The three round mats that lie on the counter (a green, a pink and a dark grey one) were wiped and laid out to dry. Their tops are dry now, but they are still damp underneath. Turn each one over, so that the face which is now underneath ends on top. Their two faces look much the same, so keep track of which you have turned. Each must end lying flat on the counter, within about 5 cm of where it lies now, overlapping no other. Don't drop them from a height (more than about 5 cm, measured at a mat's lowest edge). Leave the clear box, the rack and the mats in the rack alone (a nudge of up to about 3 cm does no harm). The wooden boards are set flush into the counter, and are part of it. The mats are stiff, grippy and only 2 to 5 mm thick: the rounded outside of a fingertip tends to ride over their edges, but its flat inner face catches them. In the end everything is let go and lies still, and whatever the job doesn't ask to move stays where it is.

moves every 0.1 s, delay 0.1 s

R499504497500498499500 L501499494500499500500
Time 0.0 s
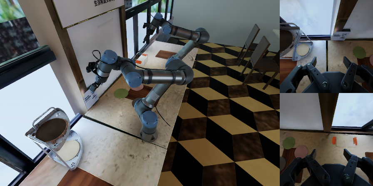C542 R519657639457589516536500593088 L430654431454587519540501592088

R497508494500497499500 L501497488500498500500
R496512491500495498500 L502496484500496500500
R495512491500496499500 L502495484500496500500
R495511491500495498500 L502496484500496500500
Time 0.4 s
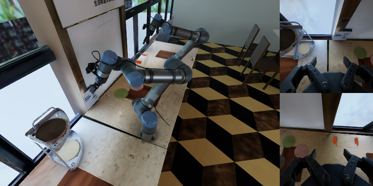C542 R518659637458590515532499595088 L431654427454587518537501593088

R495511491500496498500 L502495483500497500500
R495511491501495498500 L502496484500497500500
R497510493500496499500 L502496487
R496509493500496499500 L501496487500497500500
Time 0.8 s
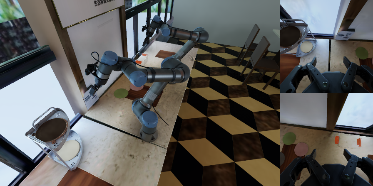C542 R516663634459590513527498596088 L432653422453587516534500594088

R496509492500496499500 L501496486500497500500
R495512491501496498500 L502496483500496500500
R496512492501495498500 L502496483500496501500
R496511492500495498500 L502495483500496501500
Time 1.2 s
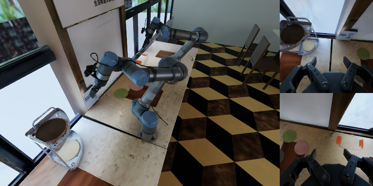C542 R515667631460591512522497597088 L432652416453587514530500595088

R495511491500495498500 L502495484500496500500
R495512491500495498500 L502495484500497500500
R496510492500496499500 L501496487
R496510493500496499500 L501497486500497500500
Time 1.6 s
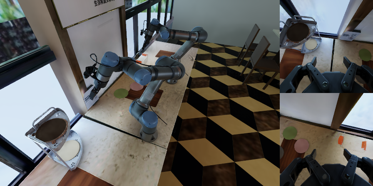C542 R514671628462592509516497599088 L433650411452587512525501597088

R496510492500496499500 L502496486500497500500
R495511491500496498500 L502496483500496500500
R496511491500496498500 L502496483500497500500
R495511491500495498500 L502496484500496500500
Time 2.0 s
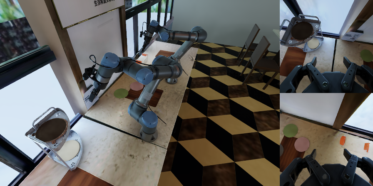C542 R513674626463593508512496599088 L434649405452587510522500598088

R496512491501495499500 L502496484500496500500
R495512491501495499500 L501496484500496500500
R496510492500496499500 L501496487
R496508493500496498500 L501496486500497500500
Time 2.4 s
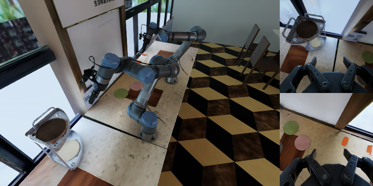C542 R511678623464593506506495600088 L434648400451587508517501598088

R496510492500496498500 L502497485
R496512492501496498500 L502496483501496500500
R496512492500496498500 L502496484501497500500
R495511491500495498500 L501496484500496500500
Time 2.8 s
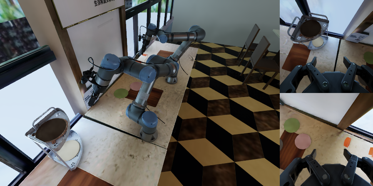C542 R510682620466594505501495600088 L435646394451587507514500599088

R495511491500495498500 L501496483500497500500
R495512491500495499500 L502496483500496500500
R496510492500496499500 L502496485500497500500
R496510492500496499500 L501497487500497500500
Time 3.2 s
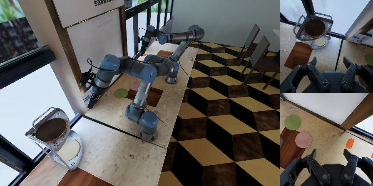C542 R509686617468595503495495600088 L436645389451587505509500600088

R496510492500496498500 L501497486500497500500
R496512491500496498500 L502496483500496500500
R496512491500495498500 L502496483500496500500
R496511491501495499500 L502496483500497500500
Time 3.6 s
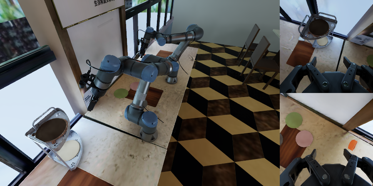C542 R507690614470595502490495599088 L437644383451587502505500600088

R496511491501495498500 L501496484500497500500
R496511491500496498500 L502496483500497500500
R496510493500496498500 L501497486500497500500
R496510493500496499500 L502497485500497500500
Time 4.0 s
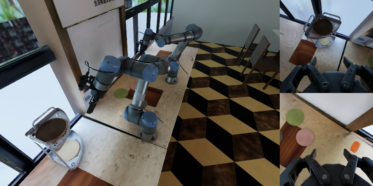C542 R506693611472596500485495599088 L437643378451587501501500600088

R496510492500496499500 L501496486500497500500
R496512491500496498500 L502496483500496500500
R496512491500495498500 L501496484501496500500
R495512491501495498500 L502496483501496500500
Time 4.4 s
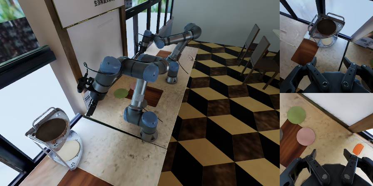C542 R505697609473596499480495598088 L438642372451587499497500600088

R495511491500495499500 L502496483500497500500
R495511491500495498500 L502496483500497500500
R497510493500496499500 L501497486
R497510492500496498500 L501496486500497500500
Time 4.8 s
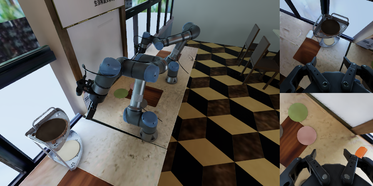C542 R503701606475597498474495596088 L439640367451587497493500600088

R496510492500496499500 L502497486500497500500
R495511491500495498500 L502496483500496500500
R495511491501495499500 L502496482500496499500
R496511491500496498500 L502496483500496500500
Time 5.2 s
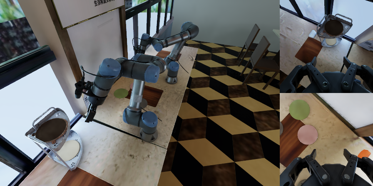C542 R502705603477597497469496595088 L439639362451587495490500599088

R496512491500496498500 L502496483500496500500
R496511491500496498500 L502496483500496500500
R496509492500496499500 L501496486
R497509492500496499500 L502497485500497500500
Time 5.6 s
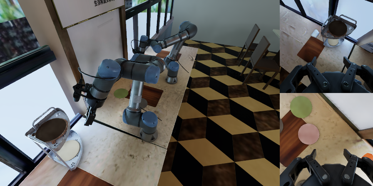C542 R501709600480598496464496593088 L440638356451587493485499599088

R496511492500496499500 L502497485500497500500
R496512491501495498500 L502496483500496500500
R496512491501495498500 L502496483500497500500
R496511491500495498500 L502496483500496500500
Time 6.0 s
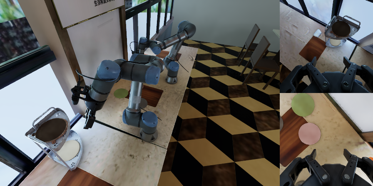C542 R500712597482598496459496591088 L441637351452587491481499598088

R495511491500495499500 L502496483500497500500
R496512491500495498500 L502496483500496500500
R497510493500496499500 L502497485
R496509493500497498500 L502497486500497500500
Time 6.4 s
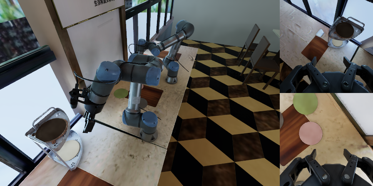C542 R499716595484599495454497589088 L441636345452587489477499597088

R495509492500496499500 L502496485500497500500
R495511490500495498500 L502496483500496500500
R496511491500495499500 L502496482500496500500
R496512491500496498500 L502496483500496500500
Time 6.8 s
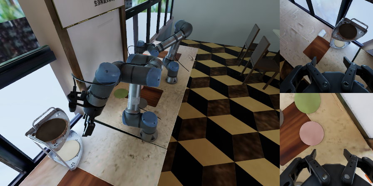C542 R497720592486599494450498586088 L442634340453587488473499596088

R496512491501496498500 L502496483500496500500
R496511491500495498500 L502496483500496499500
R496508492500496499500 L502497486
R496508492500496499500 L502497485500497500500
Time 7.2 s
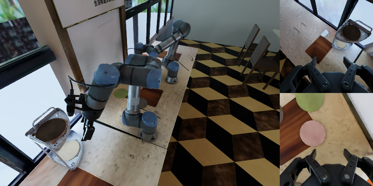C542 R496724589489599494445499584088 L443633334454587486469499595088

R495509492500496499500 L502497485500497500500
R495511491500495499500 L502496483500496500500
R495511491500495499500 L502495483500497500500
R495511491500495498500 L502496483500497500500
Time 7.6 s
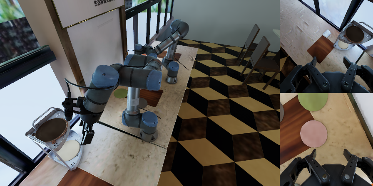C542 R495727587490599494442500581088 L443632329454588484466499594088

R496512491500495498500 L502496482500497500500
R495511491500496498500 L502496483500496500500
R496509492501497499500 L502496486500496500500
R496509493501496499500 L502496486500497500500
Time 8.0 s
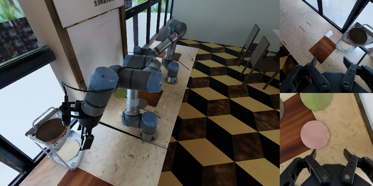C542 R493731583493600493437501578088 L444631323455587482462499592088

R496509492500495499500 L502497485500497500500
R495511491500495498500 L503496483500497500500
R495511490500496498500 L502496483500496500500
R495511490500496498500 L502496483500496500500
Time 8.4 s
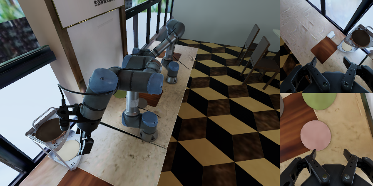C542 R492735581496600494433502574088 L445630318455587481458499591088

R496511491500495499500 L502497483500496500500
R495511491500495499500 L503496483500496500500
R496509492500496499500 L502497485
R496509492500496498500 L502497485500497500500
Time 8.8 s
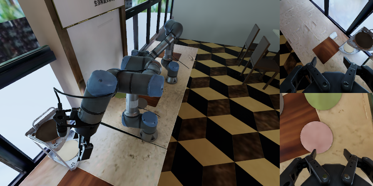C542 R491739578498600494429503570088 L446628312456587479454498589088

R496509492500496498500 L502497485500497499500
R495511491500495498500 L503496483499496499500
R496512491500496499500 L502496483499496500500
R495511490500495499500 L502496483500497500500
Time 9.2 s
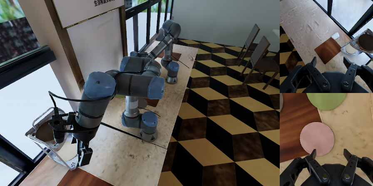C542 R490742575501600494426504567088 L446627306458588477451499587088

R496511491500495499500 L502496483500497500500
R496511491500495498500 L502496484500497500500
R496509492500496498500 L502497486500497500500
R496508492500497499500 L502497487500497500500
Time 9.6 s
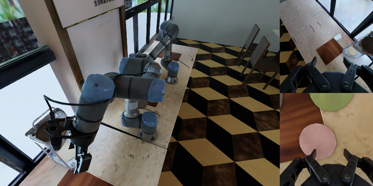C542 R488746572503600494422506562088 L447626301458588475447499585088

R497508494500497499500 L502498488500497500500
R497508494500497499500 L502498488
R497507494501497499500 L502497489500498500500
R497506494500497499500 L502498490500498500500
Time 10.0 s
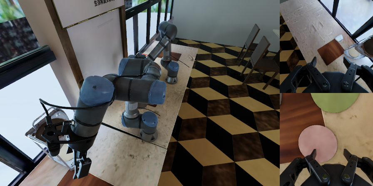C542 R487749571504600494420507560088 L448625297459587474445499583088

R498506495 L501498492
R497505496500498499500 L501498492500498500500
R498504496 L501498492
R498504496500498499500 L501499493500498499500
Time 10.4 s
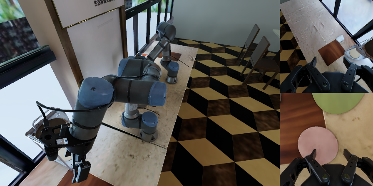C542 R487751569505600495419507558088 L448624294460587473443499582088

R499504497 L501499494
R498504497500498500500 L501499495
R498503498 L501499495500499500500
R498503497500498500500 L501499495
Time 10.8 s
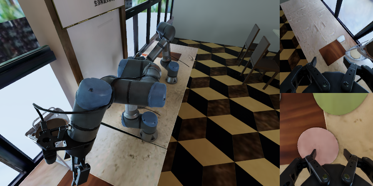C542 R486752568506600495418508556088 L448624292461588473442499581088

R499503498 L501499496
R499502497 L501499496
R499502498 L501499496500499500500
R498502498500499500500 L500499496
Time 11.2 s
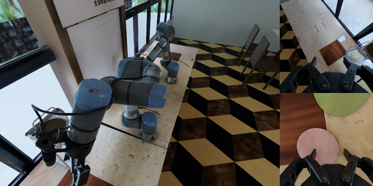C542 R486753567506600495417508555088 L448624291461588472441499581088

R498502498 L501499497
R498502497 L500499496
R499502497500499499500 L501499497
R499502497 L500500496500499500500
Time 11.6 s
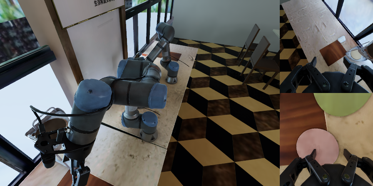C542 R486754567507600495416508554088 L449624290461588472441499581088

R499502498 L501499497
R499502498 L501500496
R499502498500499500500 L501499497
R499501498 L500500498
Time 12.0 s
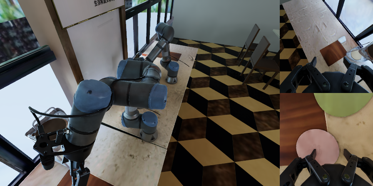C542 R486755566508600495416509554088 L449623289461588472440499580088

R499501498
hold
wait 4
R500502502
R503507506
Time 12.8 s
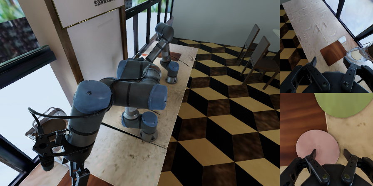C542 R485755566508600495416509553088 L449623288461588472440499580088

R504510509
R504508507
R501503504
hold
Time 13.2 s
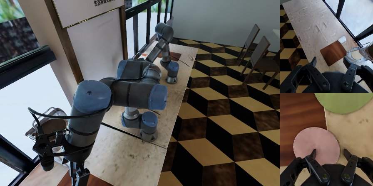C542 R486757568507600495416509553088 L449623288461588472440499580088

hold
hold
R501501501
R501502501
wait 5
R500501500
hold
hold
hold
hold
R500499500
R500497500
R502498499
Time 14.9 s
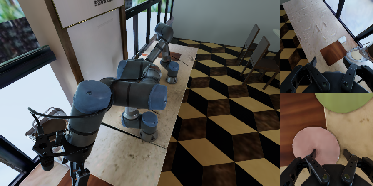C542 R486758568508600495416509553088 L449623288461588472440499580088

R504498497
R507499495
R508499493
R511499492
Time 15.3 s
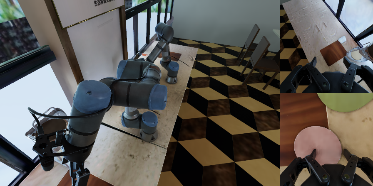C542 R488758567508600495416509553088 L449623288461588472440499580088

R512498490
R514498490
R514498489
R514499490
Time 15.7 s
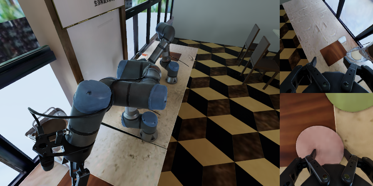C542 R492758565508600495416509553088 L449623288461588472440499580088

R512499490
R512499491
R512498490
R514498490
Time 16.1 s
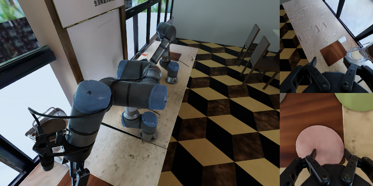C542 R497758562508600495416509553088 L449623288461588472440499580088

R514499489
R514499489
R512499490
R512499491
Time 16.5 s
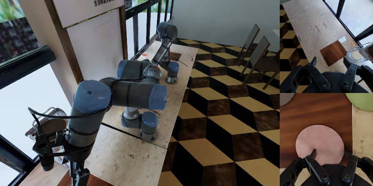C542 R502758558508600495416509553088 L449623288461588472440499580088

R513499491
R514499490
R515498489
R514499489
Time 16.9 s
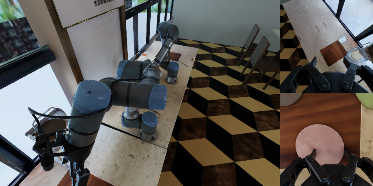C542 R507758556508600495416509553088 L449623288461588472440499580088

R513499490
R512499491
R513499491
R514499490
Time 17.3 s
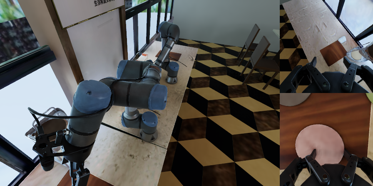C542 R511758553508600495416509553088 L449623288461588472440499580088

R514499490
R515499490
R513499491
R513499490
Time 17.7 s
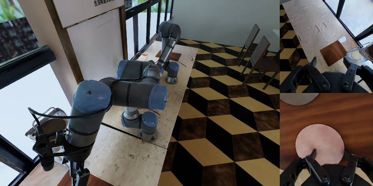C542 R516758550508600495416509553088 L449623288461588472440499580088

R513499490
R514499489
R514499490
R514499490
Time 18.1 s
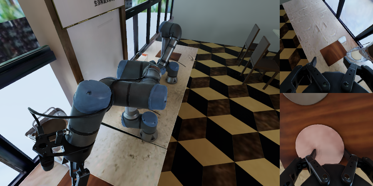C542 R521758546508600495416509553088 L449623288461588472440499580088

R513499491
R513499491
R513499491
R515499490
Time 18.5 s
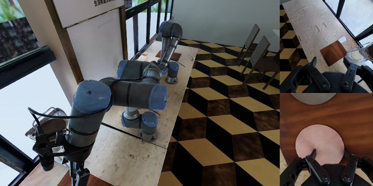C542 R526758544508600495416509553088 L449623288461588472440499580088

R515499490
R515499489
R512499491
R512499491
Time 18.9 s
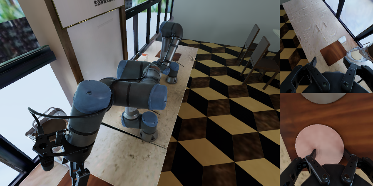C542 R531758540508600496416509553088 L449623288461588472440499580088

R513499491
R515499489
R515499489
R514499490
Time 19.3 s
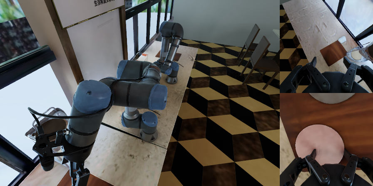C542 R535758537508600496416509553088 L449623288461588472440499580088

R513499491
R513499491
R513499491
R514499490
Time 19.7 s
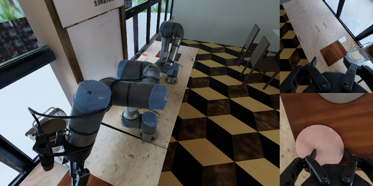C542 R539758535507600496416509553088 L449623288461588472440499580088

R515499490
R515499490
R513499491
R512499491
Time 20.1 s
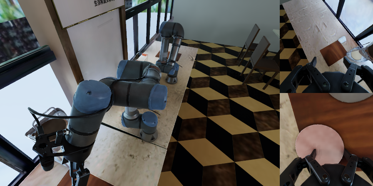C542 R545758531507600496416509553088 L449623288461588472440499580088

R513499491
R515499490
R515499490
R515499489
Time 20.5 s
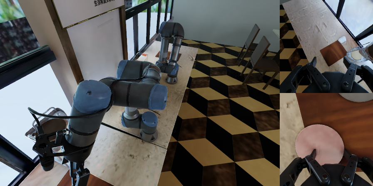C542 R549758529507600496416509553088 L449623288461588472440499580088

R513499491
R513499491
R513499491
R514499490
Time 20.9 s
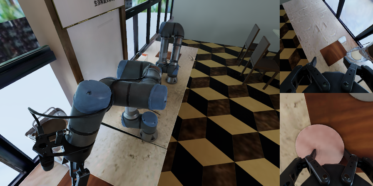C542 R554758526507600496416509553088 L449623288461588472440499580088

R514499490
R515499490
R513499491
R513499491
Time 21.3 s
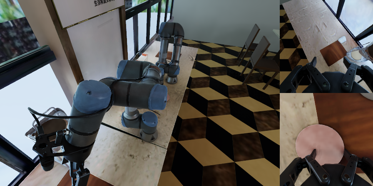C542 R559758522507600496416509553088 L449623288461588472440499580088

R513499491
R515500490
R515500490
R515500490
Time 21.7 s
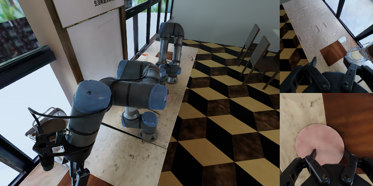C542 R564758519507600495416509553088 L449623288461588472440499580088

R513499492
R513499492
R513499492
R515499490
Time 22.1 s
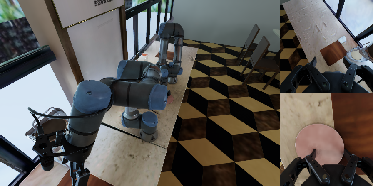C542 R568758517507600495416509553088 L449623288461588472440499580088

R514499490
R515500489
R513500491
R513499490
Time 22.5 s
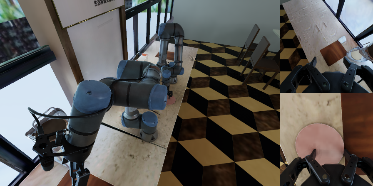C542 R573758513507600495416509553088 L449623288461588472440499580088

R500500500
R500500500
R493499505
R495500505
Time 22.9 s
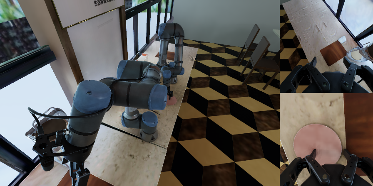C542 R574758513508600495416509553088 L449623288461588472440499580088

R491500506
R497499502
hold
R497500498
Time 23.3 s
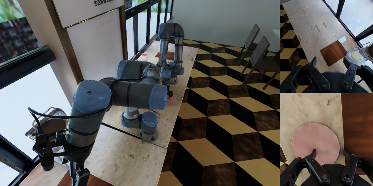C542 R573758514507600495416509553088 L449623288461588472440499580088

R497500495
R496500493
R497499495
R499499498
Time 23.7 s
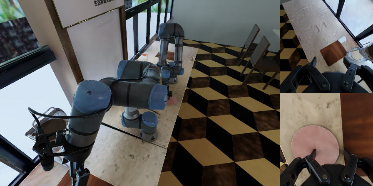C542 R572758513507600495416509553088 L449623288461588472440499580088

hold
hold
hold
R500500499
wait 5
R500499500
R500497500
R503497498
R505499496
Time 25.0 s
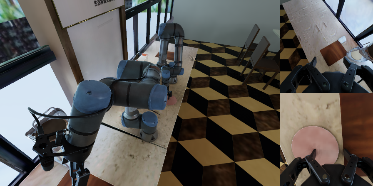C542 R571757513507600495416509553088 L449623288461588472440499580088

R509500493
R510500492
R513500491
R513500491
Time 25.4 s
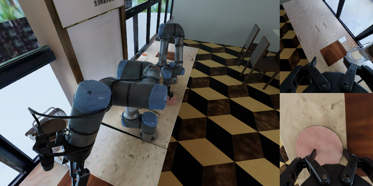C542 R574757511507600495416509553088 L449623288461588472440499580088

R514500490
R514500490
R510500493
R510500493
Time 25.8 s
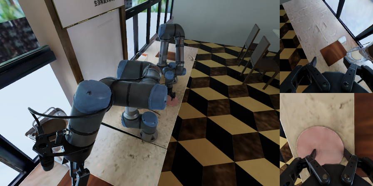C542 R579757508507600495416509553088 L449623288461588472440499580088

R511499492
R514500490
R514500490
R509500493
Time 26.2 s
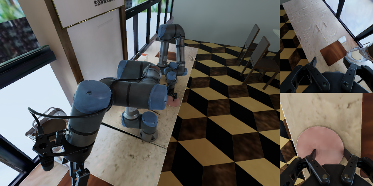C542 R583757505507600495416509553088 L449623288461588472440499580088

R510500493
R511500493
R515500490
R514500490
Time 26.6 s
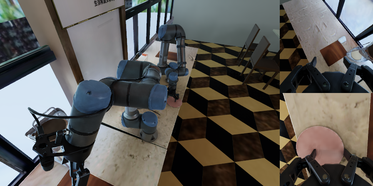C542 R587757503507600495416509553088 L449623288461588472440499580088

R510500493
R510500493
R511499492
R514500490
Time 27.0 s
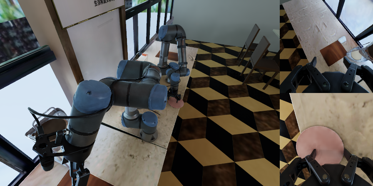C542 R591757500507600495416509553088 L449623288461588472440499580088

R514500491
R510500493
R504493497
R498486501
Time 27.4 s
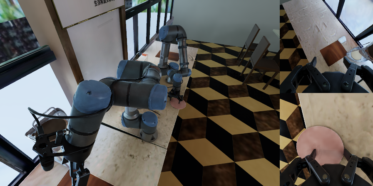C542 R595757497507600495416509553088 L449623288461588472440499580088

R505476497504498507500
R514471491508497514500
R522467487511496520500
R522468488510496520500
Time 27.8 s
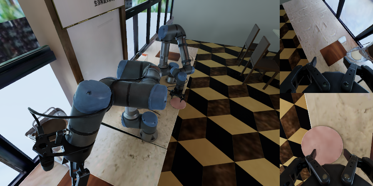C542 R598749496497600502414496551088 L449623288461588472440499580088

R521468488510496520500
R522469488510496519500
R521468488511496520500
R522468489511495520500
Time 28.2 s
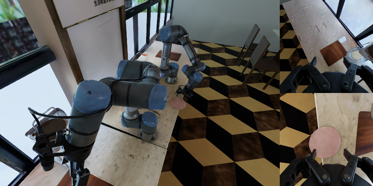C542 R606737492472595514416469545088 L449623288461588472440499580088

R522468488511495520500
R522469488511496519500
R514480492507498512500
R506492497503499505500
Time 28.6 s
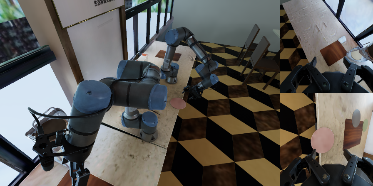C542 R613726488449583523425444535088 L449623288461588472440499580088

hold
hold
hold
hold
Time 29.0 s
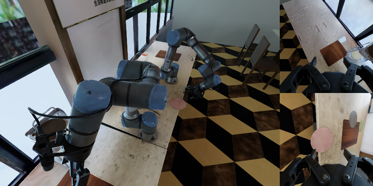C542 R614725488447581524426442533088 L449623288461588472440499580088

R501509498501500502500
R503532496503500507500
R504561495506501513500
R503580498508500517500
R499579503508500517500
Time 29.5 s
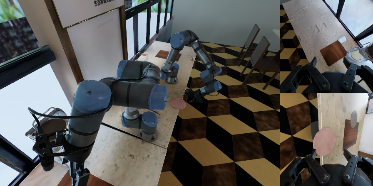C542 R615738487440575528432433531088 L449623288461588472440499580088

R498557504505499512500
R498528502502500506500
R500508500
hold
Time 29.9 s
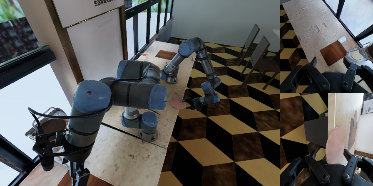C542 R614756488430564532441423527088 L449623288461588472440499580088

hold
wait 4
R500500500500500500460
R500500500500500500460
R500500500500500500460
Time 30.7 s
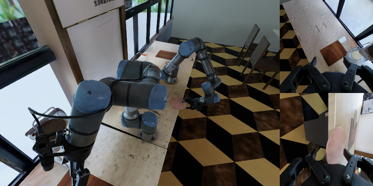C542 R614757488430564532442423527079 L449623288461588472440499580088

R500500500500500500460
R500500500500500500474
R500500500500500500484
hold
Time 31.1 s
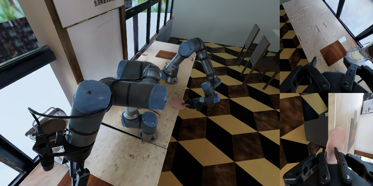C542 R614757488430564532442423527032 L449623288461588472440499580088

hold
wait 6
R499488501
R499477501
R497467501
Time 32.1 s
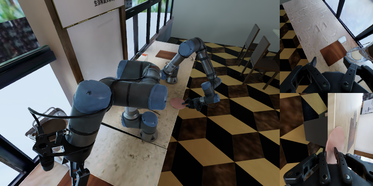C542 R614755488430564532442423526031 L449623288461588472440499580088

R495466501
R491464503
R489463504
R486466506
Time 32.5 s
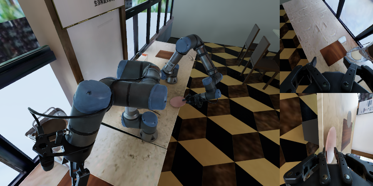C542 R612743489430564532442423526031 L449623288461588472440499580088

R485469506
R489481504
R495491502
hold
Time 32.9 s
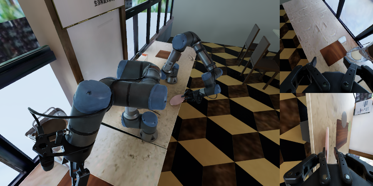C542 R608733490430564532442423527031 L449623288461588472440499580088

hold
R499500500500500500470
R499500500500500500470
R500500500500500500471
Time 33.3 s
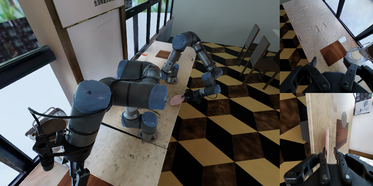C542 R608733490430564532442423527022 L449623288461588472440499580088

R500500500500500500486
R500500500500500500494
R500500500500500500494
R500500500500500500494
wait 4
R500480500
R500460500
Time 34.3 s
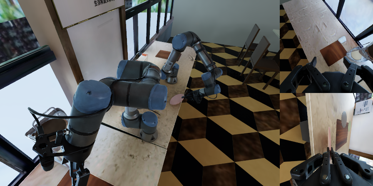C542 R608733491430564532442423526006 L449623288461588472440499580088

R500439499
R500435499
R500432499
R500432499
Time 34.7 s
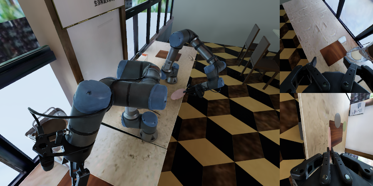C542 R608713491430564532442423526006 L449623288461588472440499580088

R500456500
R500481500
hold
hold
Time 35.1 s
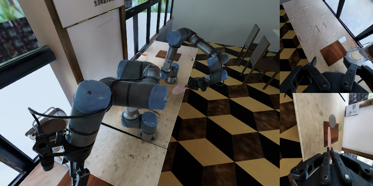C542 R608699491430564532442423526006 L449623288461588472440499580088

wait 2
R495500502500499497495
R490500505501498495495
R486500508502497493495
R486500509502496494495
R485500509501496494495
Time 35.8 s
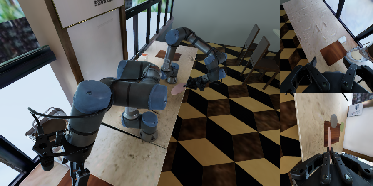C542 R604699492433567531437426524006 L449623288461588472440499580088

R485500508501496494495
R490500505501498496495
R491500505501498496495
R490500506501498495495
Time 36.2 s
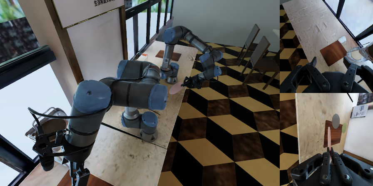C542 R600699495436571529431430520006 L449623288461588472440499580088

R485500508502497493495
R485500508502497493495
R486500508502497494495
R486500508501497494495
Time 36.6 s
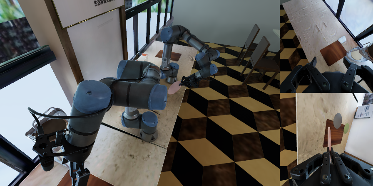C542 R595699497441575529426435516006 L449623288461588472440499580088

R491500505501498496495
R490501505501498496495
R490501506501497495495
R485501509501496493495
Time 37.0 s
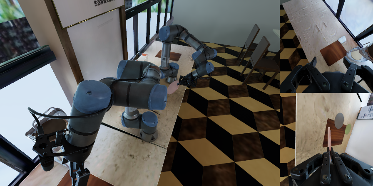C542 R592699500444578528422439513006 L449623288461588472440499580088

R486500509501496493495
R485500508502497494495
R486500508502497494495
R490500505501498496495
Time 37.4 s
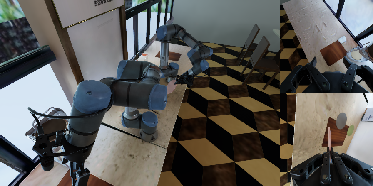C542 R586700503449582527416446508006 L449623288461588472440499580088

R491501505501498496495
R490501506501498495495
R486501508501497493495
R486500509501497493495
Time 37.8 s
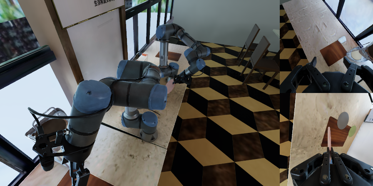C542 R583700505454584527413451505006 L449623288461588472440499580088

R486501508501496494495
R486501509502496494495
R491501505501498496495
R490500505501498496495
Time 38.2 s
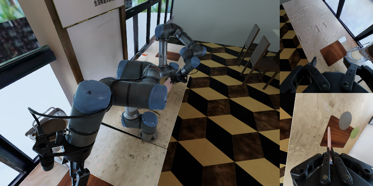C542 R578700508459587526409458500006 L449623288461588472440499580088

R489501506501498495495
R485501508502497494495
R486501508502497494495
R486501508501497494495
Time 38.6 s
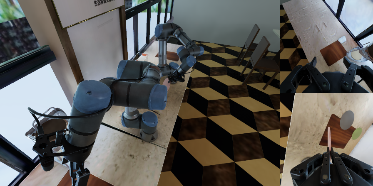C542 R574700510464589527407463497006 L449623288461588472440499580088

R486501509501496493495
R491501506501498495495
R491501505501498496495
R490502506501498496495
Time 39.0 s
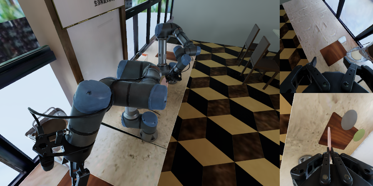C542 R569701512469591527405470493006 L449623288461588472440499580088

R486502508501496494495
R486502508502496493495
R486501508501497493495
R485501508502497494495
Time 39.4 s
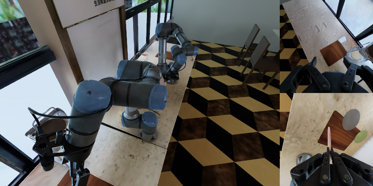C542 R565701515475593527403477488006 L449623288461588472440499580088

R491501505501498496495
R491502505501498496495
R490502505501498495495
R485502508501497494495
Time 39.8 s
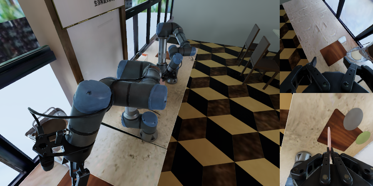C542 R561702517479594528403483485006 L449623288461588472440499580088

R486502508502496494495
R486502508501496494495
R486502508502497493495
R490501505501498495495
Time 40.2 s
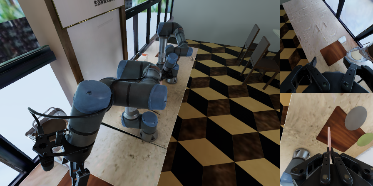C542 R556703520485595529402491481006 L449623288461588472440499580088

R491502505501498496495
R490502506501497496495
R486503508501497494495
R486503508502497493495
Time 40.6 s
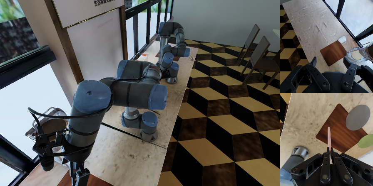C542 R552703522490595530403497477006 L449623288461588472440499580088

R486503507501497493495
R486503507502497494495
R490502505501498496495
R490502505501498496495
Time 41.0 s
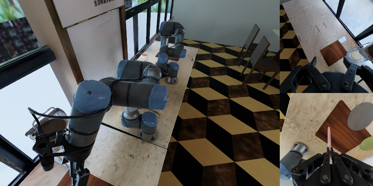C542 R547704525496595532404505474006 L449623288461588472440499580088

R489502506501497495495
R486503508501496494495
R486504508502497494495
R486504508502497494495
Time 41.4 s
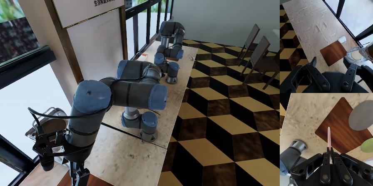C542 R543705528501594533405511470006 L449623288461588472440499580088

R486504507502497493495
R491502505501497495495
R491503505501498495495
R489503506501498496495
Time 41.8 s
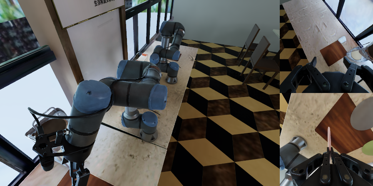C542 R539707530506594535407518468006 L449623288461588472440499580088

R485504508501497494495
R486504508501497494495
R486505508502497493495
R487505508502497494495
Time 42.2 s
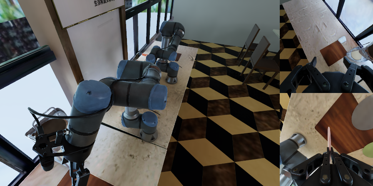C542 R534708533512592536410525464006 L449623288461588472440499580088

R490503505501497495495
R490503505501497496495
R489504506501497495495
R486506508502497494495
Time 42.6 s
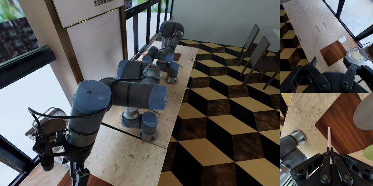C542 R530709535516591538413531462006 L449623288461588472440499580088

R486505508501497494495
R486505507502497494495
R487505508501497494495
R490505506501498495495
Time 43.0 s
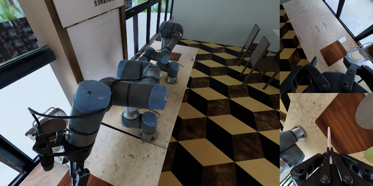C542 R526711538521589541417538459006 L449623288461588472440499580088

R489505506501498495495
R489505506502497495495
R486506508502497494495
R487506508501497494495
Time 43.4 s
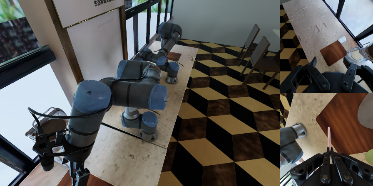C542 R522713540525587543421544457006 L449623288461588472440499580088

R486506508501497494495
R486506507501497494495
R488506506502497495495
R489506506502498495495
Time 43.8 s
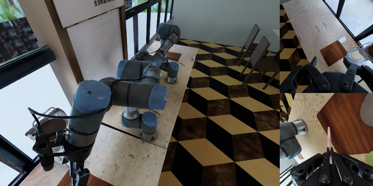C542 R517715543530584545426551455006 L449623288461588472440499580088

R489507507502497495495
R487507508501497494495
R486507508501497494495
R486507508501497494495
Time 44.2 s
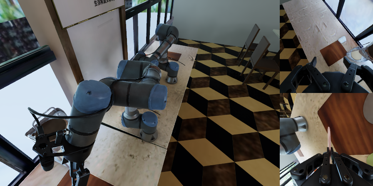C542 R513717545534581548432556453006 L449623288461588472440499580088

R486508508502497495495
R488507507501497495495
R489507506501497495495
R488507507501497495495
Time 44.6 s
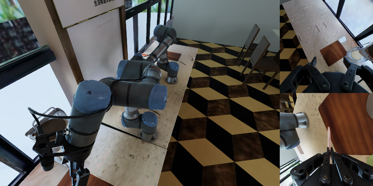C542 R508720548537578550437561452006 L449623288461588472440499580088

R487509507502497494495
R487508508502497494495
R487509507502497494495
R488508508501497495495
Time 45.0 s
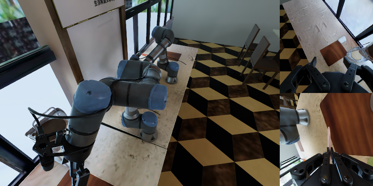C542 R504723550541574553443566451006 L449623288461588472440499580088

R488508507501498495495
R492505505501498496495
R492505504501499497495
R493505504501498497495
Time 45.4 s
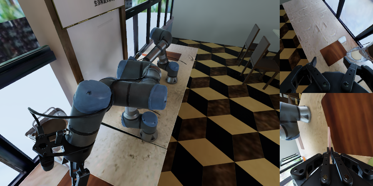C542 R500725552543571555449570450006 L449623288461588472440499580088

R492506505501498497495
R492506504501498497495
R493505504501499497495
R494505503501499497495
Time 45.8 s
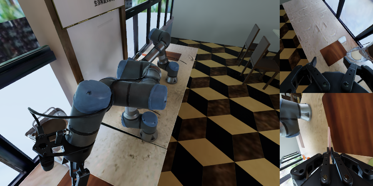C542 R498727554544569557452572450006 L449623288461588472440499580088

R495504503501499497495
R495504503
R495504503500499498495
R496504503
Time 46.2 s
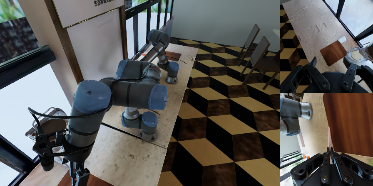C542 R496728555546567558455574450006 L449623288461588472440499580088

R496503502500499498495
R496502502
R496502502501499498495
R497503502
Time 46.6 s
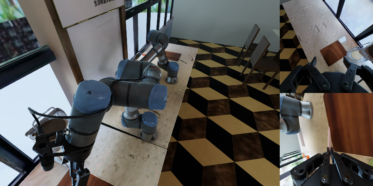C542 R495729555546567558457575449006 L449623288461588472440499580088

R497502501
R497502501
R497502501500499499495
R498502502
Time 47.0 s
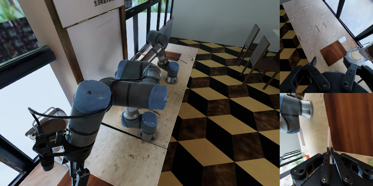C542 R494730556547566559458575450006 L449623288461588472440499580088

R498502502
R497502502
R497503501501500499495
R497502501
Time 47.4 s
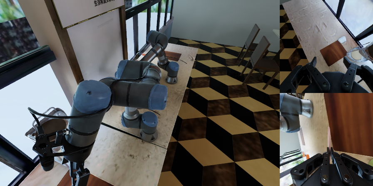C542 R494730556547565560459576449006 L449623288461588472440499580088

R498502501501499498495
R497502502
R498502501
hold
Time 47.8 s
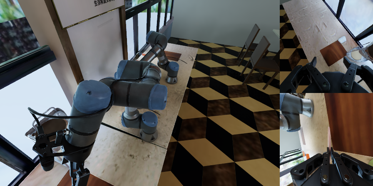C542 R493731557547564561460577450006 L449623288461588472440499580088

hold
hold
R500505501500500500527
R501510502500500500527
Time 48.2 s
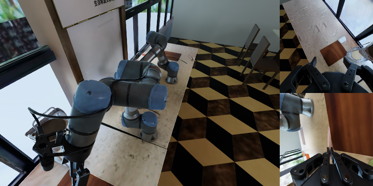C542 R493731557547564561460577450006 L449623288461588472440499580088

R499514499500500500527
R497515496500500500515
R494515493
R495513494
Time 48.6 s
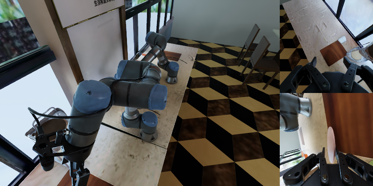C542 R492735556547564560460577450033 L449623288461588472440499580088

R495513493
R496514493
R495515492
R496513494
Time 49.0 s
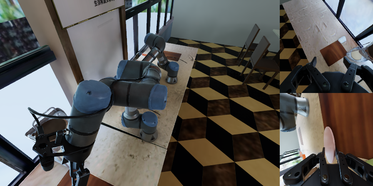C542 R490740554547564560460577450033 L449623288461588472440499580088

R496513494
R496514494
R496516493
R497510496
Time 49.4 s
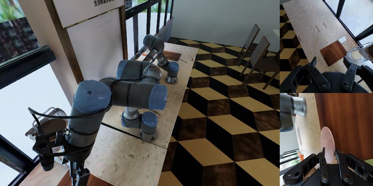C542 R489744553547564560460577450033 L449623288461588472440499580088

R497510496
R497511495
R497513495
R495507492
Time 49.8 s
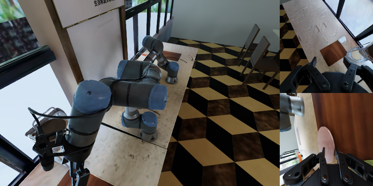C542 R488749551547564560460577450033 L449623288461588472440499580088

R492502489
R489500486
R493500490
R492492489
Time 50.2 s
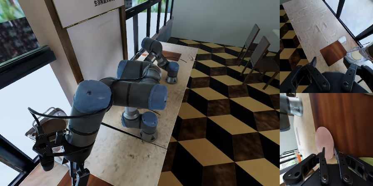C542 R485750548547564560460577450033 L449623288461588472440499580088

R491483487
R485467480
R484456478
R485447480
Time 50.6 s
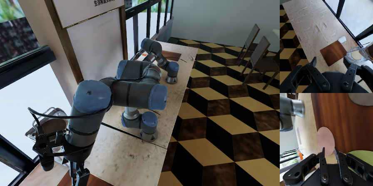C542 R481742542547564560460577450033 L449623288461588472440499580088

R489446485
R495465492
R498483496
hold
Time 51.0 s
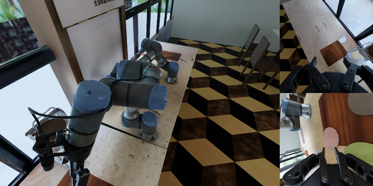C542 R477727538547564561460577450033 L449623288461588472440499580088

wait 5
R500502498500501501500
R501506494499502504500
R502513488499505509500
R503519481498508514500
R503524474498512518500
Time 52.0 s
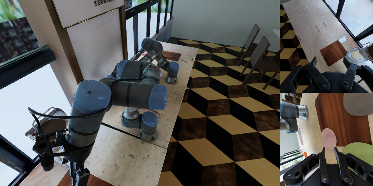C542 R478729535545568558453573450033 L449623288461588472440499580088

R504527469497514520500
R505529465496516522500
R506530462494518523500
R508528460492521523500
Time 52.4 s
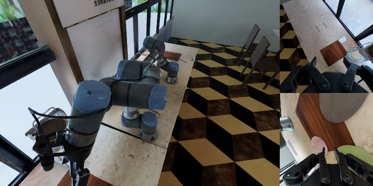C542 R479739524535581547428556458033 L449623288461588472440499580088

R510525459490522522500
R512522459489523521500
R513518460489523519500
R514514463488523516500
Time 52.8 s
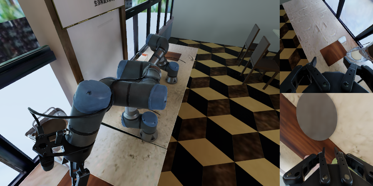C542 R483748509522593529407529476033 L449623288461588472440499580088

R514510466488521513500
R514507471488519511500
R514504475489517509500
R512502480490514507500
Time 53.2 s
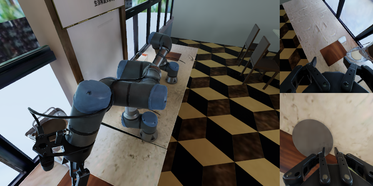C542 R488752497511599510401511499033 L449623288461588472440499580088

R510501485492510505500
R506500491495506502500
R503500496498503501500
hold
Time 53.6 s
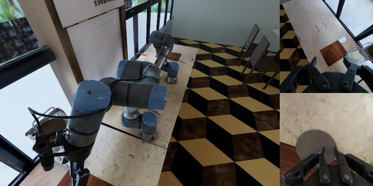C542 R492752492506600500401506510033 L449623288461588472440499580088

hold
hold
hold
R500503502500500500540
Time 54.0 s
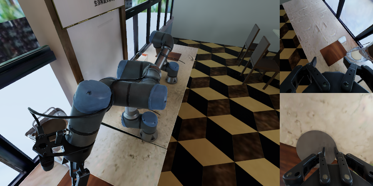C542 R492752492506600499401506510033 L449623288461588472440499580088

R501505503500500500540
R501507504500500500540
R501507503500500500540
R500506503500500500530
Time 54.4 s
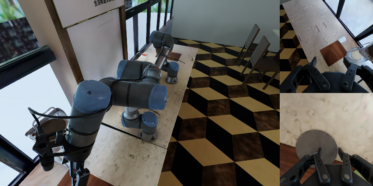C542 R492753493505600499401505510064 L449623288461588472440499580088

R500506503500500500518
R500504503501500499506
R500505503
R500504503
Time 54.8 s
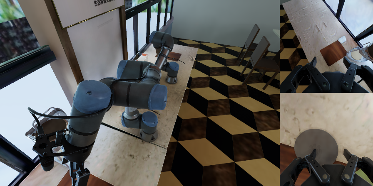C542 R492755493505600499401505510088 L449623288461588472440499580088

R500505502
R500505502
R500505502
R500504503
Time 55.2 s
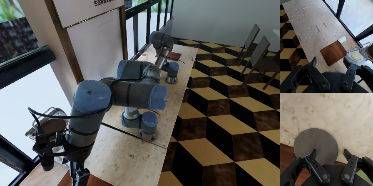C542 R492756494506600500401506510088 L449623288461588472440499580088

R501504503
R500504503
R500504502
R500504502
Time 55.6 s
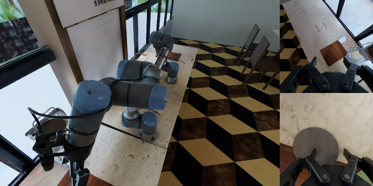C542 R492757494506600500401506510088 L449623288461588472440499580088

R501504502
R501504502
R500504502
R500502501
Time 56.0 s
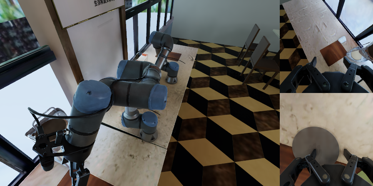C542 R493757495506600500401506510088 L449623288461588472440499580088

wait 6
R499501501
hold
hold
hold
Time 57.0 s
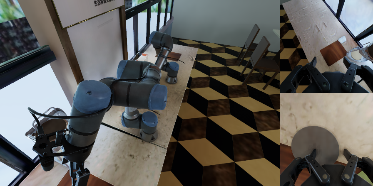C542 R492758495506600500401506510088 L449623288461588472440499580088

hold
R500501500
R500501500
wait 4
R501500500
R501499500
R503499500
R505500500
R509500499
R511500499
R510499499
R500500500
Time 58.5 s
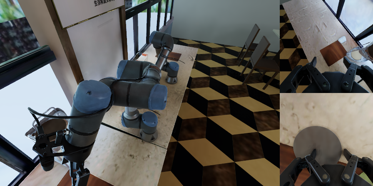C542 R495758495506600500401506510088 L449623288461588472440499580088

R500500500
hold
R503500501
hold
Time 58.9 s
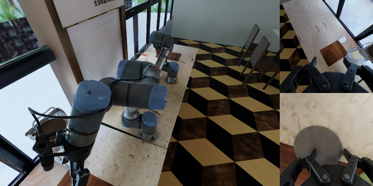C542 R495758495506600500401506510088 L449623288461588472440499580088

hold
hold
R502498499
R502496499
R502496499
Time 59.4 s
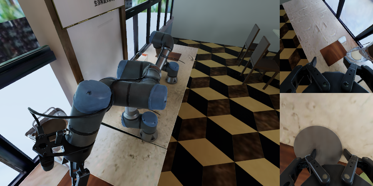C542 R495758495506600500401506510088 L449623288461588472440499580088

R500496499
R500498499
R500498499
R500498499
R500498499
R500498499
R500498499
hold
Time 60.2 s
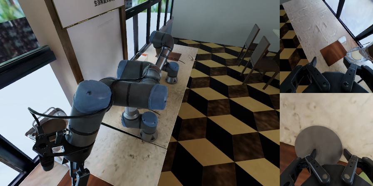C542 R495757495506600500401506510088 L449623288461588472440499580088

R498500500
R494501500
R492502501
R495503501
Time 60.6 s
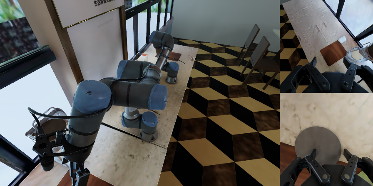C542 R494757495506600500401506510088 L449623288461588472440499580088

R499503502
R500502501
R500502501
hold
R500502501
R500502501
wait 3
R502501500
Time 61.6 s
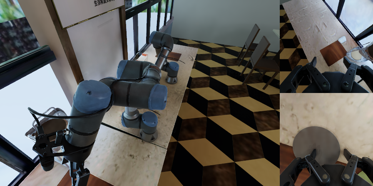C542 R493758495506600500401506510088 L449623288461588472440499580087

R504501500
R507501499
R509500498
R511499498
R512499498
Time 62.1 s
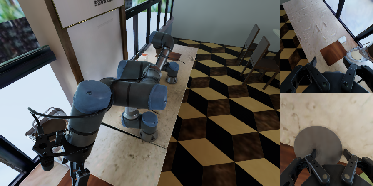C542 R495758495506600500401506510088 L449623288461588472440499580087

R513499498
R513499498
R513499498
R512499498
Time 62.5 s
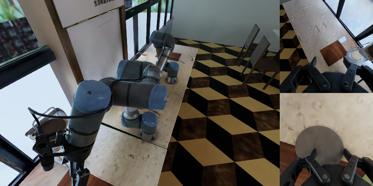C542 R499758494506600500401506510088 L449623288461588472440499580087

R511499498
R511499498
R512499498
R513499498
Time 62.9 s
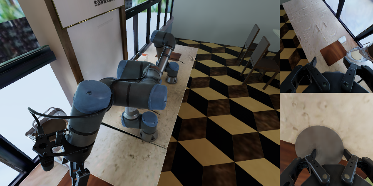C542 R503758494506600500401506510088 L449623288461588472440499580087

R513499498
R512499498
R512499498
R511499498
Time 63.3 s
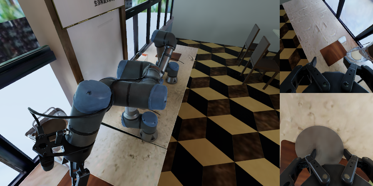C542 R507758494506600500401506510088 L449623288461588472440499580087

R512499498
R512499498
R513499498
R512499498
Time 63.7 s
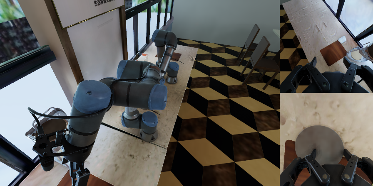C542 R511758493506600500401506510088 L449623288461588472440499580087

R512499498
R512499498
R512499498
R512499498
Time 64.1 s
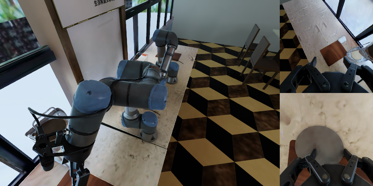C542 R514758493506600500401506510088 L449623288461588472440499580087

R512499498
R512499498
R512499498
R512499498
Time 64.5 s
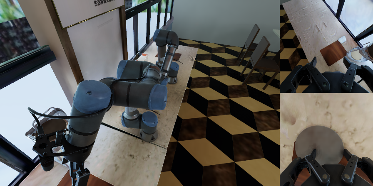C542 R518758492506600500401506510088 L449623288461588472440499580087

R513499498
R511499498
R511499498
R511499498
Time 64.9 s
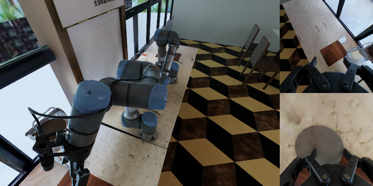C542 R522758492506600500401506510088 L449623288461588472440499580087

R513499498
R513499498
R513499498
R512499498
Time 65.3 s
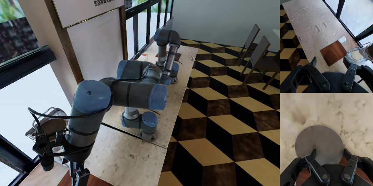C542 R526758492506600500401506510088 L449623288461588472440499580087

R511499498
R511499499
R512499499
R512499498
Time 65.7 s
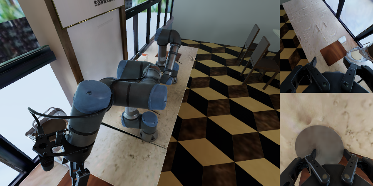C542 R530758491506600500401506510088 L449623288461588472440499580087

R512499498
R512499498
R513499498
R512499498
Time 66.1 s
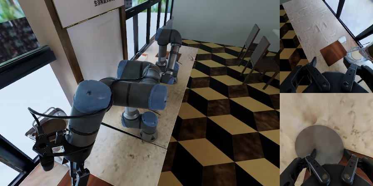C542 R533758491506600500401506510088 L449623288461588472440499580087

R512499498
R511499499
R512499498
R512499498
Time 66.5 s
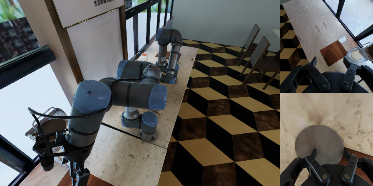C542 R537758491506600500401506510088 L449623288461588472440499580087

R513499498
R512499498
R511499498
R511499498
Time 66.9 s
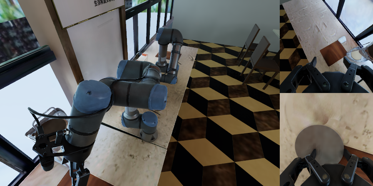C542 R541758490506600500401506510088 L449623288461588472440499580087

R512499499
R513499499
R512499498
R512499498
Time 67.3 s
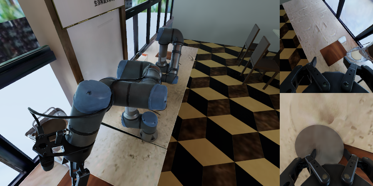C542 R545758490506600500401506510088 L449623288461588472440499580087

R512499498
R511499498
R511499498
R511499498
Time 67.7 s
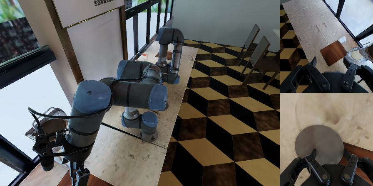C542 R549758489506600500401506510088 L449623288461588472440499580087

R513499499
R513499498
R513499498
R512499498
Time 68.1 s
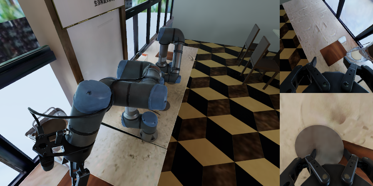C542 R553758489506600500401506510088 L449623288461588472440499580087

R511499499
R511499499
R511499498
R512499498
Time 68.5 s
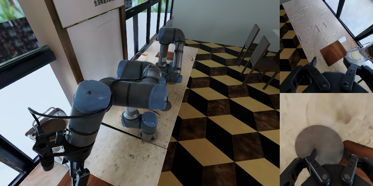C542 R557758489506600500401506510088 L449623288461588472440499580087

R512499498
R513499499
R513499498
R512499498
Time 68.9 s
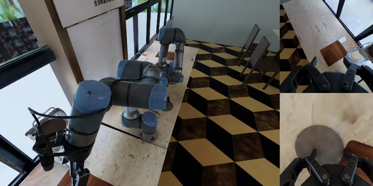C542 R561758488506600500401506510088 L449623288461588472440499580087

R511499498
R511499499
R512499499
R512499498
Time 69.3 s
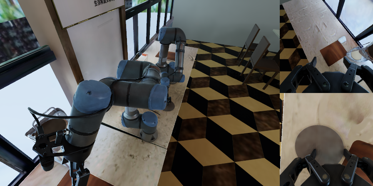C542 R564758488506600500401506510088 L449623288461588472440499580087

R512499498
R512499498
R511499499
R511499499
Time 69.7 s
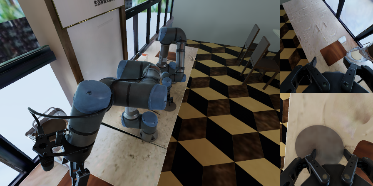C542 R568758487506600500401506510088 L449623288461588472440499580087

R512499499
R513499498
R513499498
R512499498
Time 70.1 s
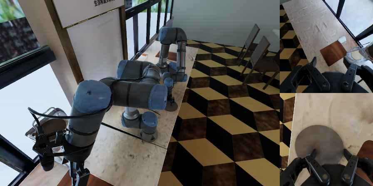C542 R572758487506600500401506510088 L449623288461588472440499580087

R512499499
R511499499
R511499499
R511499498
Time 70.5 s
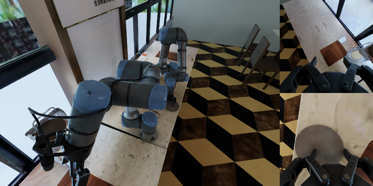C542 R576758487506600500401506510088 L449623288461588472440499580087

R512499498
R512499498
R512499498
R512499498
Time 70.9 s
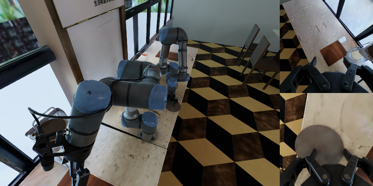C542 R580758486506600500401506510088 L449623288461588472440499580087

R512499499
R512499499
R512499499
R511499498
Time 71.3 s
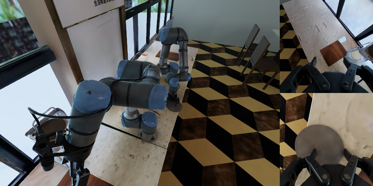C542 R583758486506600500401506510088 L449623288461588472440499580087

R510499499
R509499499
R509499499
R508499499
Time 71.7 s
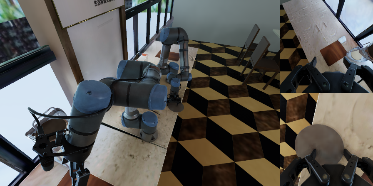C542 R586758485506600500401506510088 L449623288461588472440499580087

R507499499
R506499499
R506499499
R505499499
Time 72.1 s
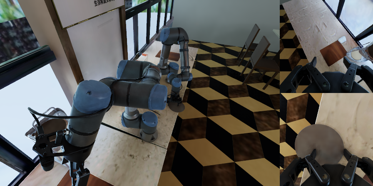C542 R588758485506600500401506510088 L449623288461588472440499580087

R502495500
R500491500
R498488500
R498489499
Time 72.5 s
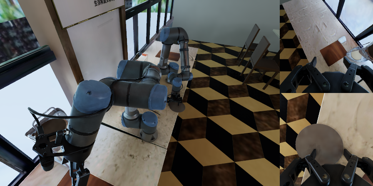C542 R589756485506600500401506510088 L449623288461588472440499580087

R499493499
R500497499
hold
hold
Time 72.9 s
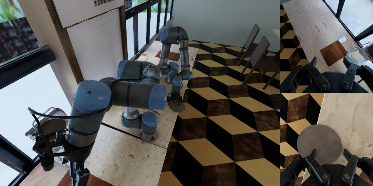C542 R589754485506600500401506510088 L449623288461588472440499580087

R507489497501503507500
R514480495503506513500
R521472493504508518500
R520472493505508518500
R521471493505508518500
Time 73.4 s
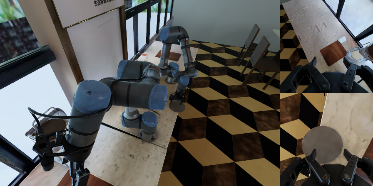C542 R593748484490599504402490517088 L449623288461588472440499580087

R520471493505508518500
R520472494505508518500
R520473494505508519500
R520473494505508519500
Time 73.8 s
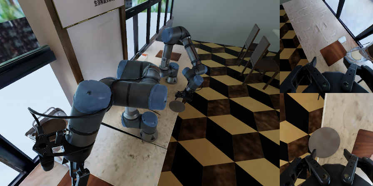C542 R599739482472595511408470525088 L449623288461588472440499580087

R520472493505508518500
R520472494505508518500
R521472494505508518500
R514483496503505512500
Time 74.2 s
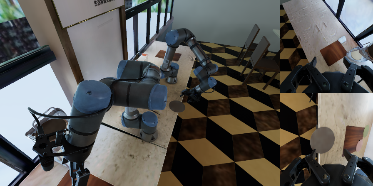C542 R607728479450584522422445531088 L449623288461588472440499580087

R506493498501502505500
hold
hold
hold
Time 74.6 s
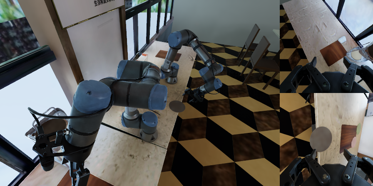C542 R610725479445579526428439533088 L449623288461588472440499580087

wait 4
R498500499499502500500
R491502496497507500500
R480506492495514500500
R467510487492522499500
R455513485490530499500
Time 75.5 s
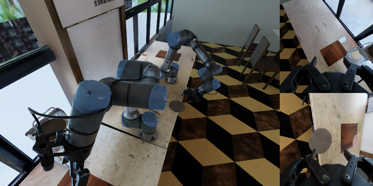C542 R605726477448581528431441542088 L449623288461588472440499580087

R443515483487537500500
R432518484486543501500
R421520485485547501500
R410521489485552502500
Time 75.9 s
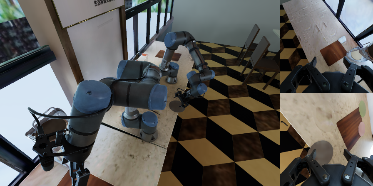C542 R585731471462586535460451577088 L449623288461588472440499580087

R400521495484555503500
R391522503485559504500
R384522512485560504500
R379523522486562505500
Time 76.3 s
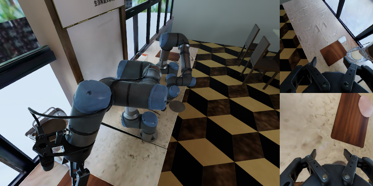C542 R549739470485592536522468592088 L449623288461588472440499580087

R376522534486562506500
R376521546488562506500
R379519557489561505500
R385519567490559505500
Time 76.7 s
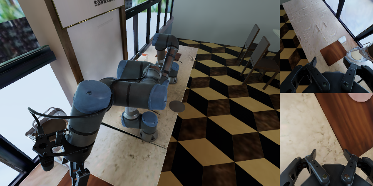C542 R505746482502597524583485553088 L449623288461588472440499580087

R393517575490556505500
R404516579491552505500
R415514581492548504500
R428513578493543503500
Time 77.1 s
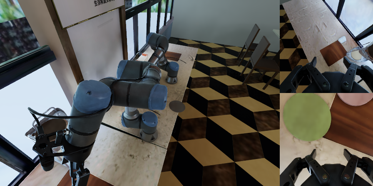C542 R467752508507599508599494489088 L449623288461588472440499580087

R441510572494537502500
R455508561495530502500
R468506547497522501500
R481505530498513501500
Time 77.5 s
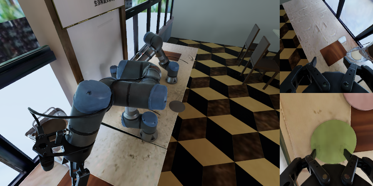C542 R446755532505600498585495448088 L449623288461588472440499580087

R491503514499506500500
R498502504
hold
hold
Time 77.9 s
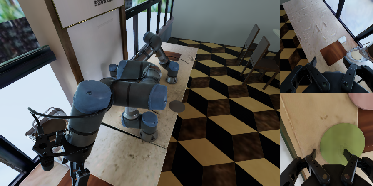C542 R443755537505600496581494441088 L449623288461588472440499580087

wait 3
R500503502
R502507506
R503509507
R503507505
R501503502
hold
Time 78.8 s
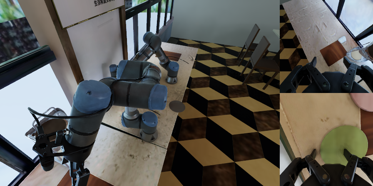C542 R444758539505600496580494441088 L449623288461588472440499580087

hold
hold
hold
hold
R500501499
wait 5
R500501500
hold
hold
hold
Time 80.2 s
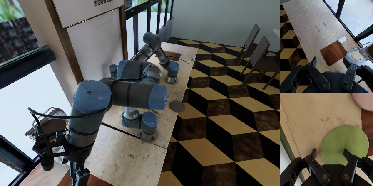C542 R444758539505600496581494441088 L449623288461588472440499580087

hold
R500499500
R500498500
R503499499
R504499497
R507499495
R509499494
R507499495
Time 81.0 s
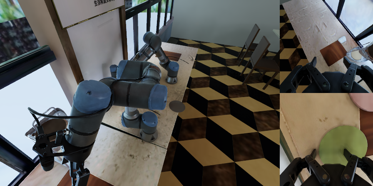C542 R445758538505600497581494441088 L449623288461588472440499580087

R507499495
R507499494
R510499493
R510499493
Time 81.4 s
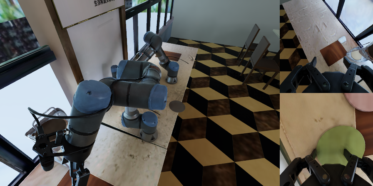C542 R447758537505600497581494441088 L449623288461588472440499580087

R510499493
R510499493
R510499493
R509499493
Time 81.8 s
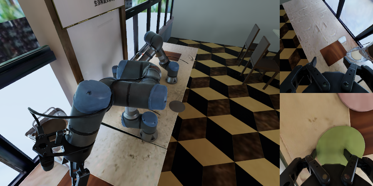C542 R450758534505600497581494441088 L449623288461588472440499580087

R509499493
R509499493
R510499493
R510499493
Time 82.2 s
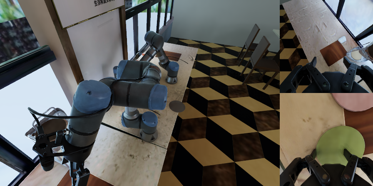C542 R454758532505600497581494441088 L449623288461588472440499580087

R510499493
R510499493
R509499493
R509499493
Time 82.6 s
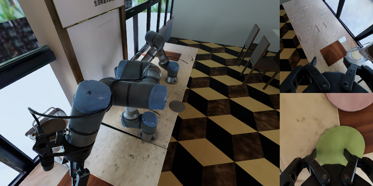C542 R457758530505600497581494441088 L449623288461588472440499580087

R509499493
R510499493
R510499493
R510499493
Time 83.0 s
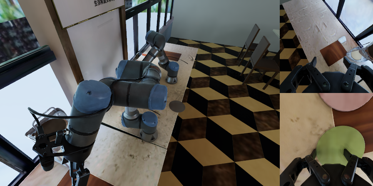C542 R460758527505600497581494441088 L449623288461588472440499580087

R510499493
R510499493
R510499493
R509499494
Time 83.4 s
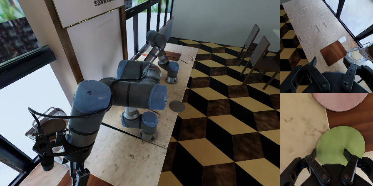C542 R463758525505600497581494441088 L449623288461588472440499580087

R509499494
R509499493
R509499493
R510499493
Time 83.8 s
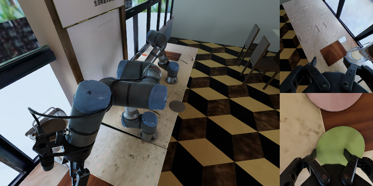C542 R466758523505600497581494441088 L449623288461588472440499580087

R500500500
R500500500
R495499504
R499499502
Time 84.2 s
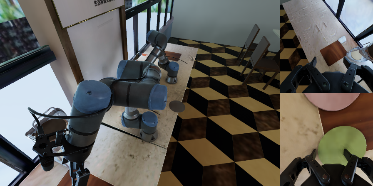C542 R467758522505600496581494441088 L449623288461588472440499580087

R500498502
R499497502
R499497501
R499497501
R499498500
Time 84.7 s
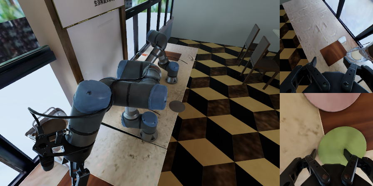C542 R467758523505600497581494441088 L449623288461588472440499580087

R499498500
R499496501
R499494501
R499494501
R499496500
R499497500
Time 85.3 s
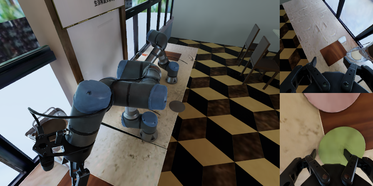C542 R467757523505600497581494441088 L449623288461588472440499580087

R499497500
R499497500
R499498500
R499498500
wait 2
R498500500
R496502500
R496503500
R498504500
R499502500
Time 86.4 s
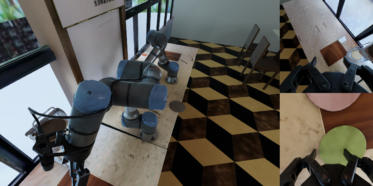C542 R466757523505600496581494441088 L449623288461588472440499580087

hold
hold
R500502501
R501502501
hold
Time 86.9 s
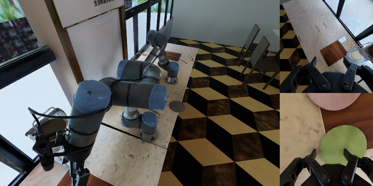C542 R466757523505600496581494441088 L449623288461588472440499580087

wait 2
R502501499
R503502498
R506501496
R507500494
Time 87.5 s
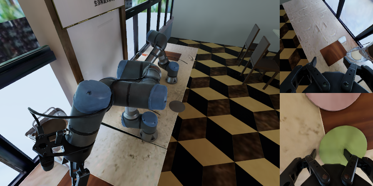C542 R466758522505600497581494441088 L449623288461588472440499580087

R509499493
R509499492
R510499492
R510499492
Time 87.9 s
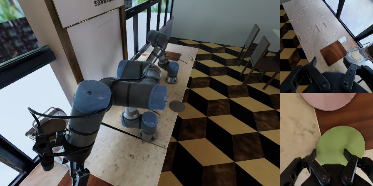C542 R469758520505600497581494441088 L449623288461588472440499580087

R510499492
R510499492
R508499493
R509499493
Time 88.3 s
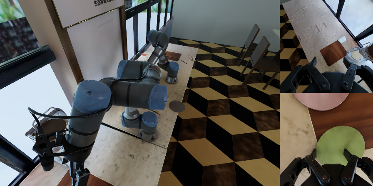C542 R472758518505600497581494441088 L449623288461588472440499580087

R509499493
R510499492
R509499492
R510499492
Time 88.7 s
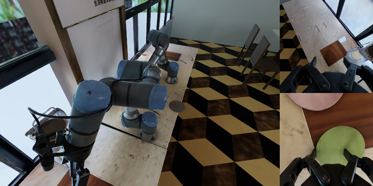C542 R475758516505600497581494441088 L449623288461588472440499580087

R510499492
R509499493
R509499493
R509499493
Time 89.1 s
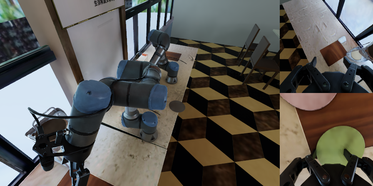C542 R478758514505600497581494441088 L449623288461588472440499580087

R510499492
R510499492
R510499492
R510499492
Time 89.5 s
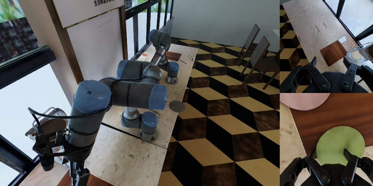C542 R482758511505600497581494441088 L449623288461588472440499580087

R509499493
R509499493
R509499493
R510499492
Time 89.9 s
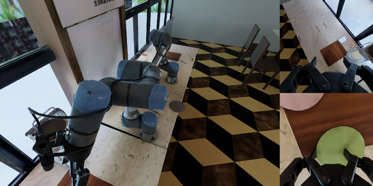C542 R485758509505600497581494441088 L449623288461588472440499580087

R510499492
R510499492
R510499492
R509499493
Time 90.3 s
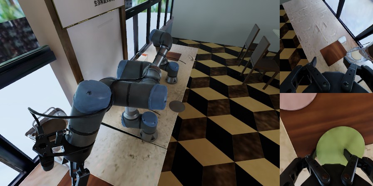C542 R488758507505600497581494441088 L449623288461588472440499580087

R509499493
R509499493
R510499492
R510499492
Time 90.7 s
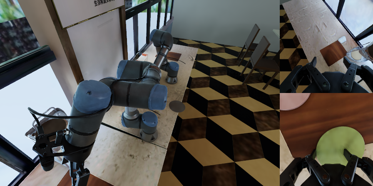C542 R491758505505600497581494441088 L449623288461588472440499580087

R500500500
R500500500
R498500501
R502500498
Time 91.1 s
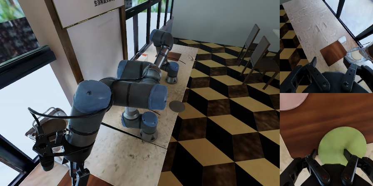C542 R492758504505600497581494441088 L449623288461588472440499580087

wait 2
R501498499
R501496499
R501496499
R500497499
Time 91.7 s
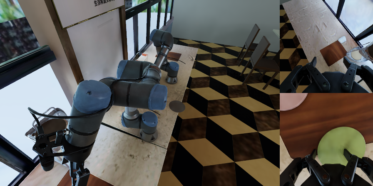C542 R492758504505600497581494441088 L449623288461588472440499580087

R500498499
R500498499
R500498499
R500498499
R500498499
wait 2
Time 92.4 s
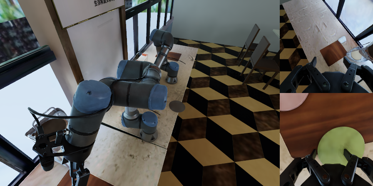C542 R492757504505600497581494441088 L449623288461588472440499580087

hold
R498501500
R494502502
R492503504
R494504504
R498503502
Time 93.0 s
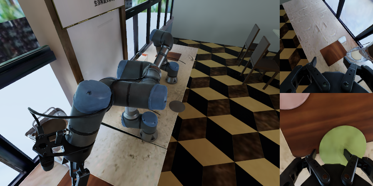C542 R490757504505600496581494441088 L449623288461588472440499580087

R499502501
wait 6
R500501500
hold
hold
hold
hold
hold
R500501500
R500502500
hold
hold
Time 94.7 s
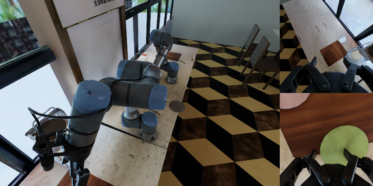C542 R490758504505600496581494441088 L449623288461588472440499580087

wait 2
R501499501
R501498501
R503498499
R504499497
R507499495
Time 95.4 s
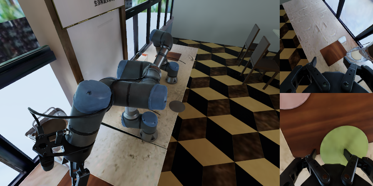C542 R490758504505600497581494441088 L449623288461588472440499580087

R508499494
R507499495
R507499495
R508499494
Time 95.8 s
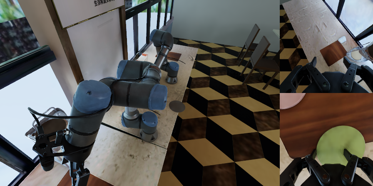C542 R492758503505600497581494441088 L449623288461588472440499580087

R510499493
R510499492
R510499493
R500500500
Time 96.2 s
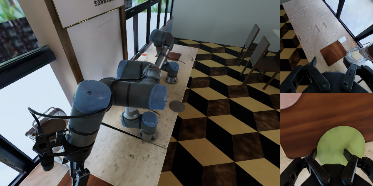C542 R494758502505600497581494441088 L449623288461588472440499580087

hold
R493500506
hold
hold
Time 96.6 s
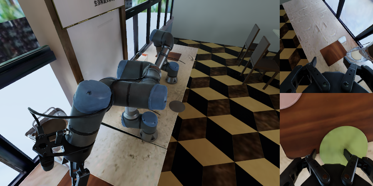C542 R494758502505600496581494441088 L449623288461588472440499580087

R501498500
R501496500
R501496500
R500497499
R500498499
R500498499
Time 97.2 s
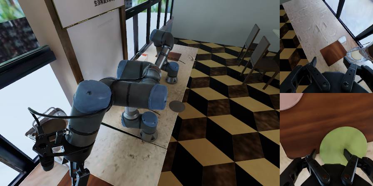C542 R494757502505600497581494441088 L449623288461588472440499580087

R500498499
R500498499
R500498499
R500498499
R500499499
R499500498
R499500498
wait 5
R502502499
R503502498
R506502496
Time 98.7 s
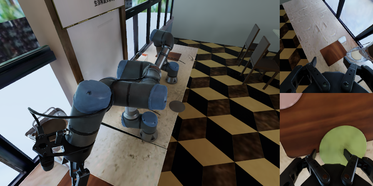C542 R494757501505600496581494441088 L449623288461588472440499580087

R507501496
R509501495
R508500494
R509499493
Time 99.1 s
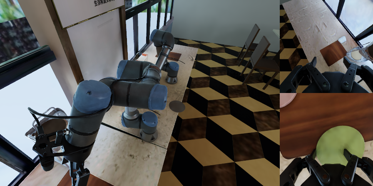C542 R496758500505600497581494441088 L449623288461588472440499580087

R509499493
R510499494
R509499493
R508498494
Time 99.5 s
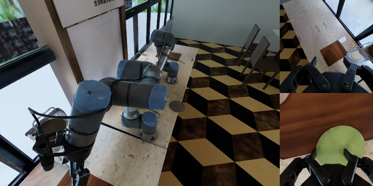C542 R500758497505600497581494441088 L449623288461588472440499580087

R508499494
R508499495
R509499494
R509498493
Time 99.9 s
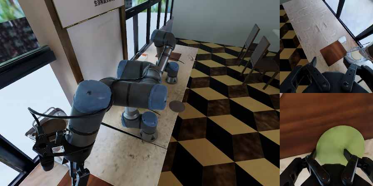C542 R503758495505600497581494441088 L449623288461588472440499580087

R510499493
R509499493
R508499495
R508499494
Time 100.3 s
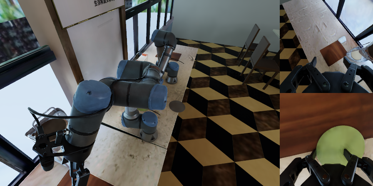C542 R506758493505600497581494441088 L449623288461588472440499580087

R508499494
R509499493
R509499494
R510499494
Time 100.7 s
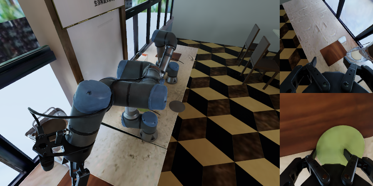C542 R509758491505600497581494441088 L449623288461588472440499580087

R509499494
R508499494
R508499494
R509499494
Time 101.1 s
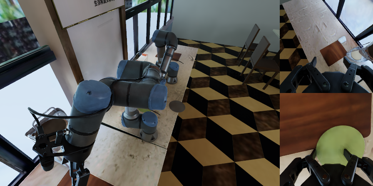C542 R511758489505600497581494441088 L449623288461588472440499580087

R509499493
R509499493
R509499493
R509499494
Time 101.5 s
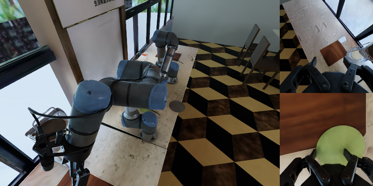C542 R515758486505600497581494441088 L449623288461588472440499580087

R508499495
R508498494
R508499494
R509499493
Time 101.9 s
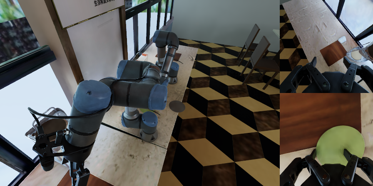C542 R518758484505600497581494441088 L449623288461588472440499580087

R509499494
R509499493
R509499494
R508499494
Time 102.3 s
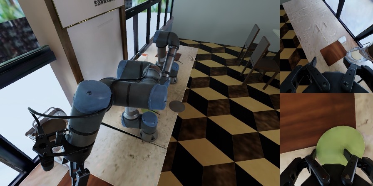C542 R521758482505600497581494441088 L449623288461588472440499580087

R508499494
R508499494
R509499493
R509499493
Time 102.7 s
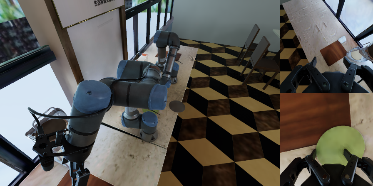C542 R524758479505600497581494441088 L449623288461588472440499580087

R510499493
R509499494
R508499495
R508499495
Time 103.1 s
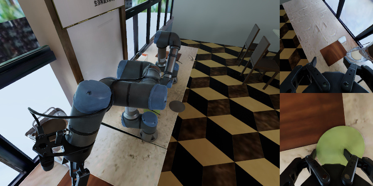C542 R527758477505600497581494441088 L449623288461588472440499580087

R508499494
R509499493
R509499493
R509499493
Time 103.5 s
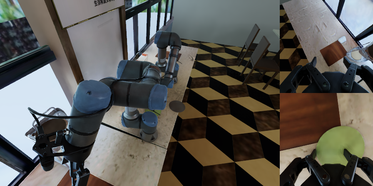C542 R530758475505600497581494441088 L449623288461588472440499580087

R509499493
R508499494
R508499493
R508499493
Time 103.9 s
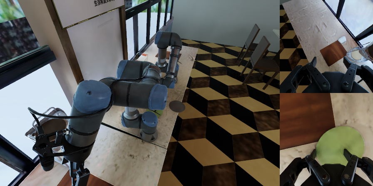C542 R533758473505600497581494441088 L449623288461588472440499580087

R509499492
R509500493
R509500493
R509501494
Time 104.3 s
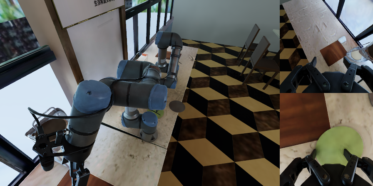C542 R536757471504600497581494441088 L449623288461588472440499580087

R509501494
R500500500
R500500500
R498499502
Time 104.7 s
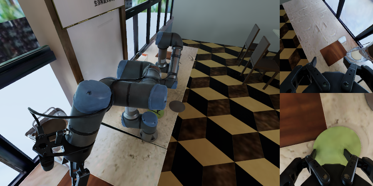C542 R538757469504600497580495441088 L449623288461588472440499580087

R498499502
hold
hold
R499492501
R499485501
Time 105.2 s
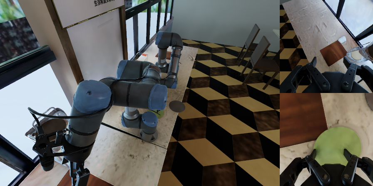C542 R538757470505600497581494441088 L449623288461588472440499580087

R499487500
R499494499
hold
hold
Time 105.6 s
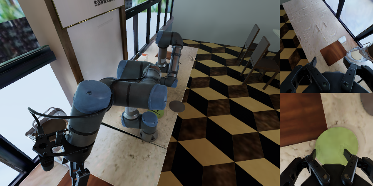C542 R538754470505600497581494441088 L449623288461588472440499580087

R494501502
R486504507
R483506509
R489504507
R497502503
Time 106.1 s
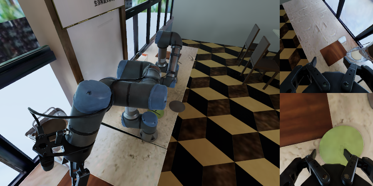C542 R533755472505600496581494441088 L449623288461588472440499580087

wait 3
R500503501
R500508501
R500510500
R500507500
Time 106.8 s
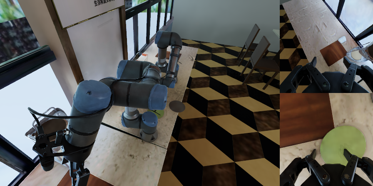C542 R533757472505600496581494441088 L449623288461588472440499580087

R500502500
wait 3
R500501500
R500502500
hold
hold
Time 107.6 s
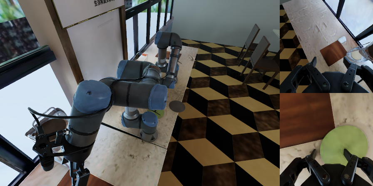C542 R533758472505600497581494441088 L449623288461588472440499580087

hold
hold
hold
R500501500
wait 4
R500499501
R500498500
R502498499
R504499497
R507499494
R509499493
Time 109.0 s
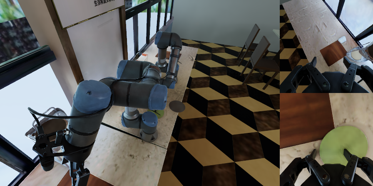C542 R534758472505600497581494441088 L449623288461588472440499580087

R509499492
R509499492
R509499492
R510499492
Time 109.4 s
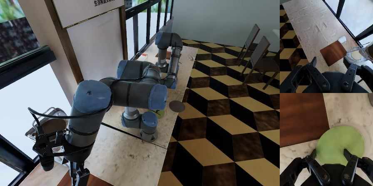C542 R537758470505600497581494441088 L449623288461588472440499580087

R510499492
R510499492
R507500495
R507500494
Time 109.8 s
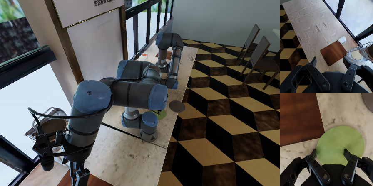C542 R540758467505600497581494441088 L449623288461588472440499580087

R507500494
R509499492
R509499493
R510499492
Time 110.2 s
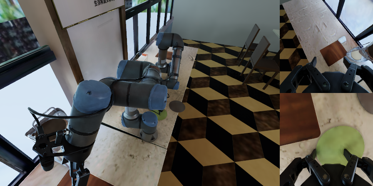C542 R543758465505600497581494441088 L449623288461588472440499580087

R510500492
R507500494
R500500500
R500500500
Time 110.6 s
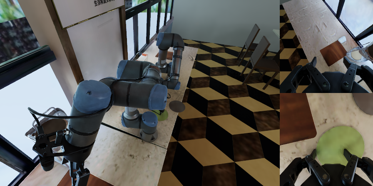C542 R545758464505600497581494441088 L449623288461588472440499580087

R497499502
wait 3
R500497500
R500495500
R500496500
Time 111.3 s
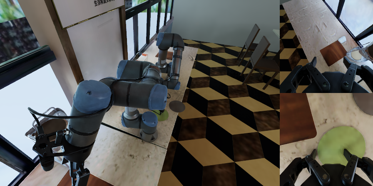C542 R545758464505600497581494441088 L449623288461588472440499580087

R500497499
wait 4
R499500501
R496502502
R494502503
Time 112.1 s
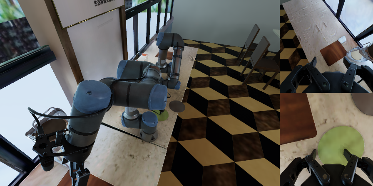C542 R544757464505600497581494441088 L449623288461588472440499580087

R495502502
R498502501
R500502500
hold
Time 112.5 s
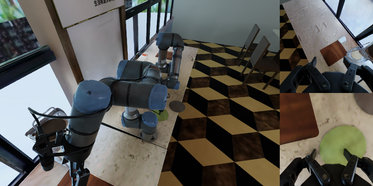C542 R543757465505600496581494441088 L449623288461588472440499580087

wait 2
R502501499
R504502498
R506502496
R507501495
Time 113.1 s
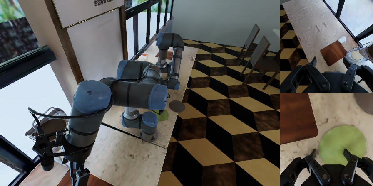C542 R544757464505600496581494441088 L449623288461588472440499580087

R509500494
R509500494
R510500494
R510500493
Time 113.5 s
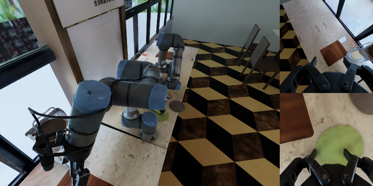C542 R546757462504600496581494441088 L449623288461588472440499580087

R511500493
R510501493
R508501495
R500500500
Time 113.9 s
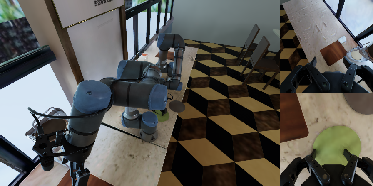C542 R549757460504600496581494441088 L449623288461588472440499580087

R500500500
hold
R502500499
hold
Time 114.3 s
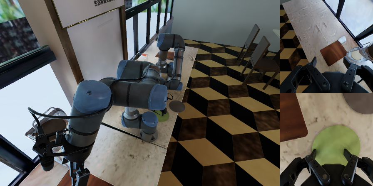C542 R549757460505600496581494441088 L449623288461588472440499580087

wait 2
R500493500
R500486500
R500487499
R500493499
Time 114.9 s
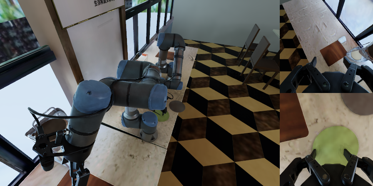C542 R549755460505600497581494441088 L449623288461588472440499580087

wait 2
R494500503
R484502511
R480504515
R486503511
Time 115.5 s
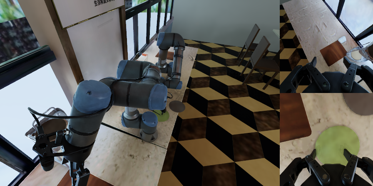C542 R548754461505600497581494441088 L449623288461588472440499580087

R495501503
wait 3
R499502500
R499507500
R500510500
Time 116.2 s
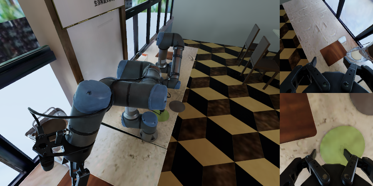C542 R544755463505600496581494441088 L449623288461588472440499580087

R500509501
R500504501
hold
hold
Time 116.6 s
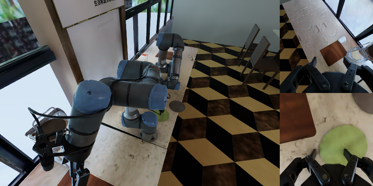C542 R544758463505600496581494441088 L449623288461588472440499580087

hold
hold
hold
R500502501
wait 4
R500499500
R500498500
R502498498
R504499497
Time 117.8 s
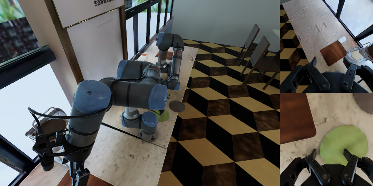C542 R544758464505600497581494441088 L449623288461588472440499580087

R507499494
R509499493
R506499494
R506499494
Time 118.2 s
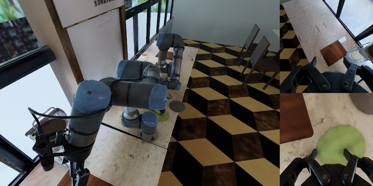C542 R546758462505600497581494441088 L449623288461588472440499580087

R507500494
R510500492
R510500492
R510499492
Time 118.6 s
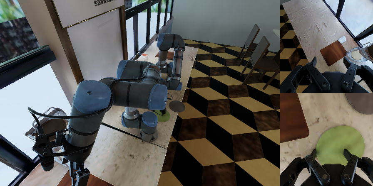C542 R549758460505600497581494441088 L449623288461588472440499580087

R509499493
R509499493
R509500492
R510500492
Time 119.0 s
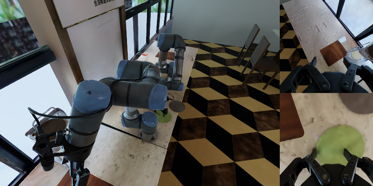C542 R552758458505600497581494441088 L449623288461588472440499580087

R510500492
R510499492
R510499492
R510499493
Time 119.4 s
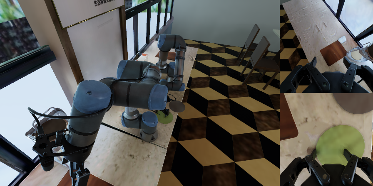C542 R555758456505600497581494441088 L449623288461588472440499580087

R510500493
R510500492
R510500492
R510499492
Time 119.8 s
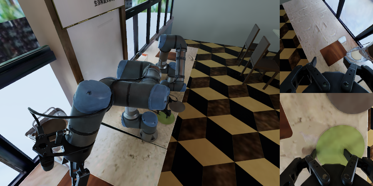C542 R558758453505600497581494441088 L449623288461588472440499580087

R510499493
R510499492
R510500493
R510500492
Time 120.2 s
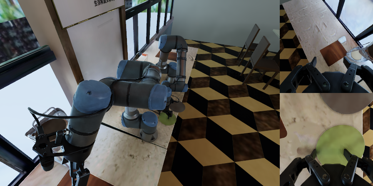C542 R561758451505600497581494441088 L449623288461588472440499580087

R510500492
R511499492
R510499493
R510499493
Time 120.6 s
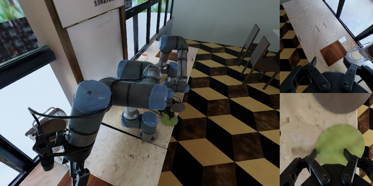C542 R565758449505600497581494441088 L449623288461588472440499580087

R509500493
R509500493
R508500494
R507499494
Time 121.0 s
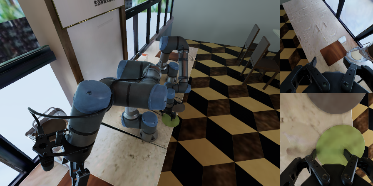C542 R567758447505600497581494441088 L449623288461588472440499580087

R507499495
R506499495
R506500496
R505500496
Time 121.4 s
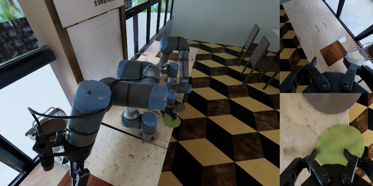C542 R569758445505600497581494441088 L449623288461588472440499580087

R504500497
R502495498
R500491500
R500488500
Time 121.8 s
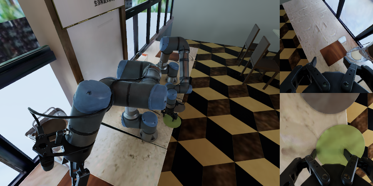C542 R570757445505600497581494441088 L449623288461588472440499580087

R499488499
R499492499
R499495499
R500498499
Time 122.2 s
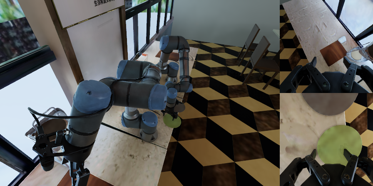C542 R570755445505600497581495441088 L449623288461588472440499580087

R500498499
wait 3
R508487495504497507500
R516476491508495514500
R523467487512494520500
R522468488512494520500
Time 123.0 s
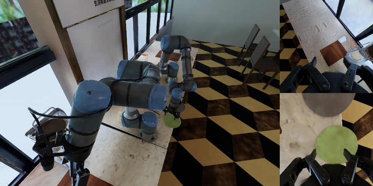C542 R573749443494600503583507444088 L449623288461588472440499580087

R522468487512494519500
R522469488511493519500
R522469488511494519500
R522469488511494520500
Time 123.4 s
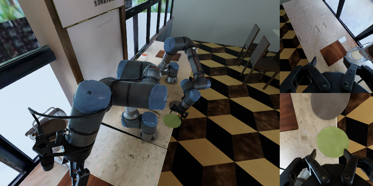C542 R581737439470594515582534454088 L449623288461588472440499580087

R523469487512494520500
R523469487512494520500
R515481492508496512500
R507493496503498505500
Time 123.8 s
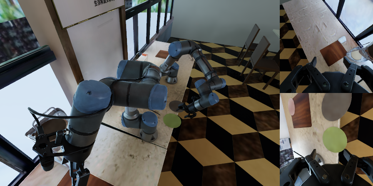C542 R588725434447581525574558466088 L449623288461588472440499580087

R500503501
hold
hold
hold
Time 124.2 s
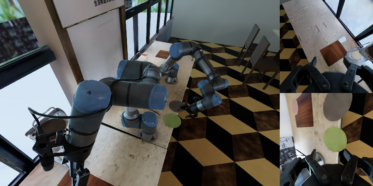C542 R589725434445580525573560467088 L449623288461588472440499580087

hold
R501520498502500504500
R503564497506501512500
R503604500509501519500
R502599504508500518500
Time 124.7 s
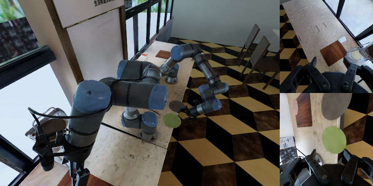C542 R590737433439574528567567469088 L449623288461588472440499580087

R501555504504499510500
R501517502502499503500
R501502500
hold
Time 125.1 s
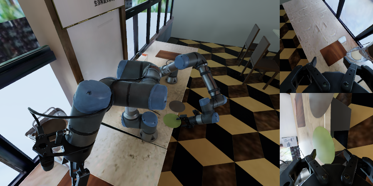C542 R590756434430564532559577473088 L449623288461588472440499580087

R501502500
R501502501
R501502501
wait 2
R500501500500500500460
R500501500500500500460
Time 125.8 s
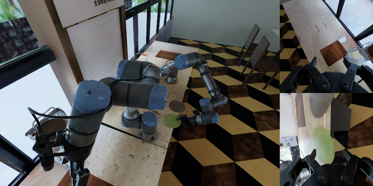C542 R590756434430564532559577474088 L449623288461588472440499580087

R500501500500500500460
R500501500500500500460
R500501500500500500474
R500500500500500500484
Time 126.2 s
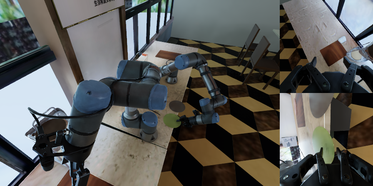C542 R590757434430564532559577474039 L449623288461588472440499580087

hold
hold
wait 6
R499489500
R499477501
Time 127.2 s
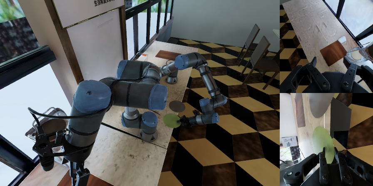C542 R590757434430564532559577474031 L449623288461588472440499580087

R497466501
R495464501
R491463503
R488462504
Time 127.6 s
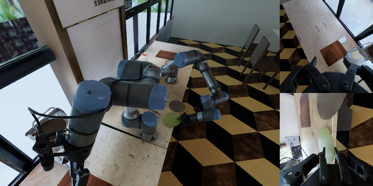C542 R589746435430564532559577474031 L449623288461588472440499580087

R485464505
R484468506
R489480504
R495491502
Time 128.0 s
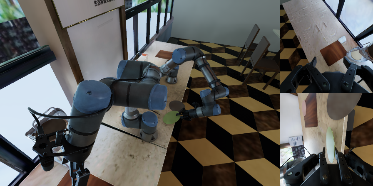C542 R584734437430564532559577474031 L449623288461588472440499580087

hold
hold
hold
R499499500500500500470
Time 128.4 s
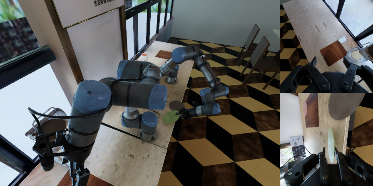C542 R584733437430564532559577474031 L449623288461588472440499580087

R499499500500500500470
R500499500500500500471
R500499500500500500486
hold
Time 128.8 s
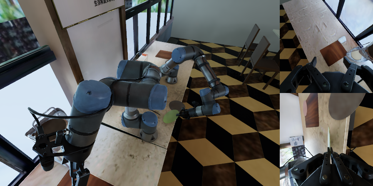C542 R584733437430564532559577474003 L449623288461588472440499580087

hold
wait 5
R500480500
R500460500
R500440500
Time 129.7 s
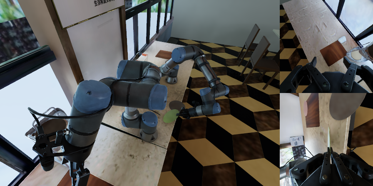C542 R584730437430564532559577474003 L449623288461588472440499580087

R500436500
R500433500
R500432500
R500457500
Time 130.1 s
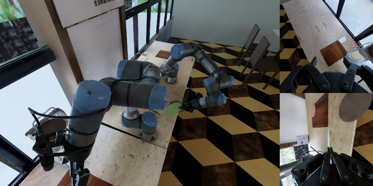C542 R584706437430564532559577474003 L449623288461588472440499580087

R500481500
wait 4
R498501500
R494500501502499499498
R487499503505497498498
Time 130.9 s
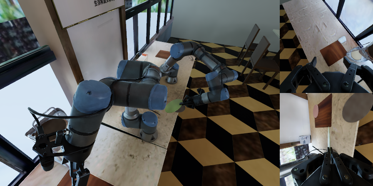C542 R583699437430564532559577474003 L449623288461588472440499580087

R479498504508494496498
R473497506510492494498
R467496508512491493498
R463496510513490492498
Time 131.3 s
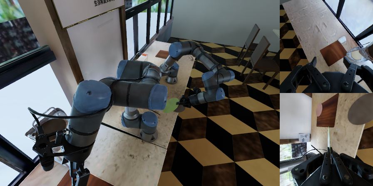C542 R576698439431565533564575487003 L449623288461588472440499580087

R459496512515489492498
R456496514516488491498
R454495516517487490498
R453495518517487489498
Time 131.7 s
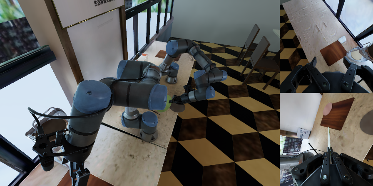C542 R561697443433565536572569510003 L449623288461588472440499580087

R453494520517486489498
R454495521517486489498
R456495522516486489498
R458495522516487489498
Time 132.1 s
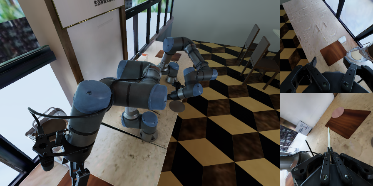C542 R545696450436566539577553536003 L449623288461588472440499580087

R461495523515488490498
R464496522514489491498
R468497521512490492498
R473497518510491493498
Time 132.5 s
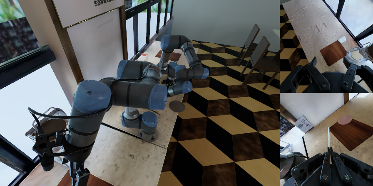C542 R531695458438566542575535556003 L449623288461588472440499580087

R478497516508493494498
R484497512506495495498
R489498507504497497498
R495498503
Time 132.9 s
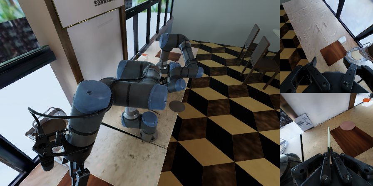C542 R524694463439566544572523565003 L449623288461588472440499580087

hold
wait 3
R499500501
R497502501501499499498
R493504503503498498498
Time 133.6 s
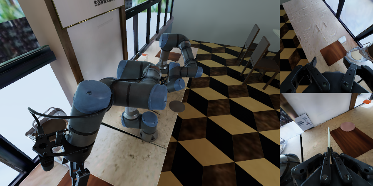C542 R523694464439566544572522566003 L449623288461588472440499580087

R488506504505496496498
R484509507506495495498
R481512508508493494498
R478513510509492493498
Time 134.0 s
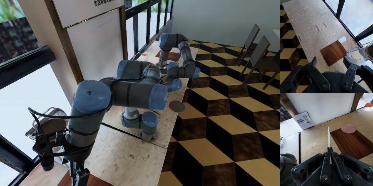C542 R518696465440566545569515571003 L449623288461588472440499580087

R475514512510491492498
R472516514511490491498
R470518517513490490498
R468519519514489489498
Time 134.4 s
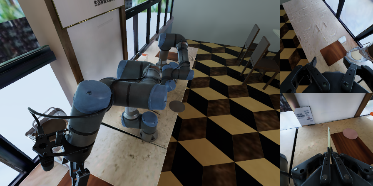C542 R511700469441567546563501578003 L449623288461588472440499580087

R466520521514488489498
R465520523514487488498
R465520525514487488498
R465520528515487487498
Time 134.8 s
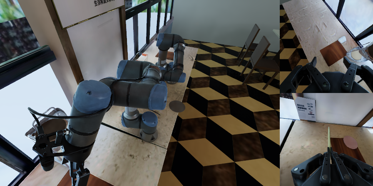C542 R497707478444566549547476585003 L449623288461588472440499580087

R465521530515487487498
R465521532515487486498
R466521533515487486498
R467520534515487485498
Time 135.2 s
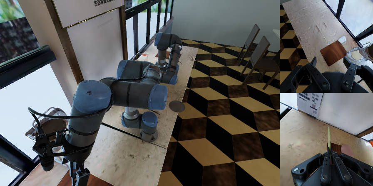C542 R484714488446566553527454585003 L449623288461588472440499580087

R469519535514487486498
R470519535514487486498
R472518536513487486498
R473517535513488486498
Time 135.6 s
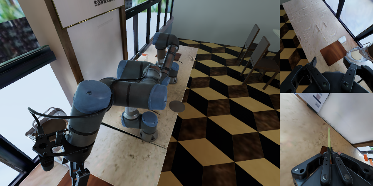C542 R473720501449565556504437578003 L449623288461588472440499580087

R476516535512489487498
R479515533512489488498
R481514532511490488498
R483513530509491489498
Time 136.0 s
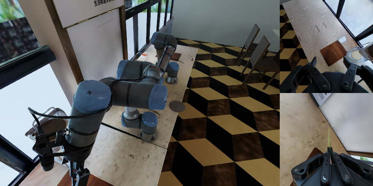C542 R465725513451565559483427566003 L449623288461588472440499580087

R485512527508492490498
R488511524507493491498
R490509520507494492498
R492508517505495494498
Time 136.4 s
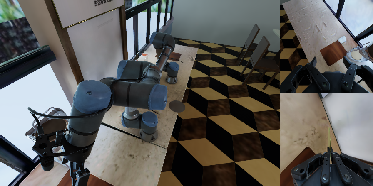C542 R459729523453565560468424556003 L449623288461588472440499580087

R494506513504496496498
R496504508502498498498
R498501503
hold
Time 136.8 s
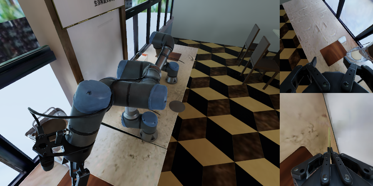C542 R457730527454564561462423551003 L449623288461588472440499580087

hold
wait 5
R500505500500500500530
R499510501500500500530
R501514499500500500530
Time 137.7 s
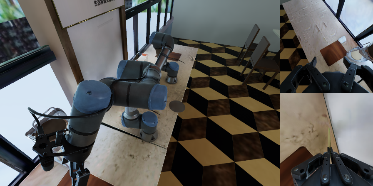C542 R457731527454564561462423551009 L449623288461588472440499580087

R503515497500500499517
R506515494500500499505
R506514493
R506513493
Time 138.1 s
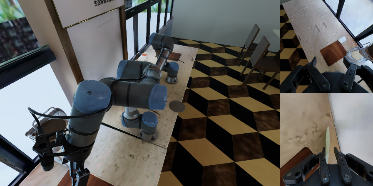C542 R458736526454564561461424551033 L449623288461588472440499580087

R505514494
R506515494
R505514495
R505514494
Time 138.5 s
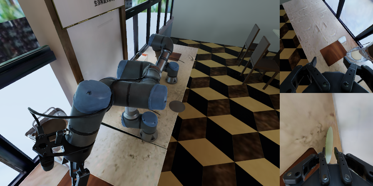C542 R460741524454564561461424552033 L449623288461588472440499580087

R504515494
R505516494
R504511497
R504511497
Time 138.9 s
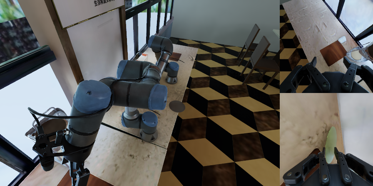C542 R461746522454564561461424552033 L449623288461588472440499580087

R504512496
R504513495
R506507493
R508502490
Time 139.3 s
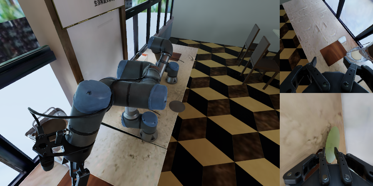C542 R462750520454564561461424552033 L449623288461588472440499580087

R511500486
R508500490
R509492489
R510484487
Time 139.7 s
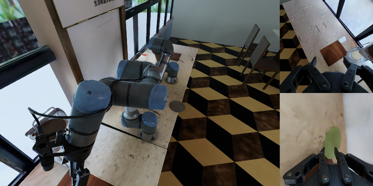C542 R465750517454564561461424551033 L449623288461588472440499580087

R515465479
R516454477
R515444480
R511444485
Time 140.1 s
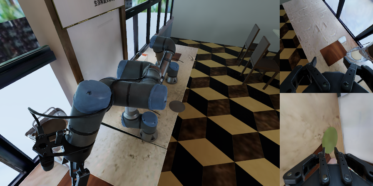C542 R470738510455564562461423551033 L449623288461588472440499580087

R506463492
R503483496
hold
hold
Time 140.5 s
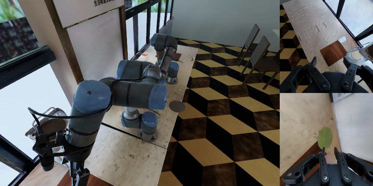C542 R472727507454564561461423551033 L449623288461588472440499580087

hold
R517486496500500500540
R532473493500500500540
R544463490500500501540
R543463491500500500540
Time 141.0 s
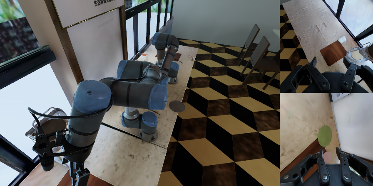C542 R479721506454564562461423551052 L449623288461588472440499580087

R528477494500500500531
R512489497500500500519
R500500500500500500507
hold
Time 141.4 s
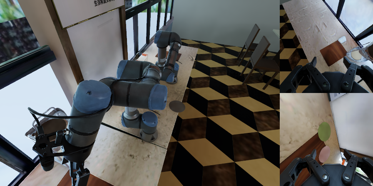C542 R488713504454564562461423551088 L449623288461588472440499580087

hold
hold
R505501495500499500500
R521503483498497500500
R545505465497494499500
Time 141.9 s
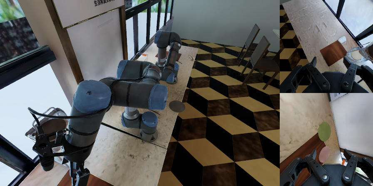C542 R489714503454564561461423551088 L449623288461588472440499580087

R571508450495491498500
R593509442495488497500
R612512442494486496500
R627512448495485496500
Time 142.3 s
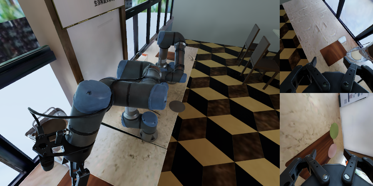C542 R515717486449569552453427550088 L449623288461588472440499580087

R636512458495485495500
R639511472496484495500
R636511486496485494500
R627510499497485495500
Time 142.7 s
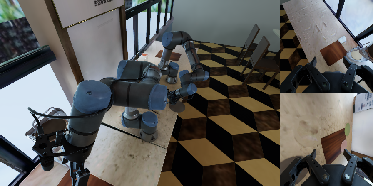C542 R563721473445575538439434544088 L449623288461588472440499580087

R613509508498487495500
R594507514499489496500
R570505515499492497500
R543502512499495498500
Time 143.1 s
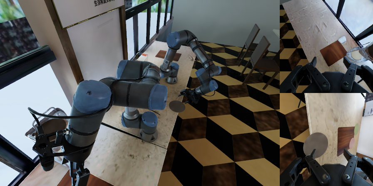C542 R602724475445579527429438535088 L449623288461588472440499580087

R518501506
R505500502
hold
hold
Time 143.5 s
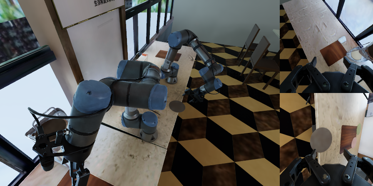C542 R610725478445580525427439533088 L449623288461588472440499580087

hold
R501509499501501502500
R502532497503501506500
R503562496506501511500
R501581498507500514500
R499580502507499515500
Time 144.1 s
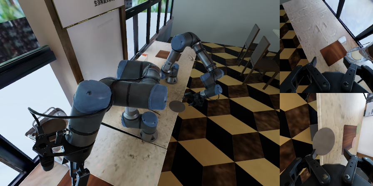C542 R610738477439574529433432531088 L449623288461588472440499580087

R497558504505499511500
R498528502502499506500
R499508501
hold
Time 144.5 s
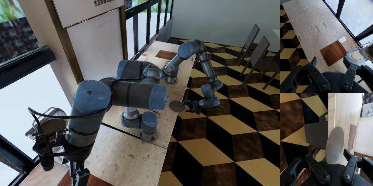C542 R610757478430564532442423526088 L449623288461588472440499580087

hold
hold
hold
R500500499500500500460
R500500499500500500460
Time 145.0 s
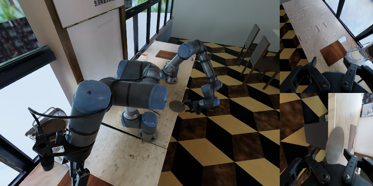C542 R610757478430564531442423527087 L449623288461588472440499580087

R500500499500500500460
R500500500500500500460
R500500500500500500473
R500500500500500500484
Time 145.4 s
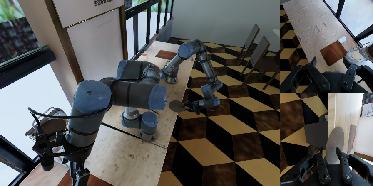C542 R610757478430564531442423527039 L449623288461588472440499580087

hold
hold
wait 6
R499488500
R498477500
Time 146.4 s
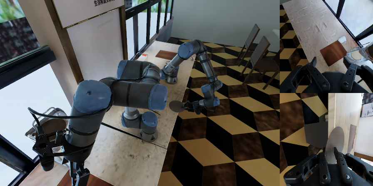C542 R610756478430564531442423527030 L449623288461588472440499580087

R497466501
R495466502
R491464504
R488464504
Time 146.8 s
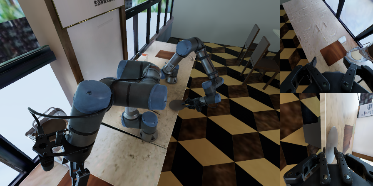C542 R609746478430564531442423527030 L449623288461588472440499580087

R486465506
R485469506
R490481504
R495492502
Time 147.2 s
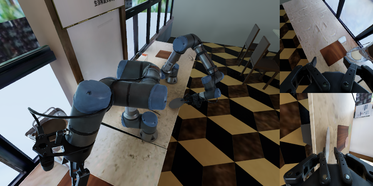C542 R604734480430564531442423527030 L449623288461588472440499580087

hold
hold
R499499500501500500470
R499499500501500500470
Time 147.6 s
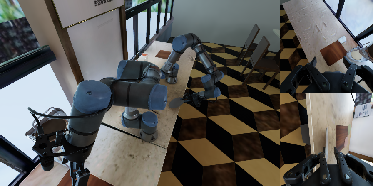C542 R603733481430564531442423527030 L449623288461588472440499580087

R500500500500500500471
R500501500500500500486
hold
hold
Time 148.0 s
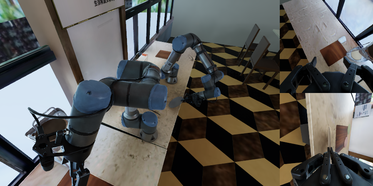C542 R603733481430564532442423526003 L449623288461588472440499580087

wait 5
R500480500
R500460500
R500439500
R500435500
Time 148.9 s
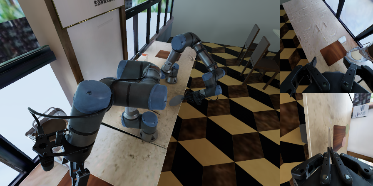C542 R603725481430564532442423526003 L449623288461588472440499580087

R500431500
R500431500
R500455500
R500480500
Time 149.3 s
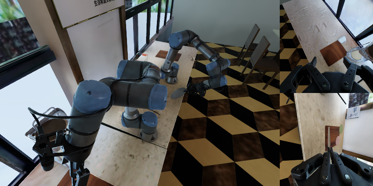C542 R603701481430564532442423526003 L449623288461588472440499580087

hold
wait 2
R497501502501502497497
R489503508503507491497
R479505516506513482497
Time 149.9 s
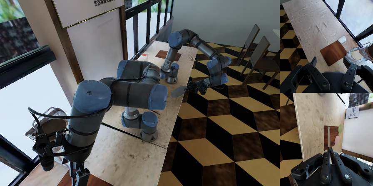C542 R603699481430564532441423526003 L449623288461588472440499580087

R473506523508518473497
R472505524507520465497
R474501520502520459497
R476494513496519457497
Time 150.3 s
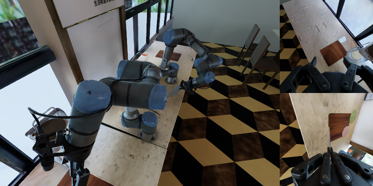C542 R594701488466579551424445535003 L449623288461588472440499580087

R477487505490517457497
R478481498485514461497
R478478494482511467497
R482479494483508476497
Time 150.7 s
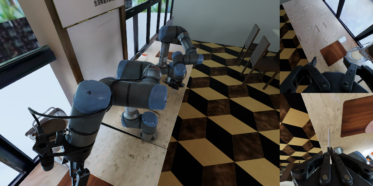C542 R587698490515588545416487553003 L449623288461588472440499580087

R487485495488505485497
R494493498495502494497
R498498499
hold
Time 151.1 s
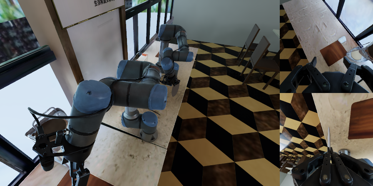C542 R581692488539588529421515559003 L449623288461588472440499580087

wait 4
R497503498499501499497
R488510493497504497497
R473520486493507493497
R456530482489511491497
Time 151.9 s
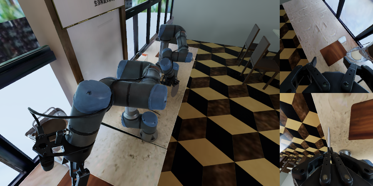C542 R579694487541587526423518561003 L449623288461588472440499580087

R441538481485513489497
R427543484481516489497
R416546491478516489497
R408545502476517491497
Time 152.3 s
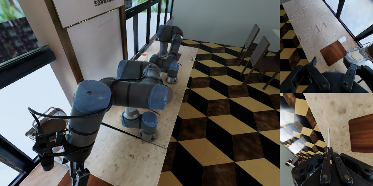C542 R558707480555584501437540567003 L449623288461588472440499580087

R405544513475517494497
R406540525475518497497
R413535534475517500497
R424529539478515502497
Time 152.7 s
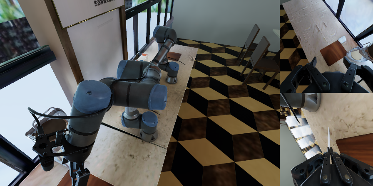C542 R524722484557574464455564562003 L449623288461588472440499580087

R438523539481512503497
R454517534486509503497
R472510524491506502497
R488504511496503501497
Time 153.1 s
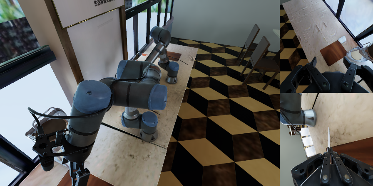C542 R503730497548565441461576552003 L449623288461588472440499580087

R497501503
hold
hold
hold
R500505500500500500529
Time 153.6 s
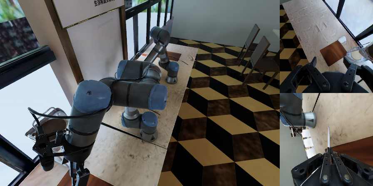C542 R501730498546564439462577551003 L449623288461588472440499580087

R501510499500500500529
R499514502500500500529
R497515504500500500517
R495515507500500500505
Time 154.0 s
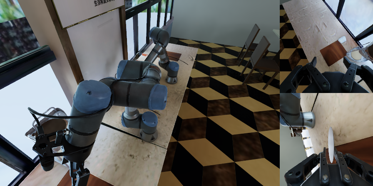C542 R501734499546564439462577551030 L449623288461588472440499580087

R495513506
R496513507
R496514506
R495515507
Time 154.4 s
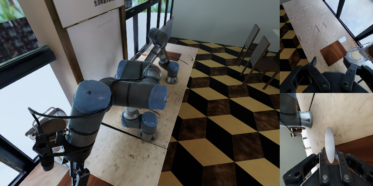C542 R499739501546564439462577551033 L449623288461588472440499580087

R496513506
R496513506
R496514505
R495516506
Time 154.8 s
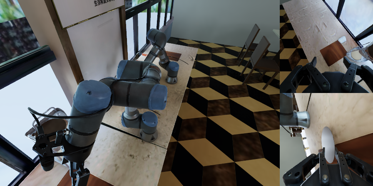C542 R498743503546564439462577551033 L449623288461588472440499580087

R497511504
R497510504
R496511504
R496512504
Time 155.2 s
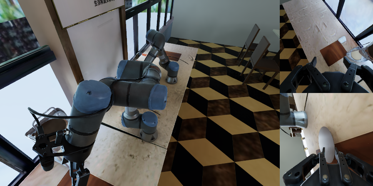C542 R497748504546564439462577551033 L449623288461588472440499580087

R494507507
R492501510
R489500514
R492500510
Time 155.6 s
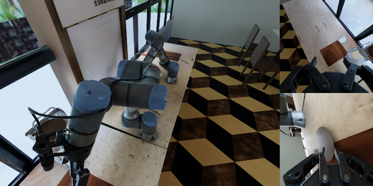C542 R495750507546564439462577551033 L449623288461588472440499580087

R492492511
R491483513
R485464519
R483453522
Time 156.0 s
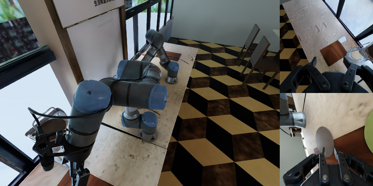C542 R492747512547564439462577552033 L449623288461588472440499580087

R484444519
R488444515
R494463507
R497482504
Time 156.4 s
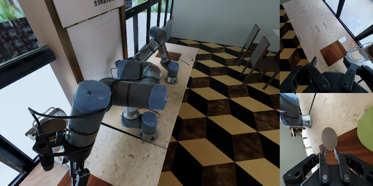C542 R487729518546564439462577551033 L449623288461588472440499580087

hold
hold
hold
hold
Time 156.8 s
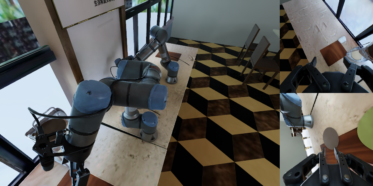C542 R487727518546564439462577551033 L449623288461588472440499580087

hold
hold
hold
hold
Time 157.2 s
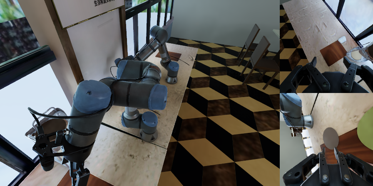C542 R486726518546564439462577551033 L449623288461588472440499580087

hold
hold
hold
hold
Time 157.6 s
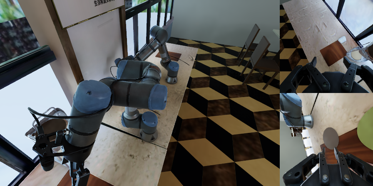C542 R486726518546564439462577551033 L449623288461588472440499580087

done
